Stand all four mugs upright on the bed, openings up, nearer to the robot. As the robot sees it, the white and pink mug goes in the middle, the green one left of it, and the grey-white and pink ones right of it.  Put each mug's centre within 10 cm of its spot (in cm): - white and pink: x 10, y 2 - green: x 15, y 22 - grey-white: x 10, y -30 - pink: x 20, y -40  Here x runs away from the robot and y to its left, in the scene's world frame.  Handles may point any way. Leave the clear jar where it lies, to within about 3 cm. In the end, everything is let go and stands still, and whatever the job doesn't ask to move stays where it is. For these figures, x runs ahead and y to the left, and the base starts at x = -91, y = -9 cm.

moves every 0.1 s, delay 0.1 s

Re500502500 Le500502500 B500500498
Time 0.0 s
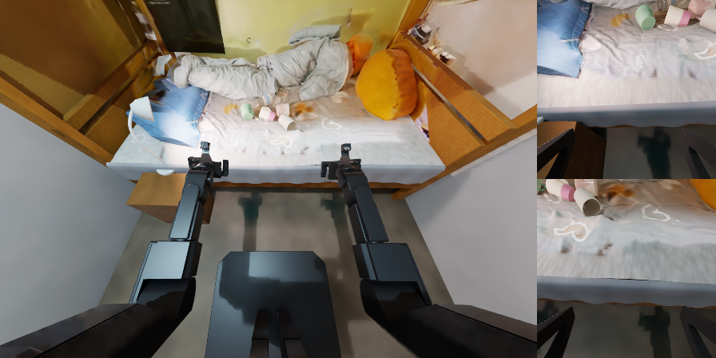C560 R573630346507555583599487500099e581607229 L443630349494553584599513499099e435607231

R503501500e502505500 L502499501e500506501
R503501500e503508500 Le500509501
R503500501e503510500 L502499501e500511501
R503503501e502513501 L502501501e500513500
R503505500e502513501 L502502501e500514501
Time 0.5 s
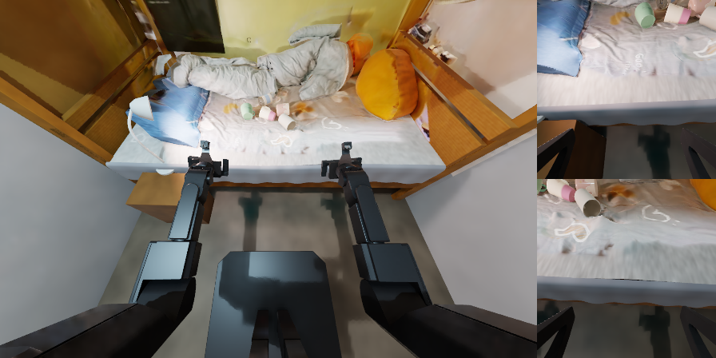C560 R573628346507555583599487500099e581607229 L444628348494554584599513498099e435607231

R503504501e502513501 L501501501e500514501
R503504501e502513501 Le500514501
R503504501e502513501 L500502501e499513501
R503502501e502513501 L500503501e499513501
R503502501e503513502 L500503500e499513501
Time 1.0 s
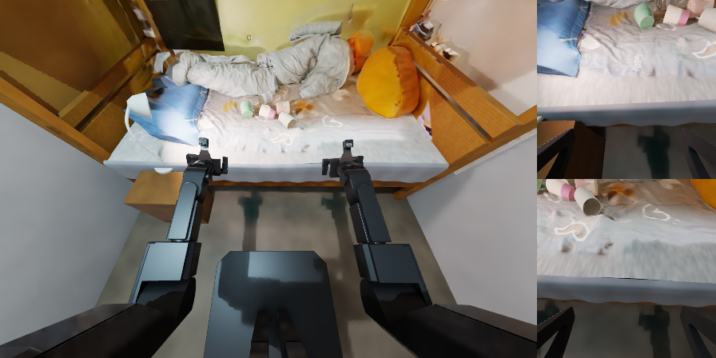C560 R573625346507555583599487500099e581607229 L444625348495554584599512498099e435607231

R502501502e503513502 Le499513502
R502501502e503513503 Le498513502
R501501501e502513503 L499502501e498513502
Re502513502 L499501502e499513503
R500503500e501513502 L500501502e499513503
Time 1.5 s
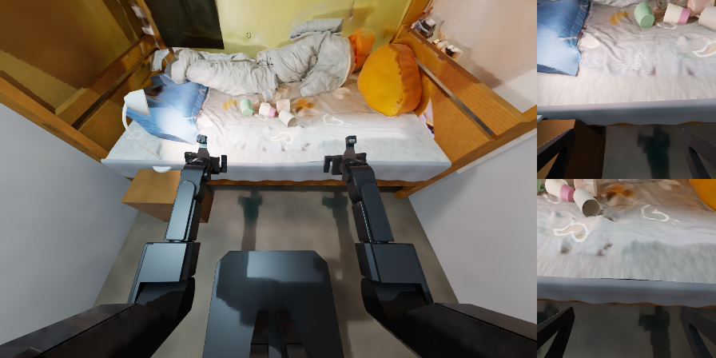C560 R573621346507555583599487500099e581606230 L444622348495554584599513498099e434607231

R501503500e501513502 Le499513503
R500502501e501513502 L500503500e499513502
R501503500e501513502 L500503500e499513502
R500503500e501513502 L500503500e499513502
R500504500e501513502 L499502501e499513502
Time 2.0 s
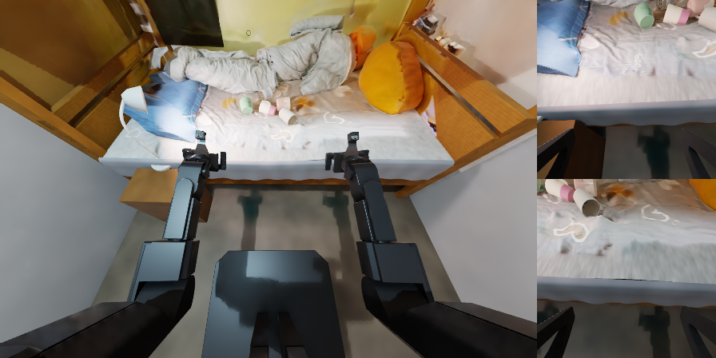C560 R574617346507555583599487500099e582606230 L444617348495554584599512498099e434606232

R500503500e501513502 L499503500e499513502
R500503500e501513502 L500503500e499513502
R500503500e501513502 L500503500e499513502
R500503500e501513502 L501503500e499513502
R500503500e501513502 L500503500e499513502
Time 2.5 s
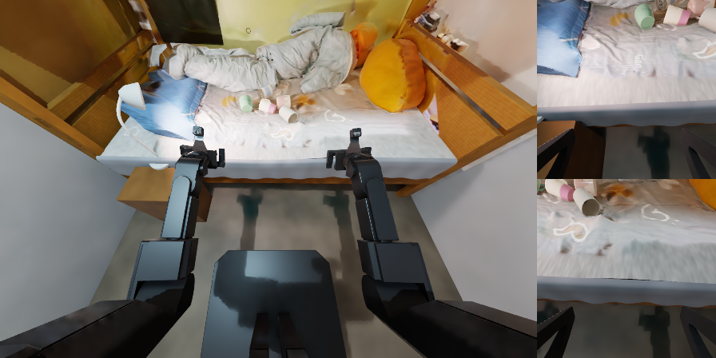C560 R574614346507555583599487500099e582606231 L444613348495554584599513498099e434606233

R500503499e501513502 L500503500e499513502
R500503500e501513503 L500503500e499513503
R500503500e501513503 L500503500e500513503
R501503500e501513503 L500503500e499513502
R500503500e501513503 L500503500e499513503
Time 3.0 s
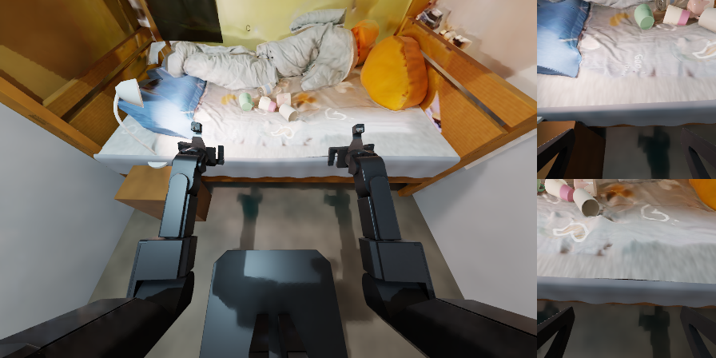C560 R574610346507555583599487500099e582606232 L444610348495554584599513498099e433606234

R500503500e501513503 L500503500e499513503
R500503500e501513503 L500503500e499513503
R500503500e501513503 L500504499e500513503
R500503500e501513503 L500504499e499513503
R500503500e501513503 L500503500e499513503
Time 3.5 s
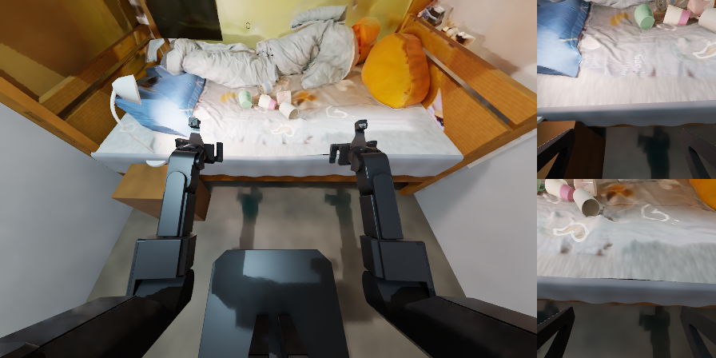C560 R574606346507555583599487500099e583606233 L444606348495554584599513498099e433606235

R500503500e501513503 L500502501e499513504
R500504500e501513503 L500503500e500513504
R500503500e501513503 L500504499e499513503
R500503499e501513503 L500504499e499513503
R500503500e501513504 L500503500e499513504
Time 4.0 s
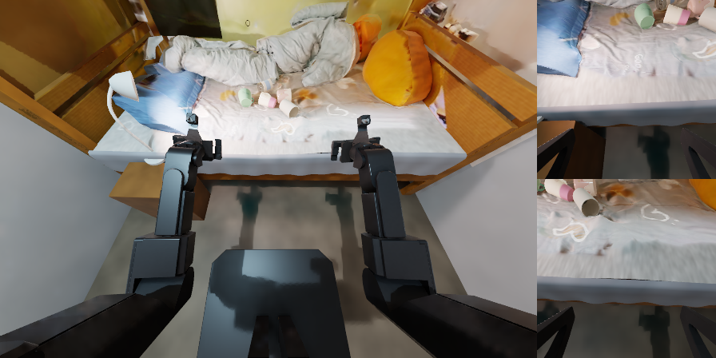C560 R574602346507555583599487500099e583605234 L444602348495554584599513498099e433605236

R500503500e501513504 L500503501e500513504
R500504500e501513504 L500504500e499513504
R500504500e501513504 L500504500e499513504
R500503500e501513504 L500503500e499513504
R500503500e501513504 L500503500e499513504
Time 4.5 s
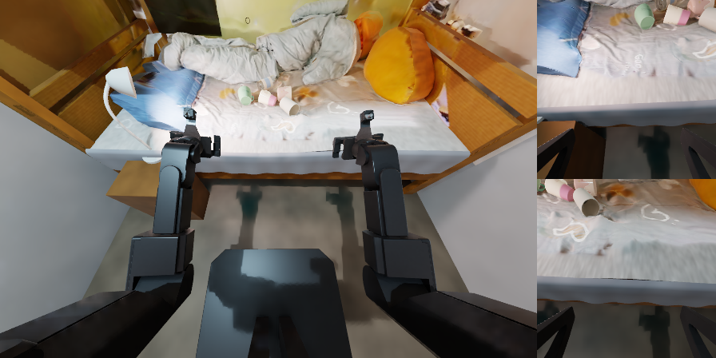C560 R574599346507555583599487500099e583605236 L444598348495554584599513498099e433605238

R500503500e501513504 L500503500e499513504
R500504500e501513504 L500504500e499513504
R500504500e501513504 L500504500e499513504
R500503500e501513504 L500503500e499513505
R500504500e501513504 L500503500e499512505
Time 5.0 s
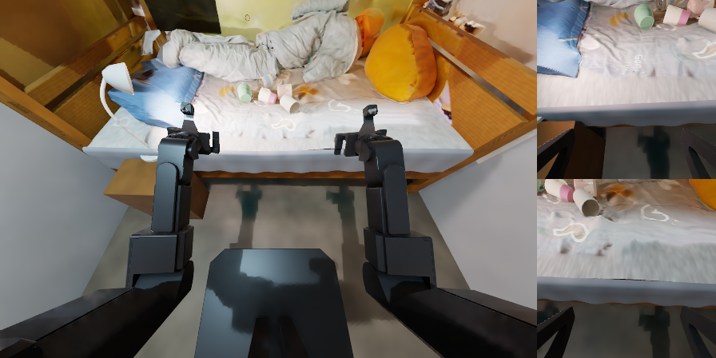C560 R574595346507555583599487500099e584605237 L444595349495554584599512498099e432605239

R500503500e501512505 L500503500e499512505
R500504499e501513504 L500504499e500513504
R500503500e501512505 L500503500e499512505
R500503500e501512505 L500502500e499512505
R500503500e501512505 L500503500e499512505
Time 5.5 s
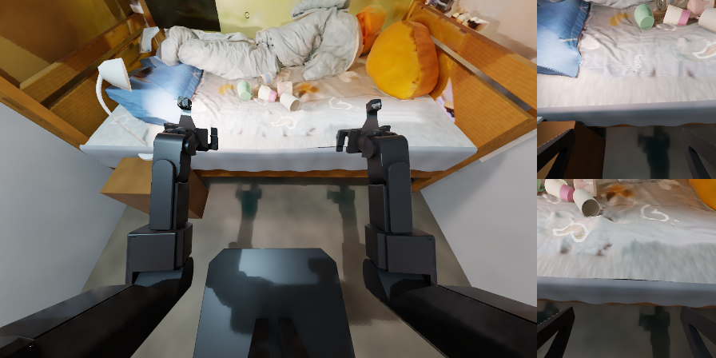C560 R574591346507555583599487500099e584604239 L444591349495554584599513498099e432604241

R500503500e501512505 L501504499e500512505
R500503500e501512505 L500504500e499512505
R500503500e501512505 L500503500e499512506
R500503500e501512505 L500503500e499512506
R500503500e501512506 L500503500e500512506
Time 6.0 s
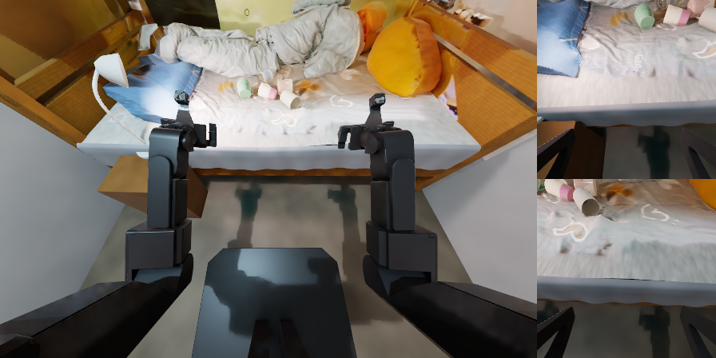C560 R574587346507555583599487500099e584604241 L444587349495554584599513498099e432604243

R500503500e501512505 L500503500e499512506
R500504499e501512505 L500503500e499512506
R500503500e501512506 L500503500e499512506
R500503500e501512506 L500503500e499512506
R500503500e501512506 L500503500e499512506
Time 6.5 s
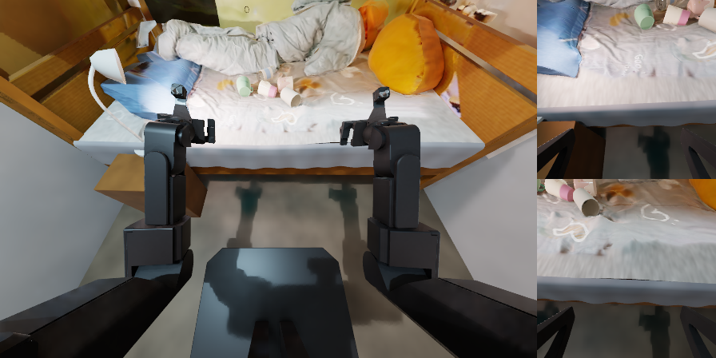C560 R574584346507555583599487500099e585603243 L444583349495554584599513498099e431603245

R500503500e501512506 L500504500e499512506
R500504500e501512506 L500503500e499512506
R500503500e501512506 L500503500e499511506
R500504500e501512506 L500503500e499511506
R500503500e501511506 L500504500e499512506
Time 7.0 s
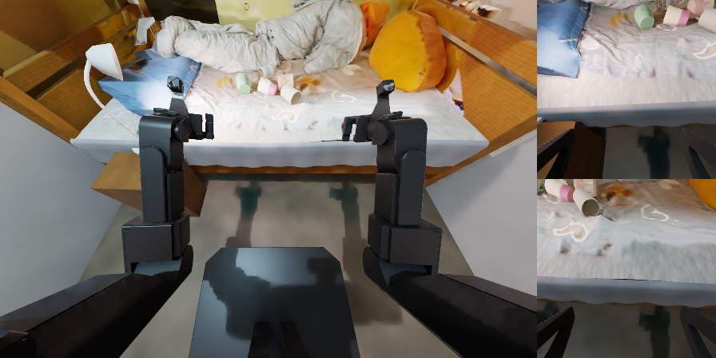C560 R574580346507555583599487500099e585602245 L444579349495554584599513498099e431602248

R500503500e501511507 L500504500e500511506
R500503500e501511506 L500503500e499511507
R500504500e501511506 L500503500e499511507
R500503500e501511507 L500503500e499511507
R500503500e501511507 L500503500e500511507
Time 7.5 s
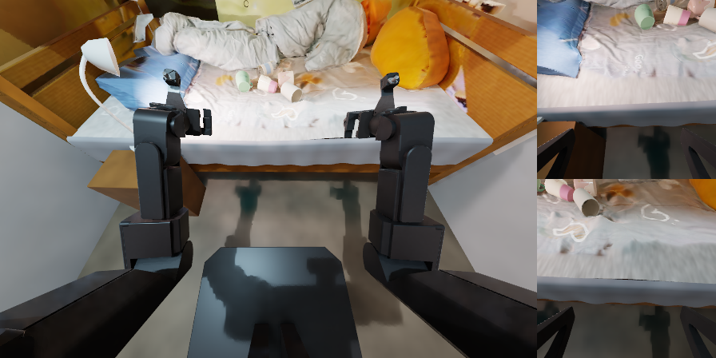C560 R574576346507555583599487500099e585601248 L444576349495554584599513498099e431601250

R500503500e501511507 L500503500e500511507
R500504499e501511507 L500503500e499511507
R500503500e501511507 L500503500e499511507
R500503500e501511507 L500503500e499511507
R500503500e501511507 L500503500e499511507
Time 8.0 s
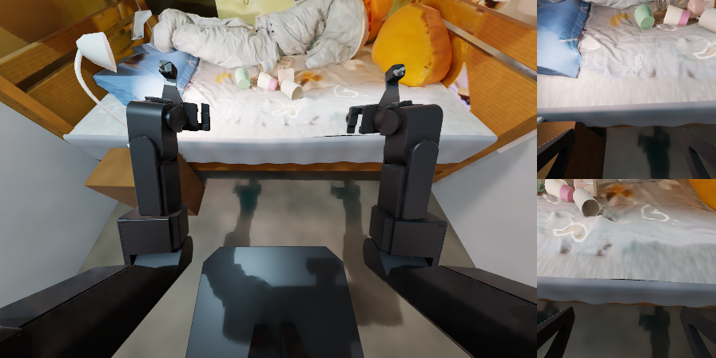C560 R574572346507555583599487500099e586600250 L444572349495554584599513498099e431600252

R500503500e501511507 L500503500e499511507
R500503500e501511507 L500504499e499511507
R500503500e501511507 L500504500e499511507
R500504500e501511507 L500503500e499510507
R500503500e501510507 L500503500e499510508
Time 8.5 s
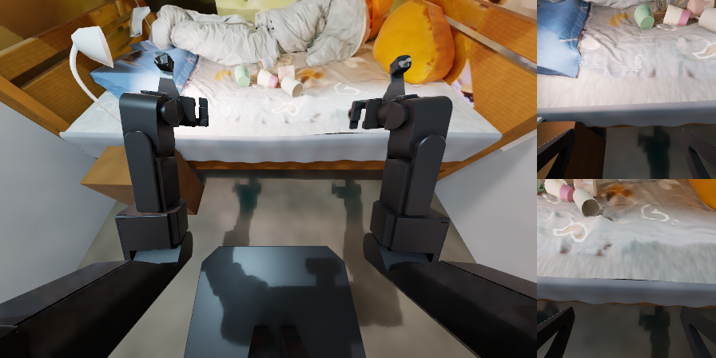C560 R574569346507555583599487500099e586599253 L444568349495554584599513498099e430599255

R500503499e501510507 L500503500e499510507
R500503499e501510509 L500504499e499510508
Re501511510 Le499511510
R500506500e501513508 L500506499e500513508
R500508500e501513507 L500508500e500513507
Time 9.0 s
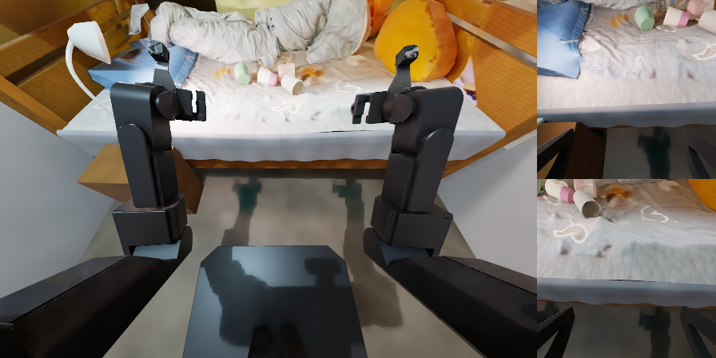C560 R574565346507555583599487500099e586598256 L444564349495554584599513498099e430598258

R500507500e501513508 L500507500e500513508
R499506500e501513508 L500506500e499513508
R499506500e501512508 L500506500e499513508
R499506500e501513508 L500507500e499513507
R500507500e501513508 L500507500e500513507
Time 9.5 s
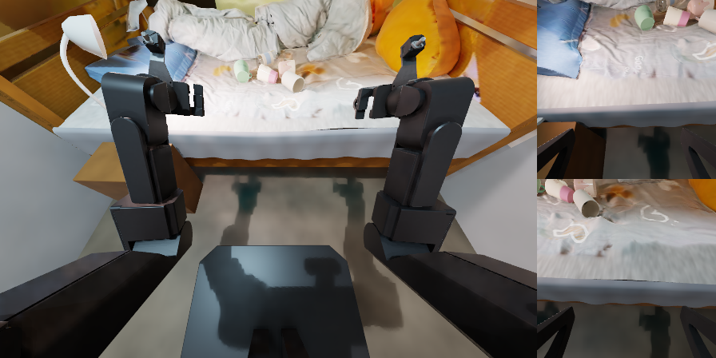C560 R574561346508555583599487499099e587597259 L444561349495554584599513498099e430597261

R500506500e501512508 L500506500e499512508
R500507499e501512508 L500506500e499512508
R500506500e501512508 L500506499e499512508
R500506500e510508508 L501506500e500512508
R500506500e527501506 L500506500e500512508
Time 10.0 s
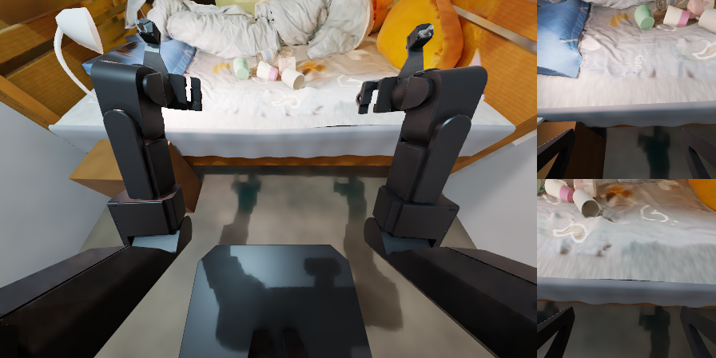C560 R574557346507555583599488499099e588595261 L444557349495554584599513498099e429595263

R501507499e537495505 L500507500e499512508
R500506500e536493506 L500507500e487507507
R497507500e532492507 L500506500e469499507
R498508499e534489509 L501506498e459492508
R502503500e534489509 L501503500501501503500e463492510
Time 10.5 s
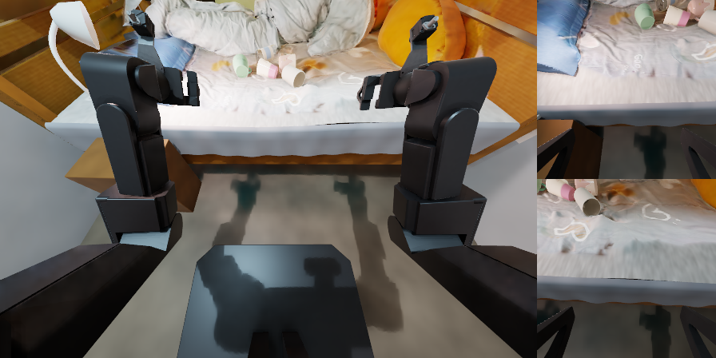C560 R574554346507555583599487500099e600587263 L443554349495554584599510499099e423591265

R501511499e529493506 L503509500e471496508
R500514499e525495505 L504513500e475498507
R501513497497501501500e525492508 L503511498497501502500e477495511
R503507499e525492508 L501504501501501503500e479495512
R502515498e521497505 L502511500e482500508
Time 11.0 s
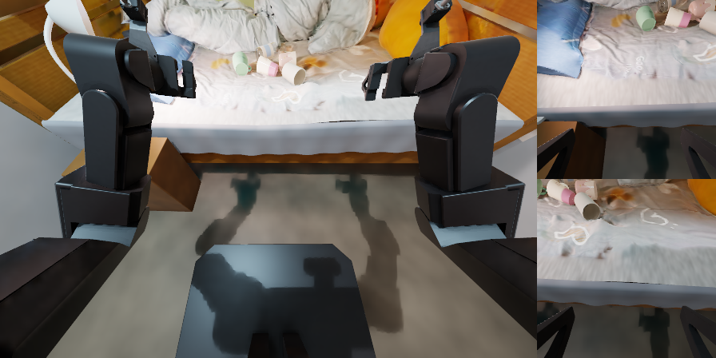C560 R574548347507554584599487500099e611577267 L443549349494553584599512499099e408580268

R501520498e516502502 L503517499e489506505
R502518497496501501500e514501504 L503513498497501501500e492505508
R503512497496501501500e515498506 L503510498497500500500e492503510
R505508500e513500505 L501506500e493505508
R503517497497502502500e512503503 L502510498e494506508
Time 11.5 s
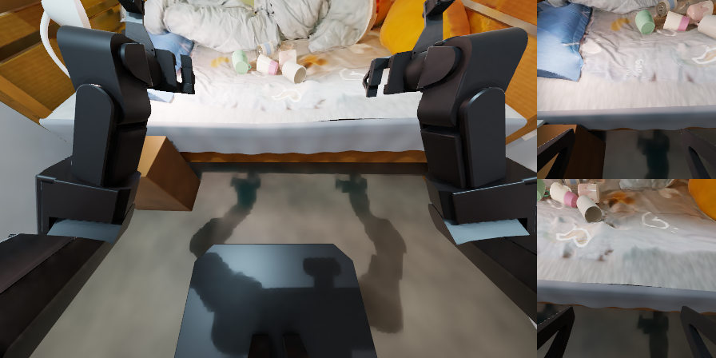C560 R573547347506552585599486501099e615572268 L443547350495552585599512499099e403574269

R504513497497502502500e513499506 L502510498e493504509
R505510499e513500504 L501506501e493506507
R504517496496502501500e511502503 L501510498e494507507
R505512498e512501503 L501508500e494506506
R504515497497502502500e511501503 L501510498e494506506
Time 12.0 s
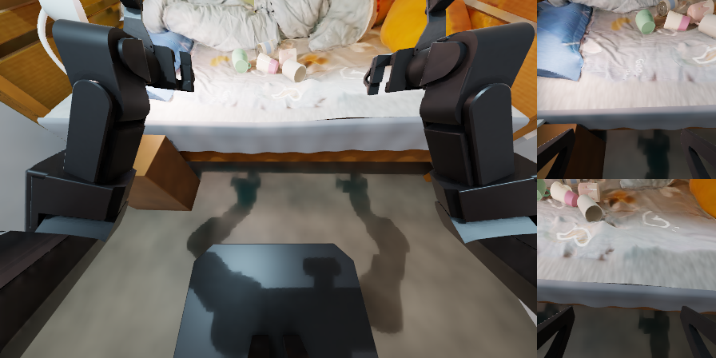C560 R573546347506553585599486502099e617569268 L443546350494552585599512499099e401571270

R504512497497502502500e512498505 L501509498e493503508
R504512496497502501500e513497506 L501508498e493502509
R504511497497502501500e513496507 L502507498e493502510
R504510497497502501500e513496508 L502505498e493502511
R504506498e511498509 L502504499e492501512
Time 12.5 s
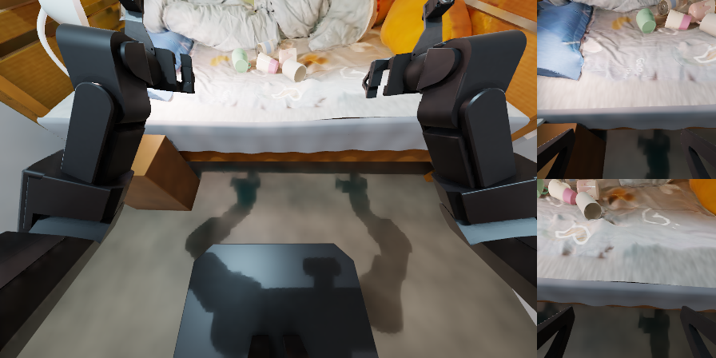C560 R573548346506555583599487501099e618568268 L443548349494554584599512499099e400570270

R503502502503501500500e507504508 L499501502504500501500e494506509
R500517498497501501500e506508505 L499512498e495509506
R499509499e507502510 L499507499e493504510
R501505500e508500511 L499503500e492501511
R502504500e508501510 L499503500e493502512
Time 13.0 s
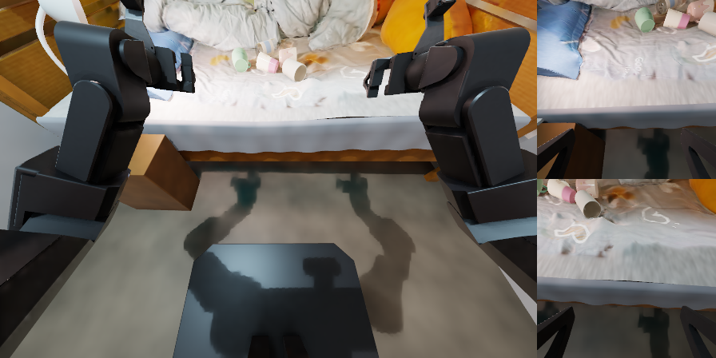C560 R573548346506555583599487501099e620566268 L444547349495554584599512499099e398568270

R504503502503501500500e506507506 L499501502503500501500e496509509
R501518497497501501500e504511503 L499513498e498513506
R500509499e504506508 L501507499e497508509
R499505500e504504509 L501504500e498506510
R499505500e504504509 L501503500e498506510
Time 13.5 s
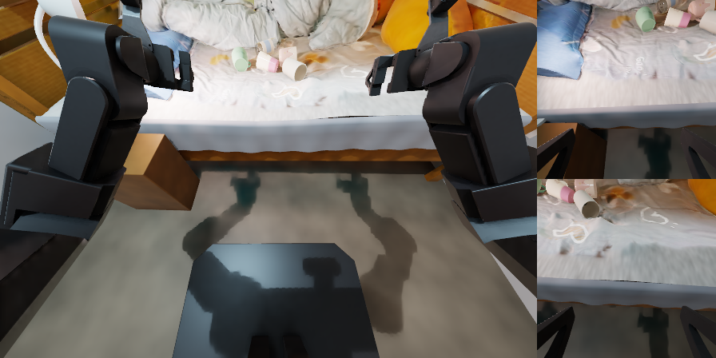C560 R574546347507554584599486500099e621564268 L443546349494553585599513499099e397566271

R499505500e504504509 L501504500e498506510
R499505500e504504509 L501503500e497506510
R500504500e504504509 L501503500e497506510
R500503500e504504509 L501503500e497506510
R500502500e504504509 L501503500e497506510
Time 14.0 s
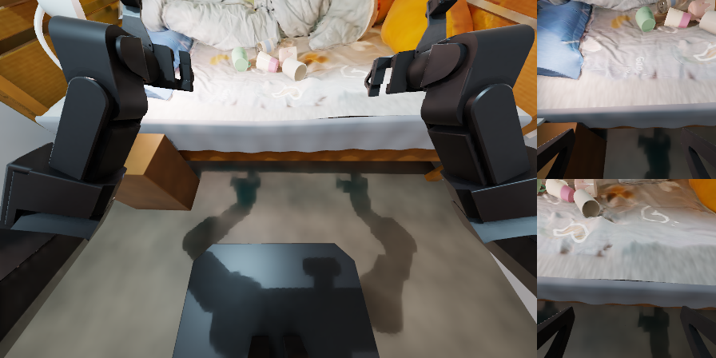C560 R574547346507554584599487500099e621564268 L443546349494553585599513499099e397567271

Re504504509 L500503500e497505509
Re504504509 L500502500e496505510
Re504504509 L500502500e496505510
Re504504509 Le496505510
Re504504509 Le496505510
Re504504509 Le496505510
Re504504509 Le496505510
B505501500
B510501500
B515501500
B519502500
B520502500
B520502499
B520502500
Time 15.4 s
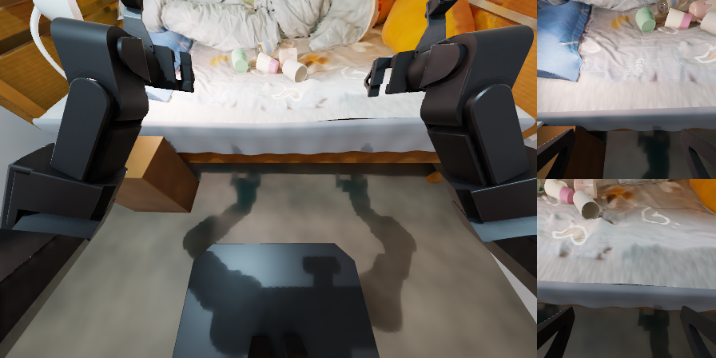C560 R574547346507554584599487500099e621564268 L443546349494553585599513499099e397567271

B520502500
B520502500
B520502499
B520502499
B520502500
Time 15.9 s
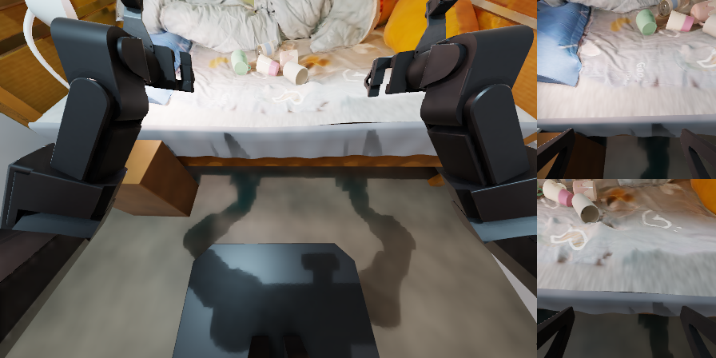C560 R574547346507554584599487500099e621564268 L443546349494553585599513499099e397567271

B520502500
B520502499
B520502499
B520503499
B520503499
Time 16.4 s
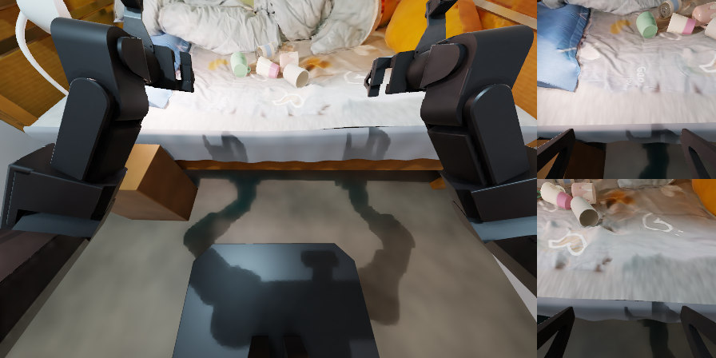C560 R574547346507554584599487500099e621564268 L443546349494553585599513499099e397567271

B521503500
B521502500
B521502499
B520502499
B520502499
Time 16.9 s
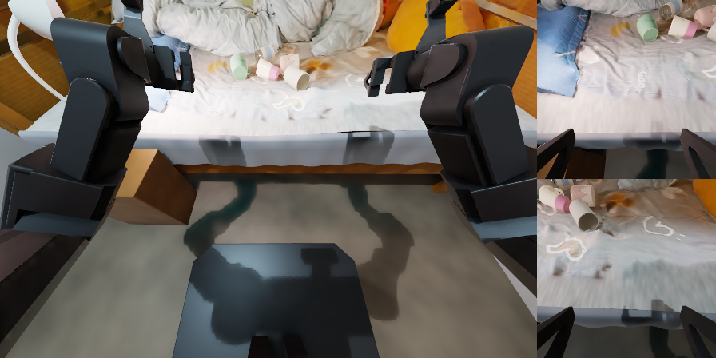C560 R574547346507554584599487500099e621564268 L443546349494553585599513499099e397567271

B520502500
B520502500
B520502499
B520502499
B520502499
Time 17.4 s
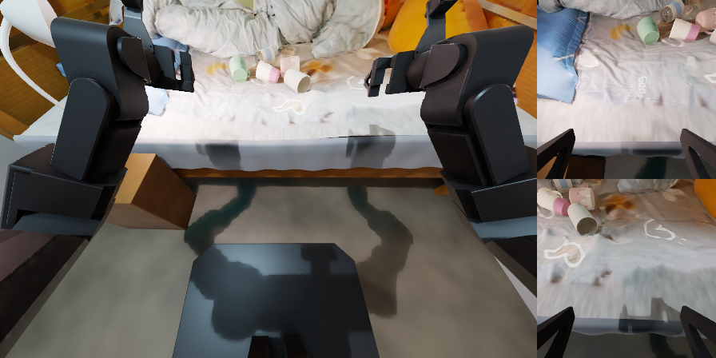C560 R574547346507554584599487500099e621564268 L443546349494553585599513499099e397567271

B520502499
B520503500
B520503500
B520503499
B520502499
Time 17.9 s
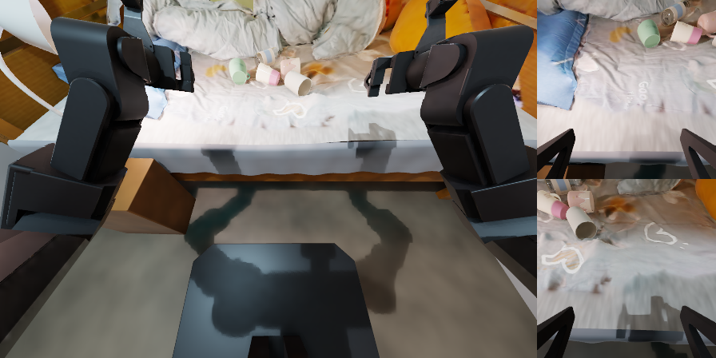C560 R574547346507554584599487500099e621564268 L443546349494553585599513499099e397567271

B520502499
B520502499
B520502499
B520502500
B520502500
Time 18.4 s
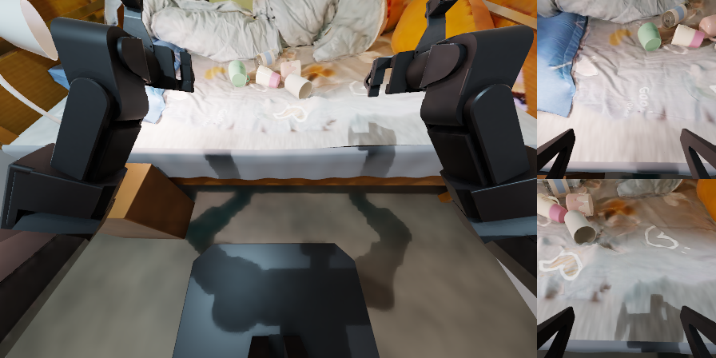C560 R574547346507554584599487500099e621564268 L443546349494553585599513499099e397567271

B520502499
B520502499
B520502500
B520502500
B520502499
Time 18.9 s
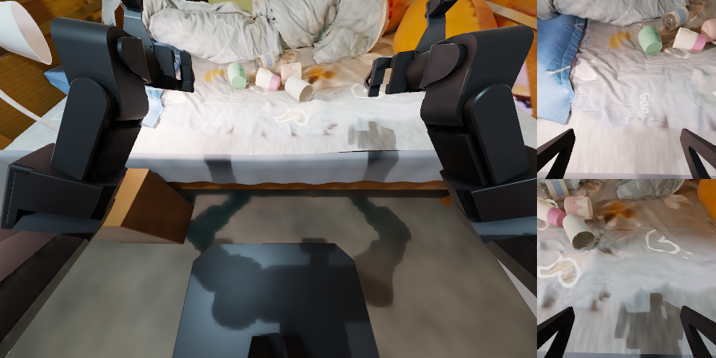C560 R574547346507554584599487500099e621564268 L443546349494553585599513499099e397567271

B520503499
B520503499
B521503499
B521502500
B521502500
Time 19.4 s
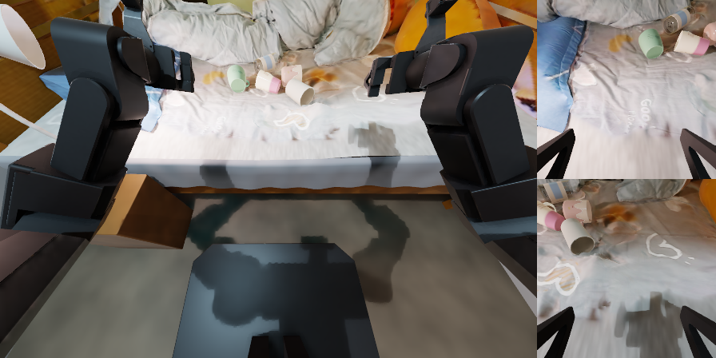C560 R574547346507554584599487500099e621564268 L443546349494553585599513499099e397567271

B520502499
B520502499
B520502499
B520502500
B520502500
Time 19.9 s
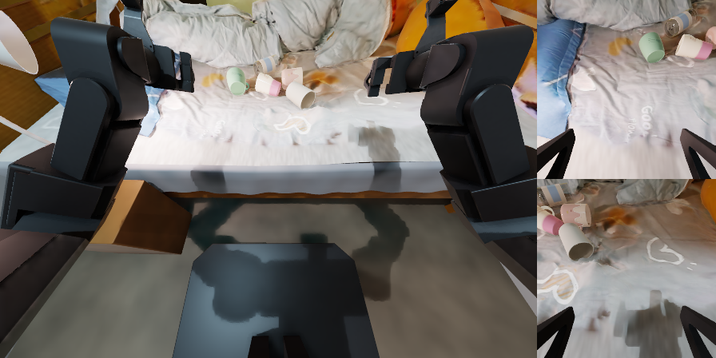C560 R574547346507554584599487500099e621564268 L443546349494553585599513499099e397567271

B520502499
B520502499
B520502499
B520503500
B520503499
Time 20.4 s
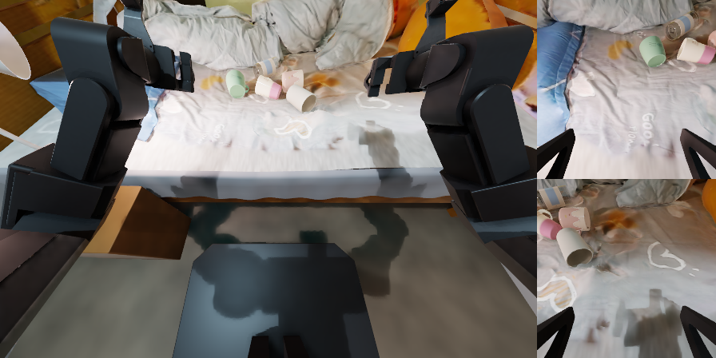C560 R574547346507554584599487500099e621564268 L443546349494553585599513499099e397567271

B520503499
B520502500
B520502500
B520502499
B520502499
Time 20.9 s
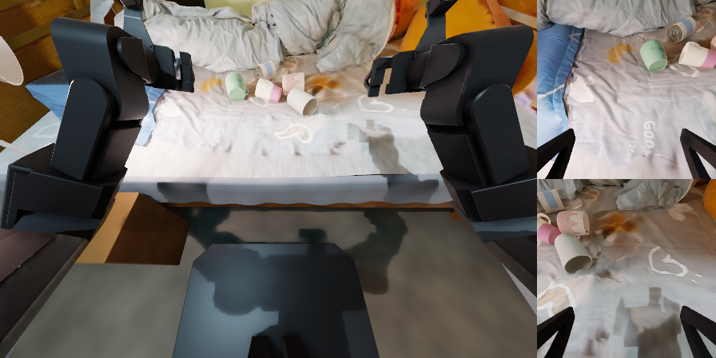C560 R574547346507554584599487500099e621564268 L443546349494553585599513499099e397567271

B520502499
B520502499
B520502499
B520502500
B520502500
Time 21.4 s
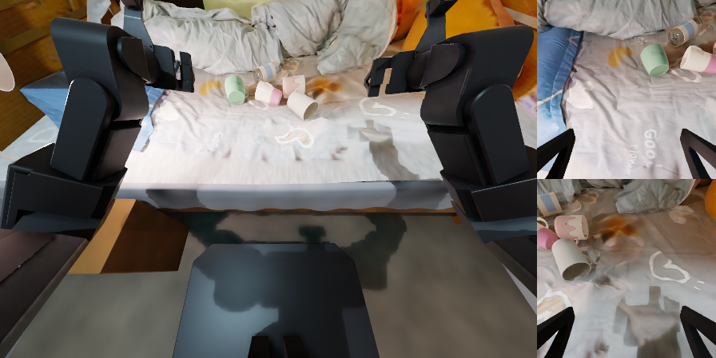C560 R574547346507554584599487500099e621564268 L443546349494553585599513499099e397567271

B520502499
B520503499
B520503499
B520503500
B521502500
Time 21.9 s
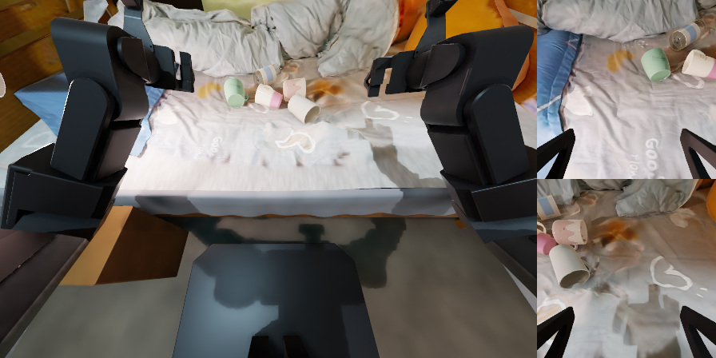C560 R574547346507554584599487500099e621564268 L443546349494553585599513499099e397567271

B521502499
B521502499
B520502500
B520502499
B520502499
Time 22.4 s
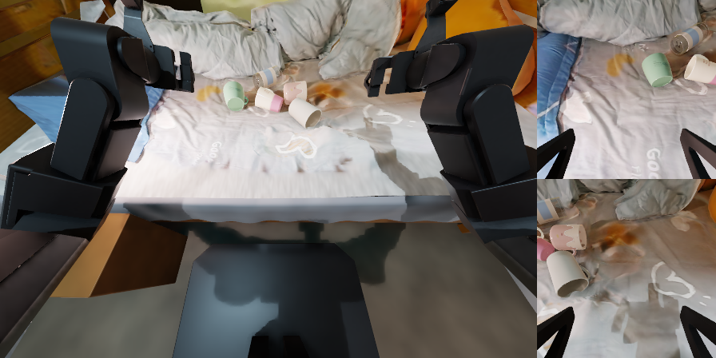C560 R574547346507554584599487500099e621564268 L443546349494553585599513499099e397567271

B520502499
B520502499
B520502500
B520502500
B520503499
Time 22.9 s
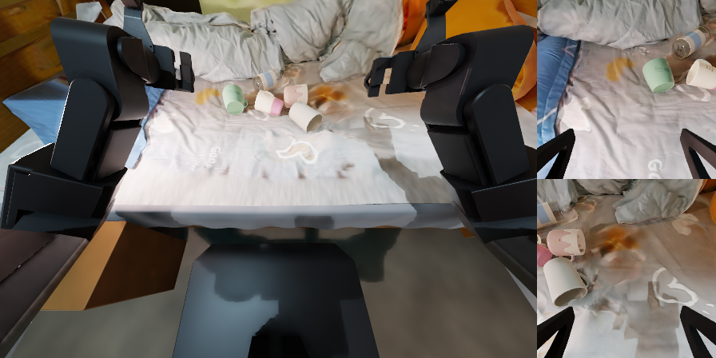C560 R574547346507554584599487500099e621564268 L443546349494553585599513499099e397567271

B520503499
B520503499
B515502500
B510501500
B506501500
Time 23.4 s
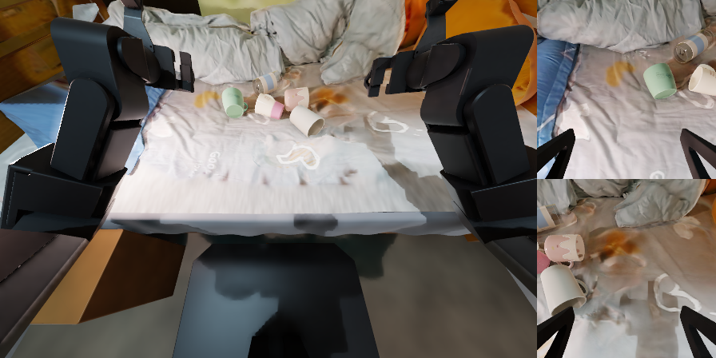C560 R574547346507554584599487500099e621564268 L443546349494553585599513499099e397567270

hold
hold
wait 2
L503503510497500499500
L506505520495500497500
L512511536487499490500
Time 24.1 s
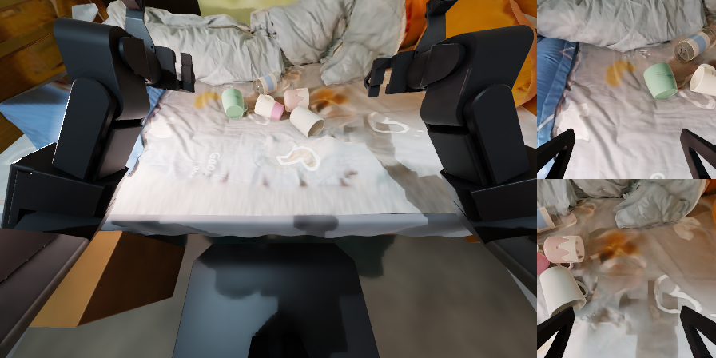C560 R574547346507554584599487500099e621564268 L444547350495555583599512499099e399566272

L515515546481497486500e518475539
L514521555480496485500e521471541
L509527557480495488500
L510538554480495484500
L515541552481496483500
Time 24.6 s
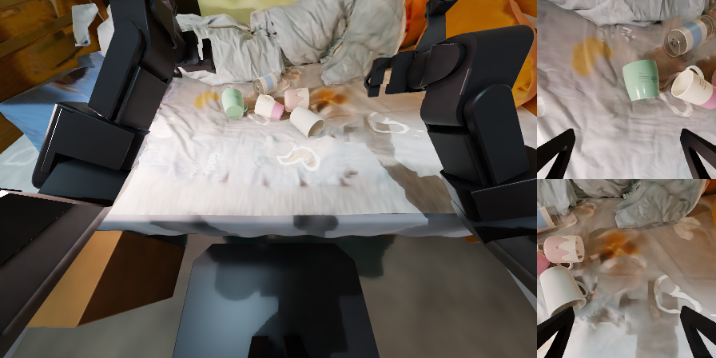C560 R574547346507554584599487500099e621564268 L453557373510578562599486501099e409558288

L507543546483495484500e526483524
L505543542484495483500e523479523
L499546532488496492500
L503550524491497493500
L505541513494498496500
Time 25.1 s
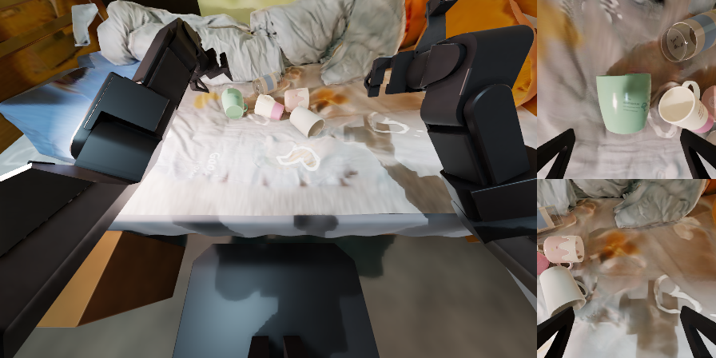C560 R574547346507554584599487500099e621564268 L459578393529585544593464510099e423553299

L501529507496497498500
L498510505
L500502502
L501498502
L502497502
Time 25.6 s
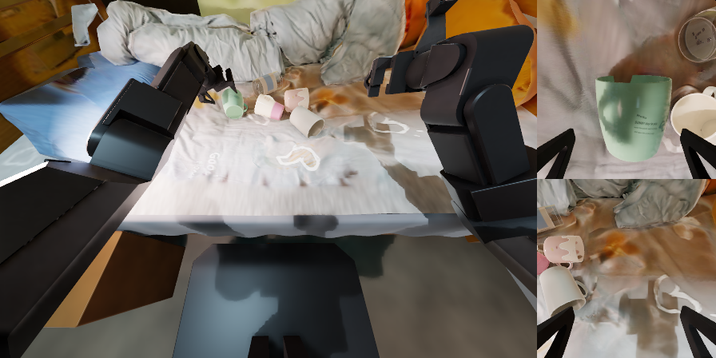C560 R574547346507554584599487500099e621564268 L459588395529587541592463513099e427554300

L502497502
L502497502
L501497502
L501498501
hold
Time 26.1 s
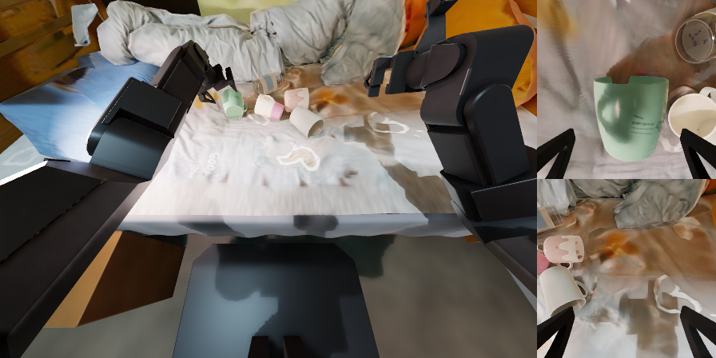C560 R574547346507554584599487500099e621564268 L460587395530586541592462513099e428553301

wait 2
L504509504
L508517509
L510524509
Re510486501 L508526508
Re512482501 L503524506
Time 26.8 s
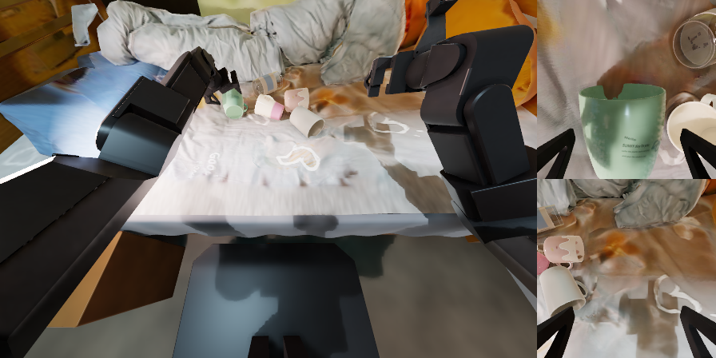C560 R573548346507555583599488500099e621564268 L464592399531585543591461512099e432552303

R503497500 L500521504
R498497500 L500516502
R497500500 L500513502
Re510481502 L500509502
R498501500e511478503 L500508501
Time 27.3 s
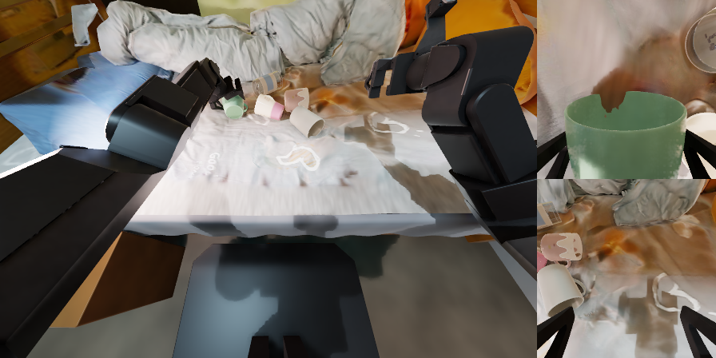C560 R574548346507555583599488500099e624560268 L465599402530586542591461513099e437549305

R503500499 L499505500500500501494
R502502500 L499504499499500501494
R500503500 L499503499500500501488
R500503500 L499503499500500501488
R500502500 L499503499500501501488
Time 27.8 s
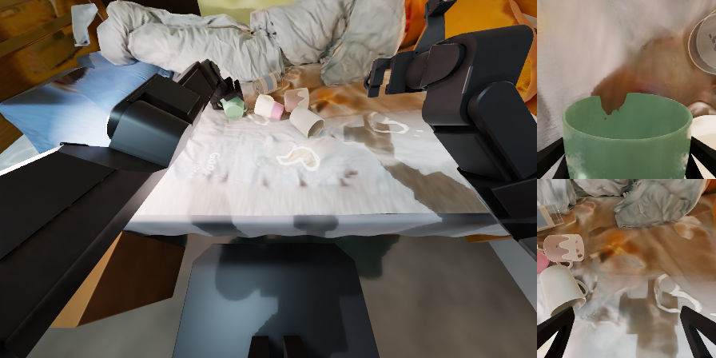C560 R573547346507555583599487500099e626555269 L465600402530586542591461514087e438548306

L499503499500501501488
L498503499500500501494
L498503499500500501494
L497494497500500500494
L495484494500500500504
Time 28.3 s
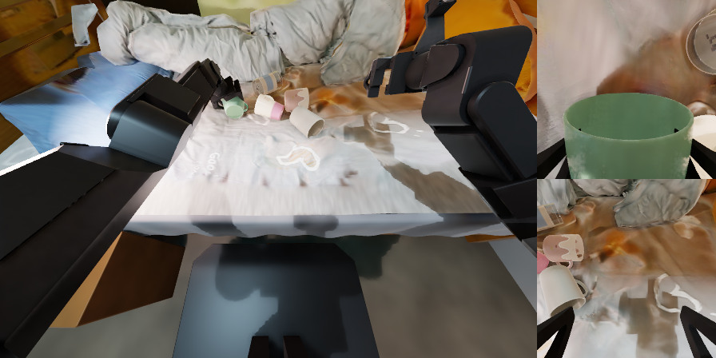C560 R574548346507555583599487500099e626554269 L466599402530586541591461513085e437549305

L489477486
Re507486501 L481479477503500501500
Re508482501 L479486474514502504500
R503499500 L484489475523504506500
R499502500 L488495470526505507500
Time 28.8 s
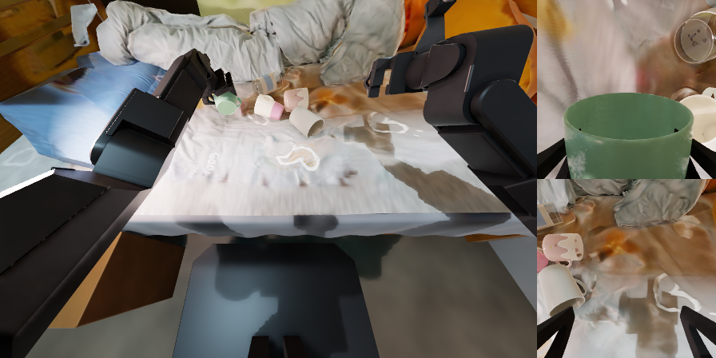C560 R574547346507555583599486500099e628550269 L460590394528582550593464509085e425559296

R498504500 L487495469528504508500
R498504500e505486502 L485496467529504508500
R498504500e506483502 L483499466529504507500e474536444
R503500499 L482504466527504507500e478531445
R504498500 L482508468526503507500
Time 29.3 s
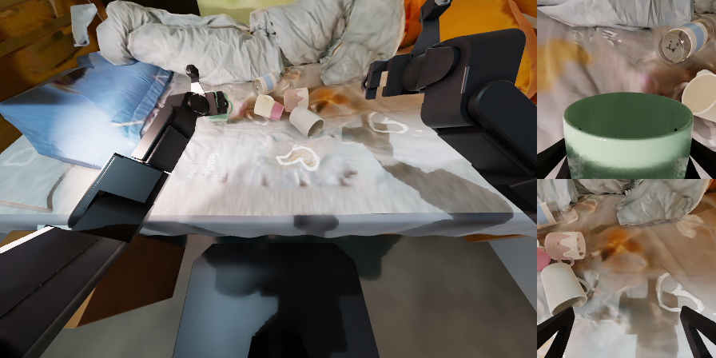C560 R573548346507555583599486501099e629547270 L453588380523549584597479486085e410578272

R496502501 L483508473525502508500
R490503502499499499500e499485510 L484510477522501507500
R472514506495492494500e492485520 L487511482515501505500
R459525507492486488500 L487514485508500503500
R454539509491482488500 L487511491504499502500
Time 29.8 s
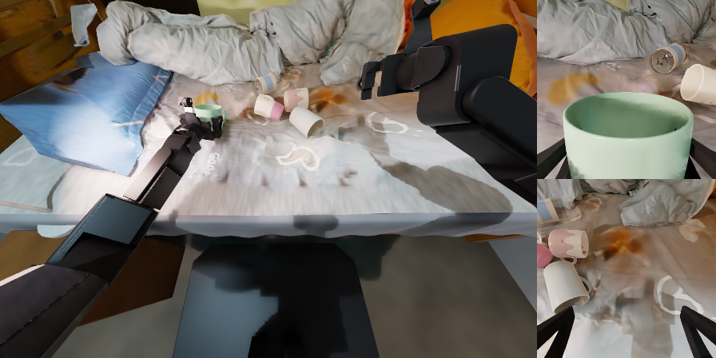C560 R568549347506557582598480507099e628543273 L449591369524514596597496477085e404585254

R448547510492479490500 L489514493
R457551509494479491500 L490513492
R462556509495478490500 L490513490
R473560508495483492500 L490513489498499502500
R480559508495488495500 L491514488498499502500
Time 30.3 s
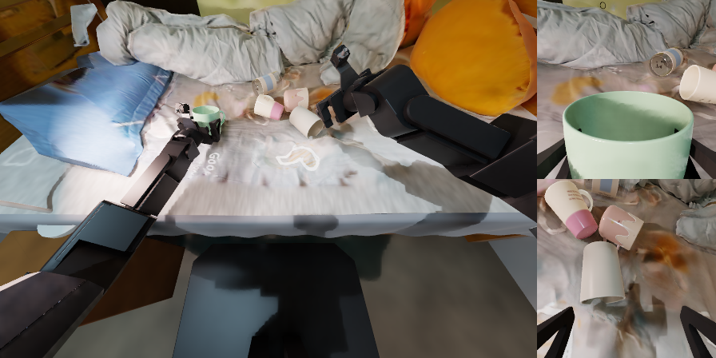C560 R547568352487562577581462545099e622546280 L447591367524510597597497476085e403586250

R488547506496495498500 L491516488498499502500
R494538504496500499500 L491517488497499502500
R494524501 L492516492497499501500
R495515499 L492515494497498501500
R494510499 L492515496497498501500
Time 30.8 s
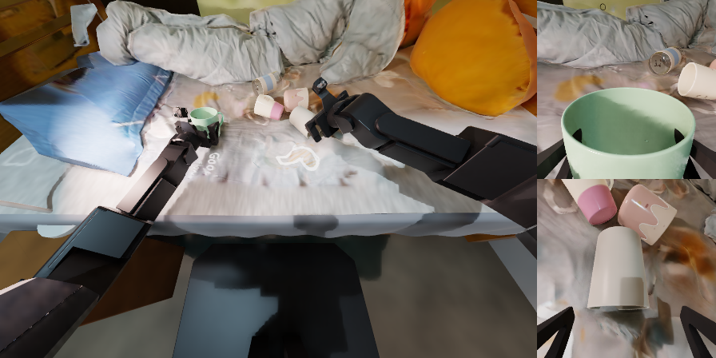C560 R544582355484565574576460551099e619550281 L447591364524509597597498476085e402586248

R494510498 L493515496497499501500
R494510498 L494515496497499502500
R494510498 L493515496497499502500
R496508499 L493514497497499501500
R498506499 L494513497497499501500
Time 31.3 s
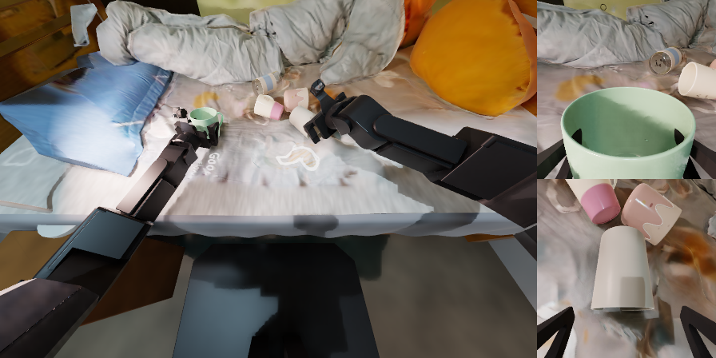C560 R542583354483565574575460552099e618550281 L446591363524509597597498476085e402586247

R500504500 L493513498497498501500
R499503499 L494513498497499501500
R499502500 L495513498497499501500
R499502499 L494513498497499501500
L495512498497499501500
L495512498497499501500
L495512498497499501500
R498510506 L495512498
R496518513 L495512498
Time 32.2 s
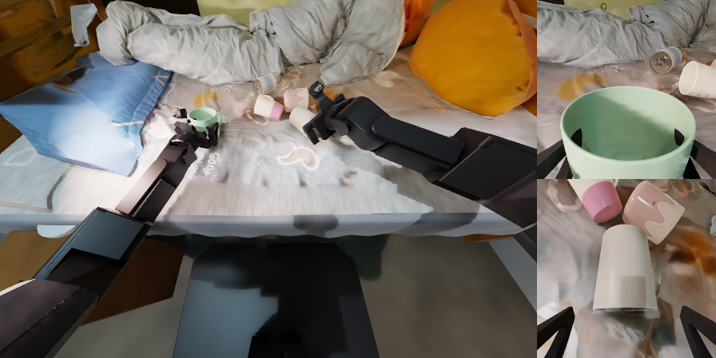C560 R542584355483565574576461552099e617551282 L446592363524509597597498476085e401586247

R498527518 L496512498
R500529519 L495512498
R504525517 L495512498
R504520513 L495512498
R503513509 L496512498
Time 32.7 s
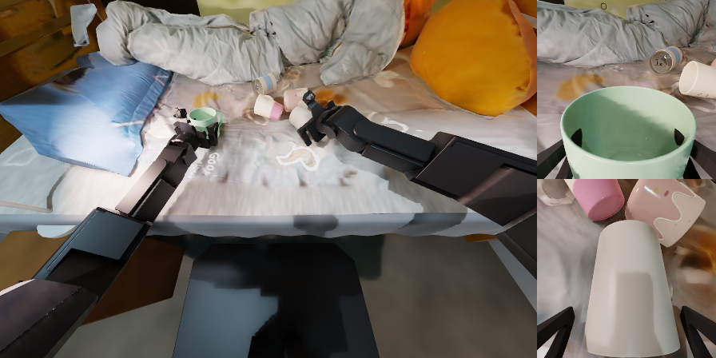C560 R540594362483565574576461552099e613554284 L446592363524509597597498476085e401586247

R502509506 L496512498
R501505503500500500494 L496512498498499501516
R500503501500500500494 L496512498498499501516
R500502500499500500488 L497508499499500500511
R500502500500500500488 L502493502
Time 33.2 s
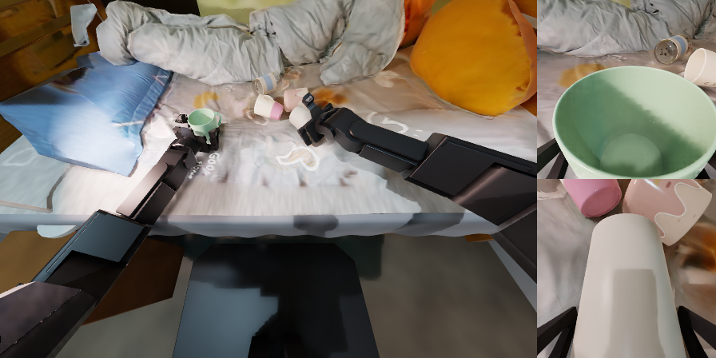C560 R541597364483565574576461552091e612555285 L444597362522514597598498478098e401587246

R500501501500500500488 L502490503
R500501500500500499488 L502493502
R500501501500500500488 L502495501
R500501501500500500494 L501496501
R501501501500500500494 L501497501
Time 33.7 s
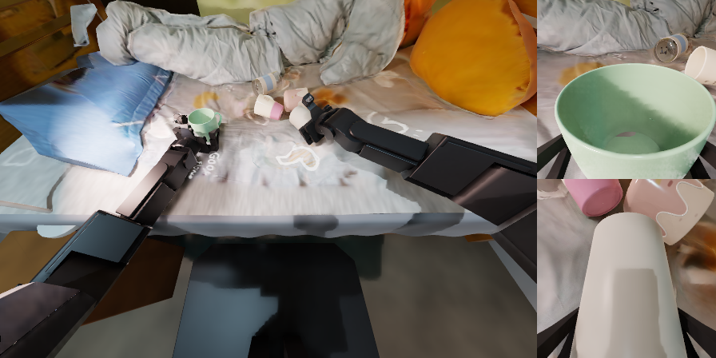C560 R541597364483565574576461552080e612555285 L444597362522514597597498478099e401586245

R502489497500499498494 L500487492
R503476493499498496504 L500477483
R506468491497491488500 L497461470
R510461493497485481500e514463506 L493459459
R522462498497485477500e514459505 L495455466501501500495
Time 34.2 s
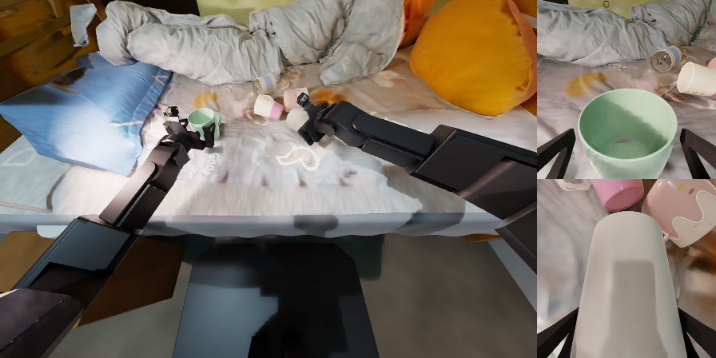C560 R539593359484573566564456563080e612550287 L443586355522513597598498478099e397584242

R523469498496486477500 L500452478501501500495
R521475497495485477500 L513463499497506492500
R523478497495485476500 L524474513494511485500
R528480498496487476500 L520479523491511484500
R528483499495487476500 L518488523486513481500
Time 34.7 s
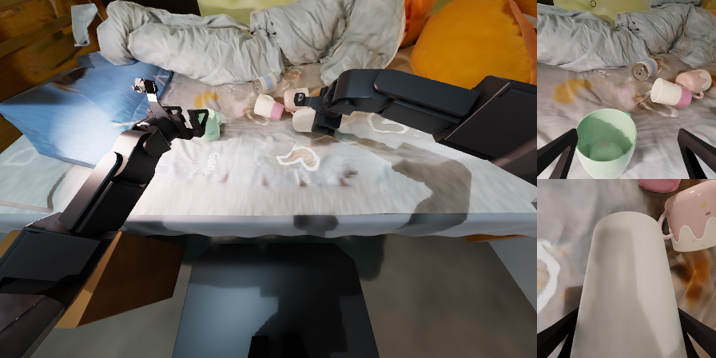C560 R545583355499584554517447583080e614532291 L448569350536519591593483467094e392579242

R528486498494487476500 L518492525483511482500
R525486499495487476500 L517493528480508483500e522503539
R522489498495486477500 L525492530478507484500e528502547
R517491498494484477500e486463509 L529493531476505485500
R514493497494484477500e480461511 L532495532475502488500
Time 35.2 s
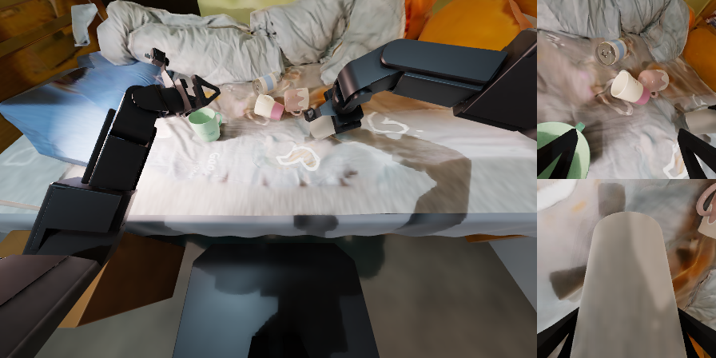C560 R558580351524586546471462588080e611518295 L460565360560535572575443466094e401578261

R515490499495484475500 L535499532473499491500
R514495498494484476500 L538504530473495492500
R513499498493484477500 L537505530474491494500
R512499500495487480500e474474509 L534510526475487496500
R511497502498489483500e475474508 L531511525476484497500
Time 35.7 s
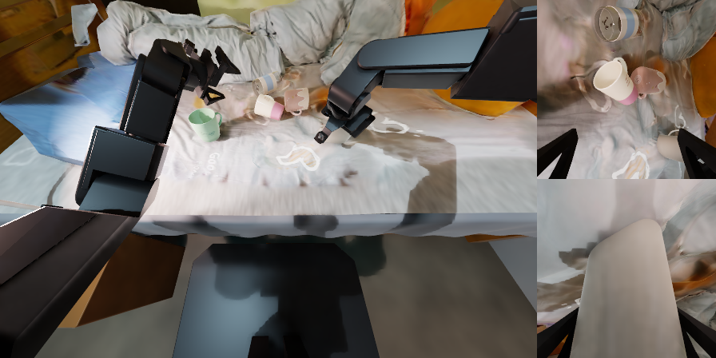C560 R564582347545578544435495576080e601507300 L474565375560557556565425507094e417570285

R510496502500492487500 L529514521478482497500
R508505497499496494500 L526516520480480498500
R506507497499498498500 L524520516482479498500
R503509497 L522521516483477498500
R502507497 L523531516487483497500
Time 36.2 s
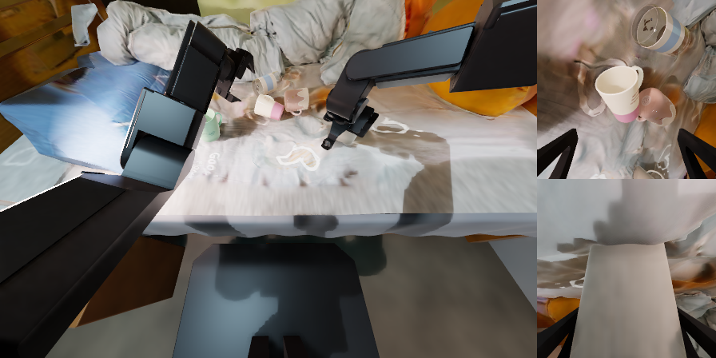C560 R568582349553570548429506570080e595502302 L484573384541575552550434556094e438562299

R503504497e499499500 L525540517491489497500
R502504496e499498500 L515544509493494498500e532511498
R502504496 L510538502495498498500
R502503496 L506522499497500498500
R502504496 L504518495496500498500
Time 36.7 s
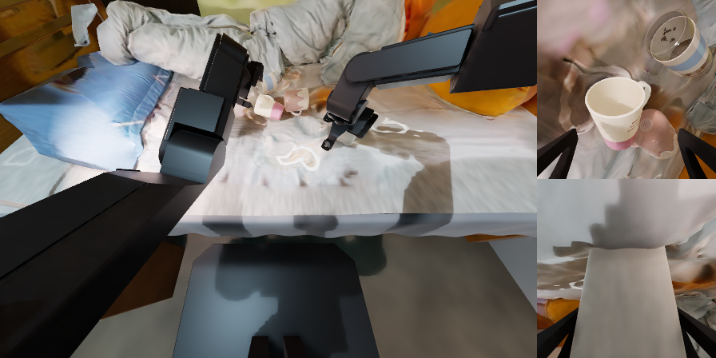C560 R568582349552570548429505570080e595502302 L490584392535578552539437567094e454563301

R502503496 L505514495497500499500
R502504496 L505511496
R502504496 L506511496
R502503496 L506511495
R502503496 L506510496
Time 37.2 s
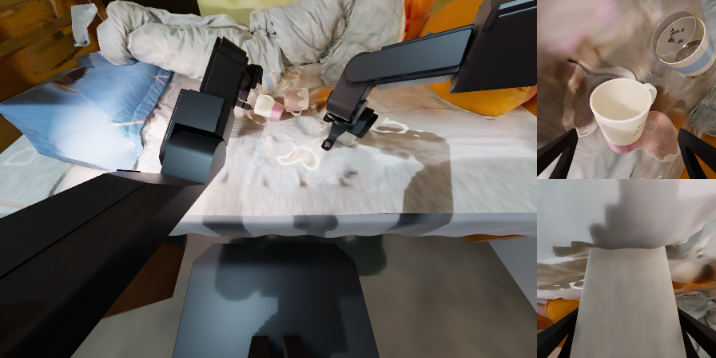C560 R568582349552570548429505570080e595502302 L490586391535578551538438569094e454563301

R502503496 L504506498
R502504496 L501502499
R502504496
R502503496
R502503496 L505508504498495507500
R502504496 L510516508496490514500
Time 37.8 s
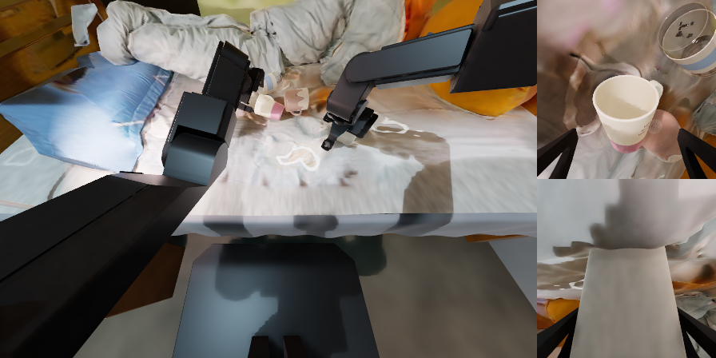C560 R568582349552570548429505570080e595502302 L490588391533580551538440570094e456564301

R501504496 L520520509495495508500
R501504496 L519512513
R501503496 L503515512
R501503496 L496517509
R502503497 L499510507
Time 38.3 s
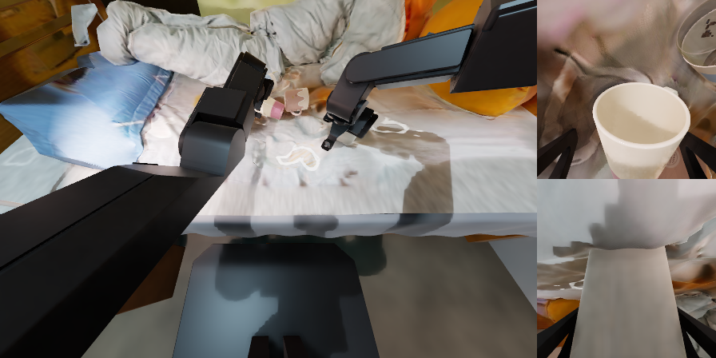C560 R568582349552570548429505570080e595502302 L497598395522584550539446574094e465559303

R501503497 L498511504
R501503497 L499510502
R501503497 L500507501
R501503497499500499520 L500504500499499501494
R501503497499500499520 L500502500499500501494
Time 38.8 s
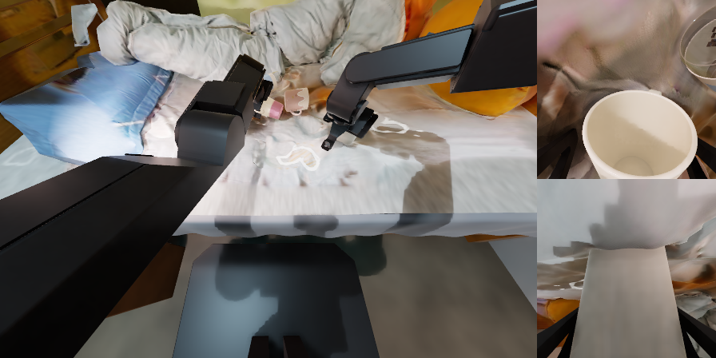C560 R569583349553570548429506570083e595502302 L496601398521584550539446575093e465554305

R500502498500500500514 L501499501500500500488e496496503
R498500499 L499501500499500500488
L493500501500501503488
L494501501500499501488
L494501501500499501488
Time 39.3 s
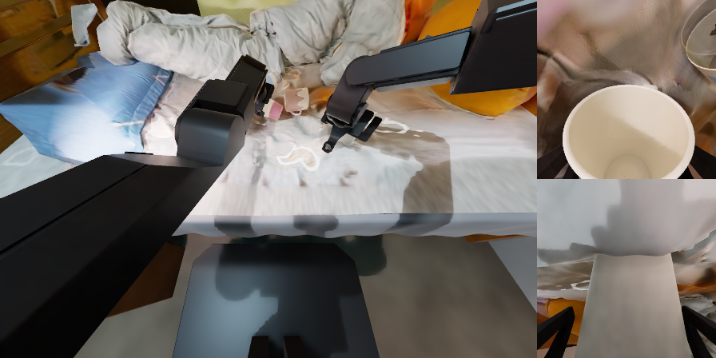C560 R569584348553570548428507569099e595502303 L499601397522584549539446575074e465554305

L495500501500499501494
L495501501500499501494
R494491497 L495488498500499500494
R488483493 L494476494500499500504
R480462490 L497455492508503504500
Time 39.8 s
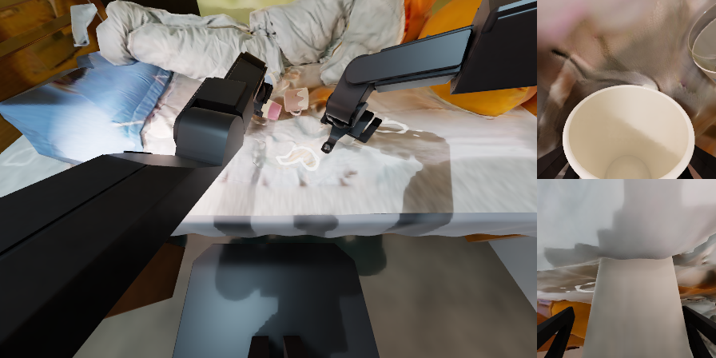C560 R568583346553572545430507571099e594499302 L496600395520586546538450578074e464554305

R474449485 L502446486513507508500
R477443489503496499500 L506449482520513513500
R484447492502497499500e478444483 L504454480524516518500
R491469509501499505500e491468488 L503466473524517519500
R492483527503499510500 L505473469524518519500
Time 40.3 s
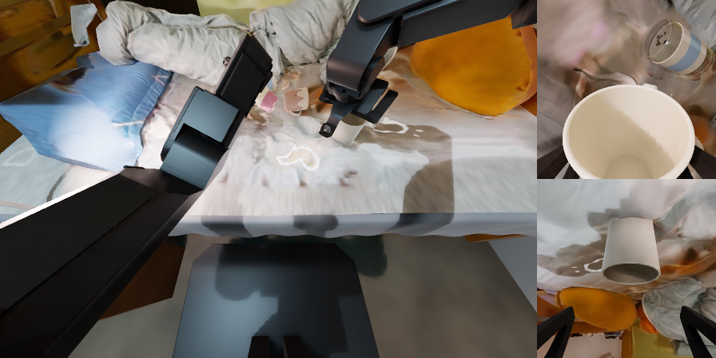C560 R558560340551573546428506570099e590482298 L492580387509578562561446558074e453562301

R494503536501504521500 L507481465523518520500
R498510539500507528500 L508486463522518520500
R504512542500510531500 L509493462521519519500
R502512544500509530500 L508498462521519519500
R499514545500509529500 L507506462520518519500
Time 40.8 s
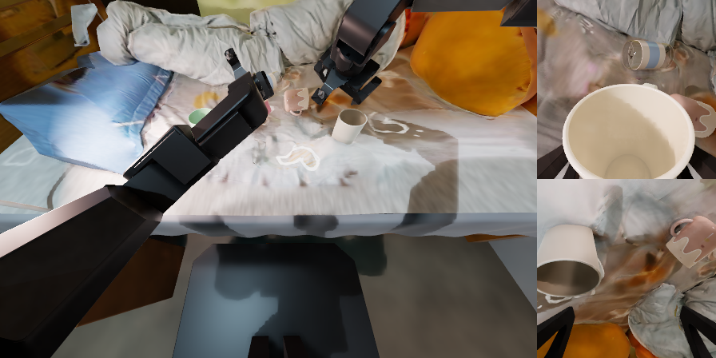C560 R551560357518586547433476570099e598491298 L489573373504551586590462519074e434569294

R500516545500510529500 L507510463519518519500
R504520545501510529500 L507514466517517518500
R507522544501511528500 L505516470517515518500e474512476
R510527540500511527500 L505518475513512514500e481513478
R509529540500511526500 L505525477507509509500
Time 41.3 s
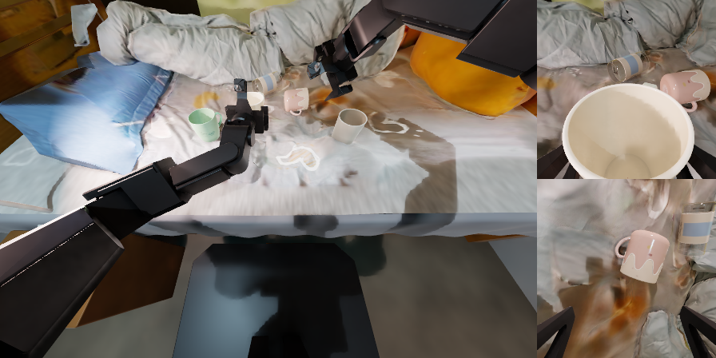C560 R544567378474584548462446575099e602508300 L489578360514521597599497486074e418573283

R507535536500510521500 L505519483504506504500
R506540535500509515500e484537510 L505516488
R497536522499504508500e480529511 L505512492
R494530513499502503500 L506511494
R501515507 L506508496
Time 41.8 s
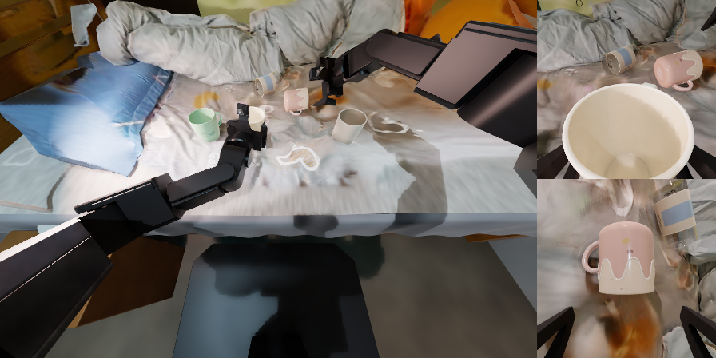C560 R544581393455572552489437577099e598521303 L489585354519516597598504480074e414577277

R505510503 L505505497
R504508500 L506502497
R503508500 L507501497
R503508500 L507501497
R503508500 L506501497
R502507500 L505501497
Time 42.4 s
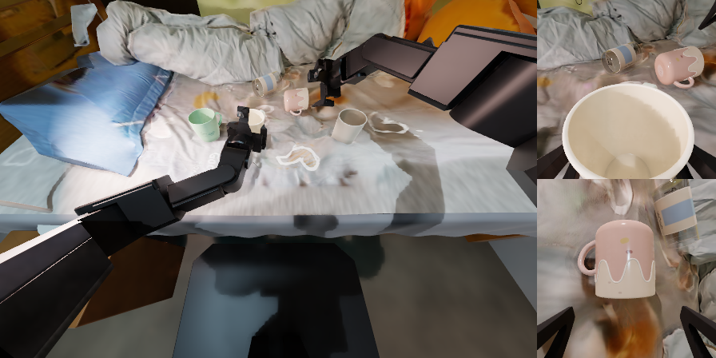C560 R544583394456572553489437577099e596522304 L489587354519517597598505480074e414577277

R500505500 L504501498
R499503500 L503500499
R498502500 L503500499
L503500499
L503500499
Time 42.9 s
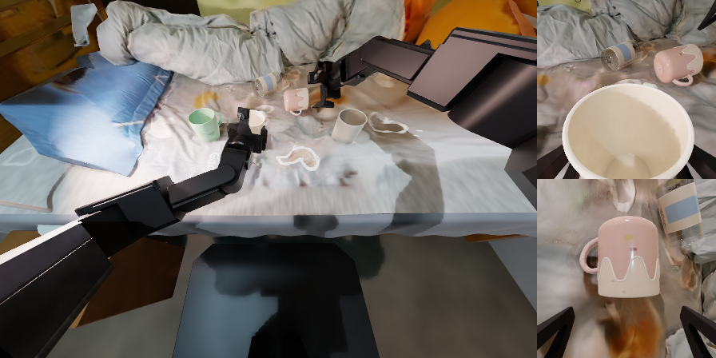C560 R545584394456573553489437577099e596523304 L489587354519517597598504480074e414578276

hold
hold
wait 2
L500504500
L500507500
L499508500
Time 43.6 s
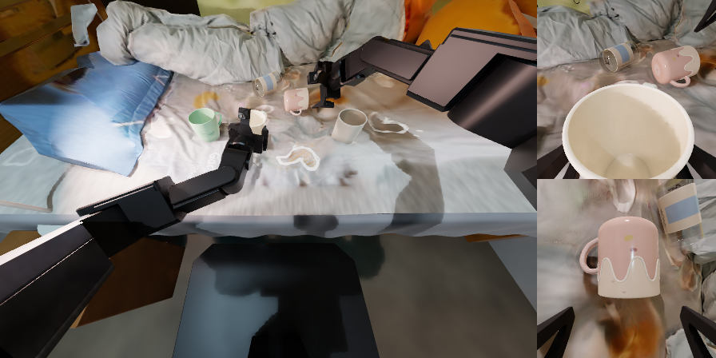C560 R545584394456573553489437577099e596523304 L490587353520517596598504479074e415578276

L498508502
L497509503
L497509503
L496509503
L497509503
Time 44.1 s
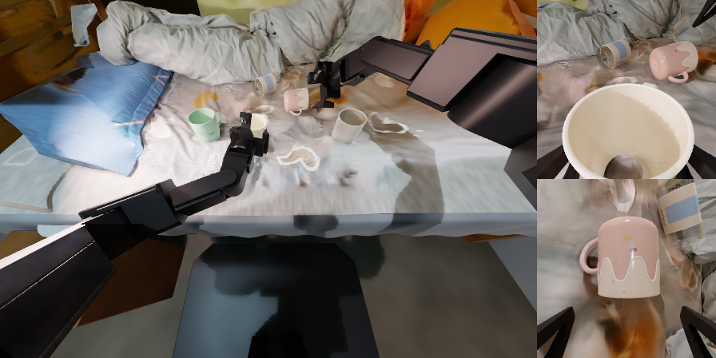C560 R545584394456573553489437577099e596523304 L491590352521517596597503478074e415579275

L496509503
L496512502
L496514502
L496515501
L500500500500500500500
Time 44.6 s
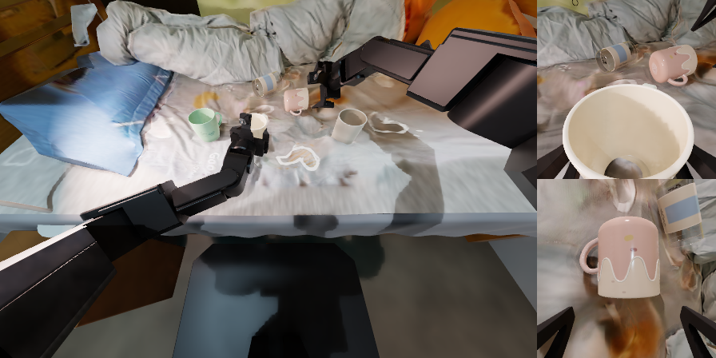C560 R545584394456573553489437577099e596523304 L491590353521514597597503478074e416580275

L500500500
hold
L499502501
L499502501
R496507505500501499500 L499502501
R493513510500502498500 L499502501
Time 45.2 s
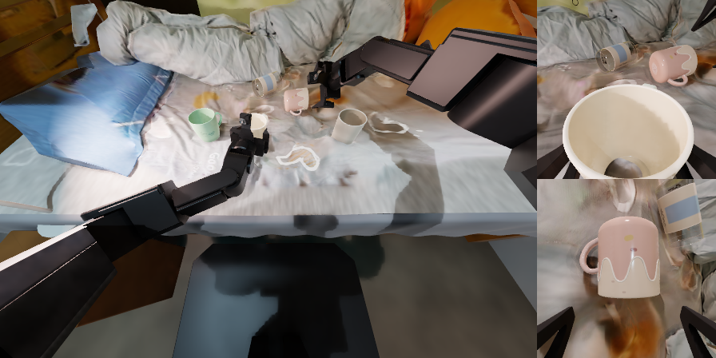C560 R545584394457573553489437577099e594523304 L491590353521514597598503478074e416580275

R490518511 L499502501
R492518511 L499502501
R499516511
R503513511
R503510509
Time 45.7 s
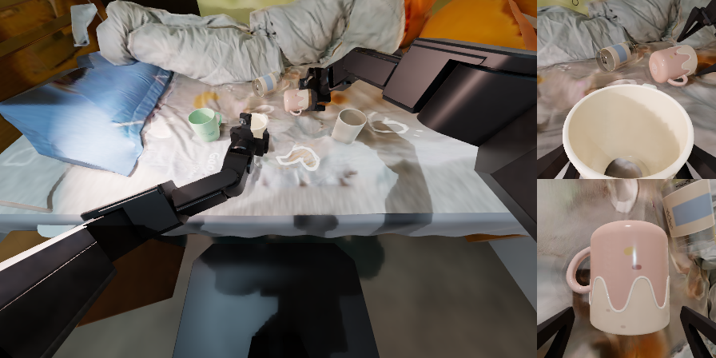C560 R540591399457573553488437577099e584526308 L491590353521514597598503478074e416580275

R502509507
R501507506
R501507505
R501505504
R501505503
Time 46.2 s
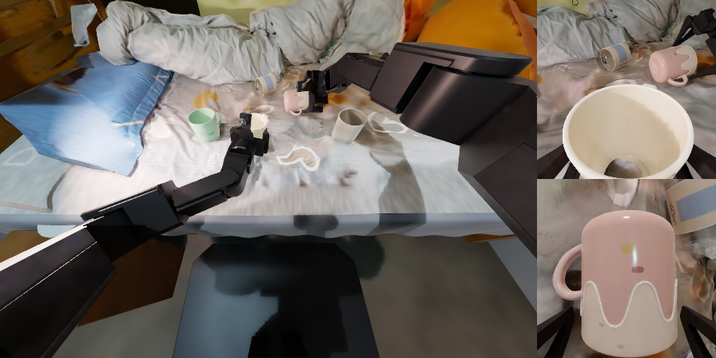C560 R539594402458573553489438577099e578527310 L491590353521514597598503478074e416580275

R501504503
R501504502
R500502501500500500494 L500501500500500500527
R501502500500500500494 L500501500500500500527
R502501501500501500488 L499500500500500500518
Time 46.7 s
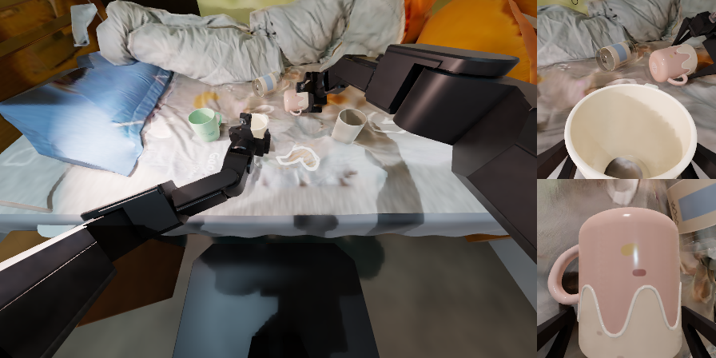C560 R539596403458573553489438577095e575527310 L491590353522514597597503478090e416580275

R501501500500500500488
R501501500500500500488
R501501500500500500488
R500501500500500500488
R500501500500500500494
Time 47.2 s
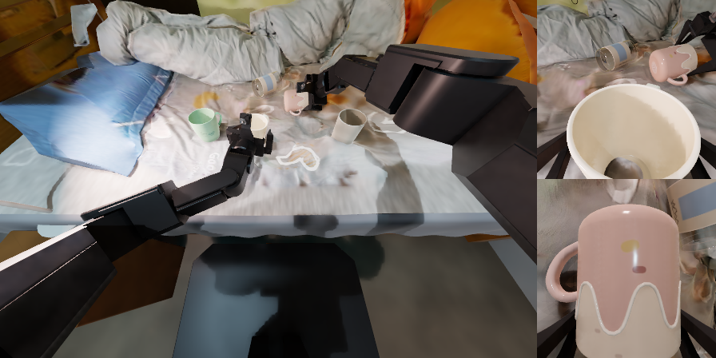C560 R539596403458573553489438577081e575527310 L491590353522515597597503478099e416580275

R500501500500500500494
R502489497500500500494 L498497492
R504477494500500500504 L497493484
R512456488503495498500 L496479471
R526434490509493494500 L494473461
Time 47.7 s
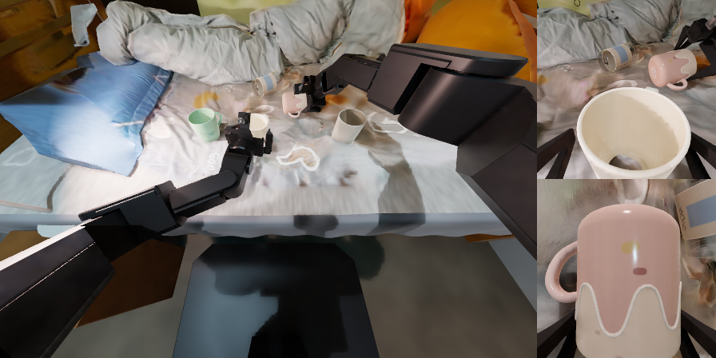C560 R538595399459576551486440579081e579526309 L490587350520515597598503479099e415579275

R531430491515487489500 L497465464
R525443488518482485500 L502460473501503499500
R520462482517480484500e540477479 L503464485503502499500e497491508
R521469480516480483500 L502469493503502499500e498493507
R527470482516482484500 L499488497
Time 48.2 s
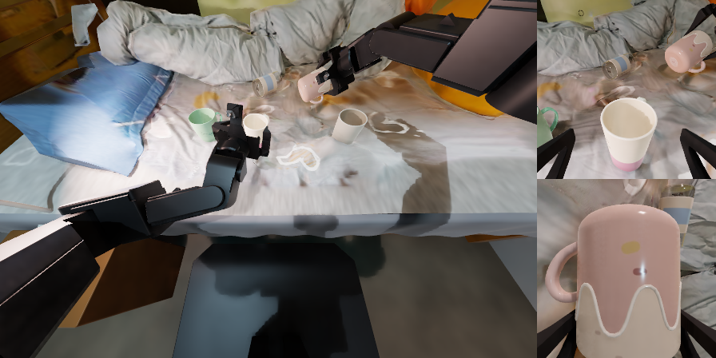C560 R551572394464572559451431553081e601513301 L489573337521516596598503478099e410575276

R531468484517482484500 L499491500
R533474483516482484500 L498494502
R535480482516483483500 L498495501
R535485482516483484500 L498495501
R535486482516483484500 L498495501
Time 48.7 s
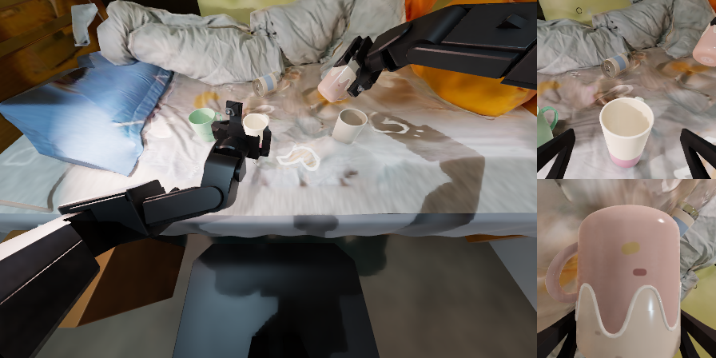C560 R565563387463564567418443510081e615505290 L489572336522517596597503477099e410575276

R536491484516484484500 L498496502
R536492485516484484500 L498498501
R536497486516485484500
R536499488516486484500
R535502490516486484500
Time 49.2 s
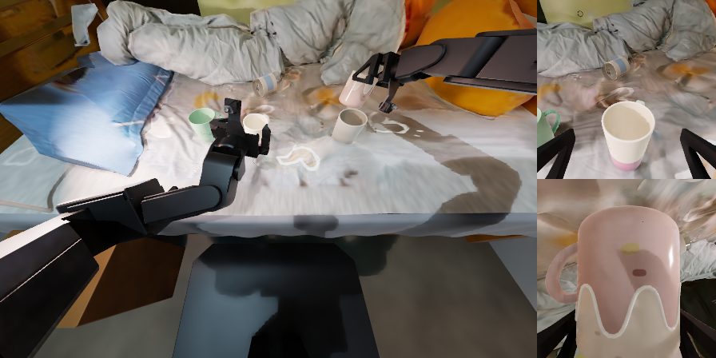C560 R578564379458557571409475466081e625504280 L488571336522516596597503478099e410574276

R534504492516486485500e515510483
R537512494514489486500e513514486
R538522494513492489500
R531526494506496494500
R525526495
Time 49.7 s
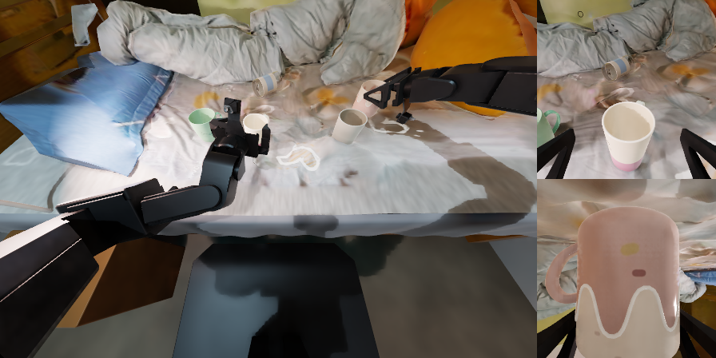C560 R589571374451550572421511439081e630508276 L488570336522516596597503478099e410574276

R519519499501503500500
R513515499
R508511500e503511498
R506509500e502510498
R505502502
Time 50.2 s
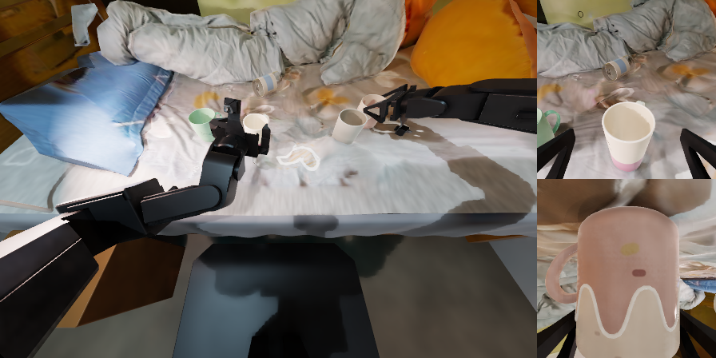C560 R593581373452550572421511439081e630513276 L488570336522516596597503478099e410574276

R506501501
R507501500
R507501500
R507501500
R505502500
R504502500
R502502499
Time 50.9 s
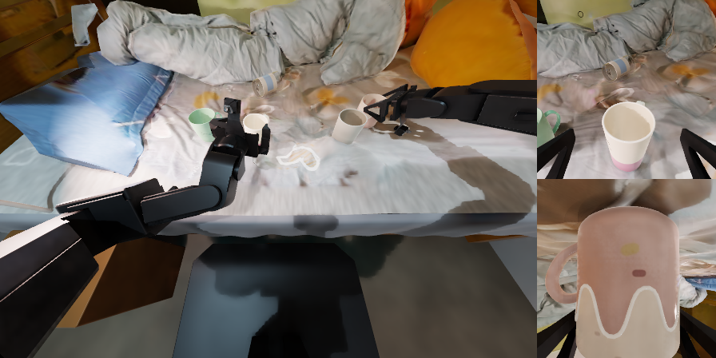C560 R594580373452549573421511440081e630514276 L488570336522515596597503478099e410574276

R503501499
R502502499
R502501499
R502501499
R502501499
R502501499
R502501499
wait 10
R499501500500500500519
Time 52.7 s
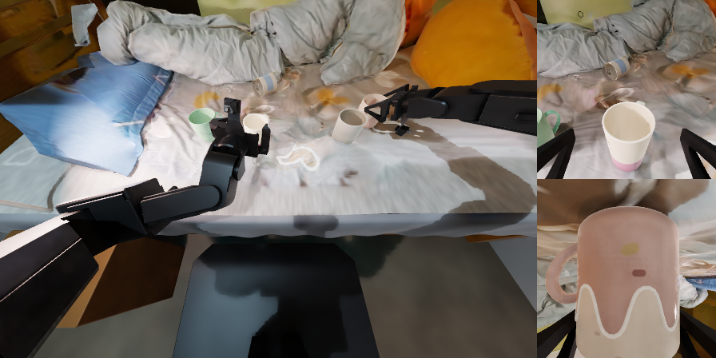C560 R594580373452549573420511441081e630514276 L488570336522515596597503478099e410574276

R500501500500500500520
R500501500500500500513
hold
hold
hold
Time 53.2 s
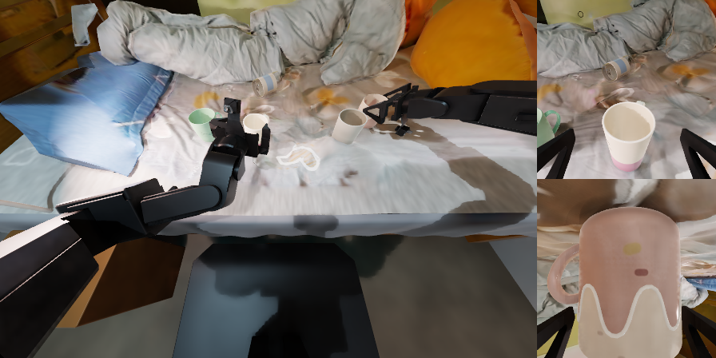C560 R595580373452549573420511441099e631513275 L488570336522515596597503478099e410574276

hold
R503495494
R507489488
R514471478
R517454475
R512446480503499501500
R506449485503499501500
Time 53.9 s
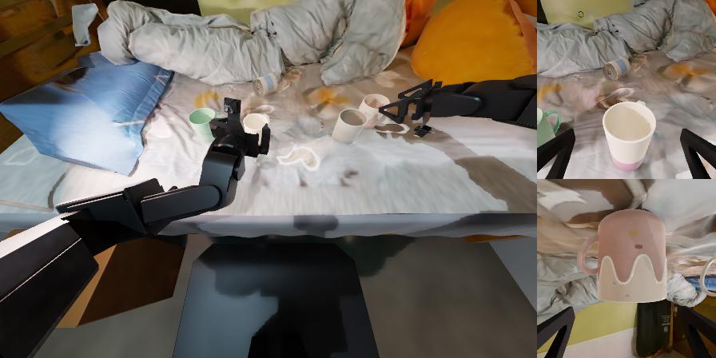C560 R603572364455552572420511442099e637509265 L488570336522515596597503478099e410574276

R497457493503498502500
R495465497503499502500
R496480500
R495487501
R497492502
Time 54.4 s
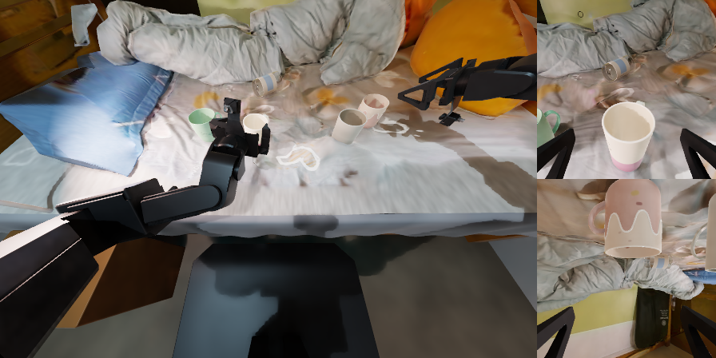C560 R604559360454551572420512441099e640505256 L488570336522515596597503478099e410574276

R498492502
R498492502
R498492502
R498494501
R499497501
hold
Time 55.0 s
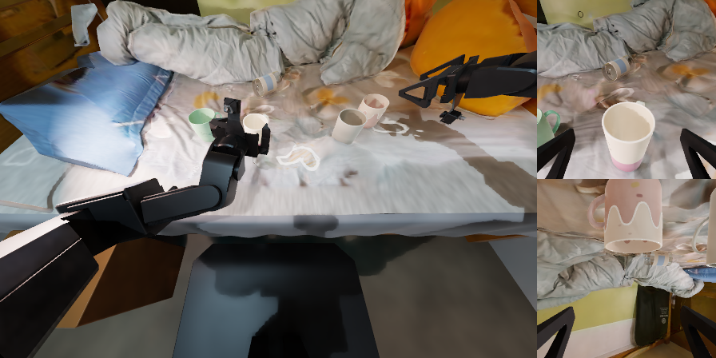C560 R603558360453550573420512441099e640505256 L488570336522515596597503478099e410574276

hold
hold
hold
hold
hold
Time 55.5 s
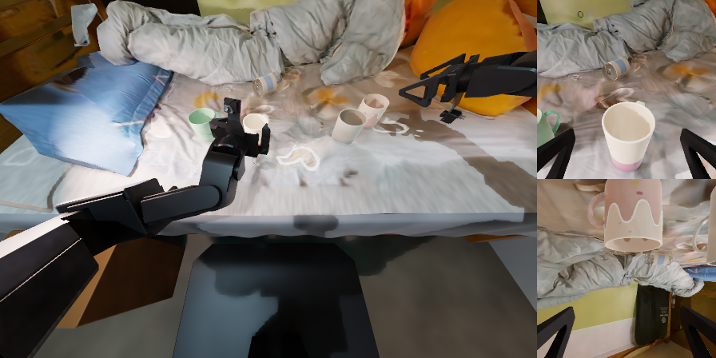C560 R603557360453550573420512441099e640505256 L488570336522515596597503478099e410574276

hold
hold
hold
hold
hold
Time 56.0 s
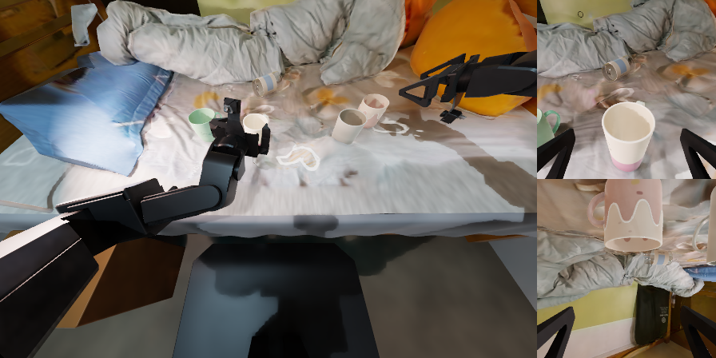C560 R603557360453550573420512441099e640505256 L488570336522515596597503478099e410574276

hold
hold
hold
hold
hold
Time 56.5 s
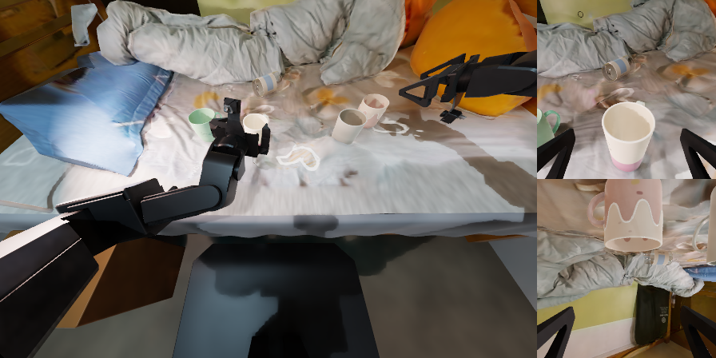C560 R603557360453550573420512441099e640505256 L488570336522515596597503478099e410574276

done
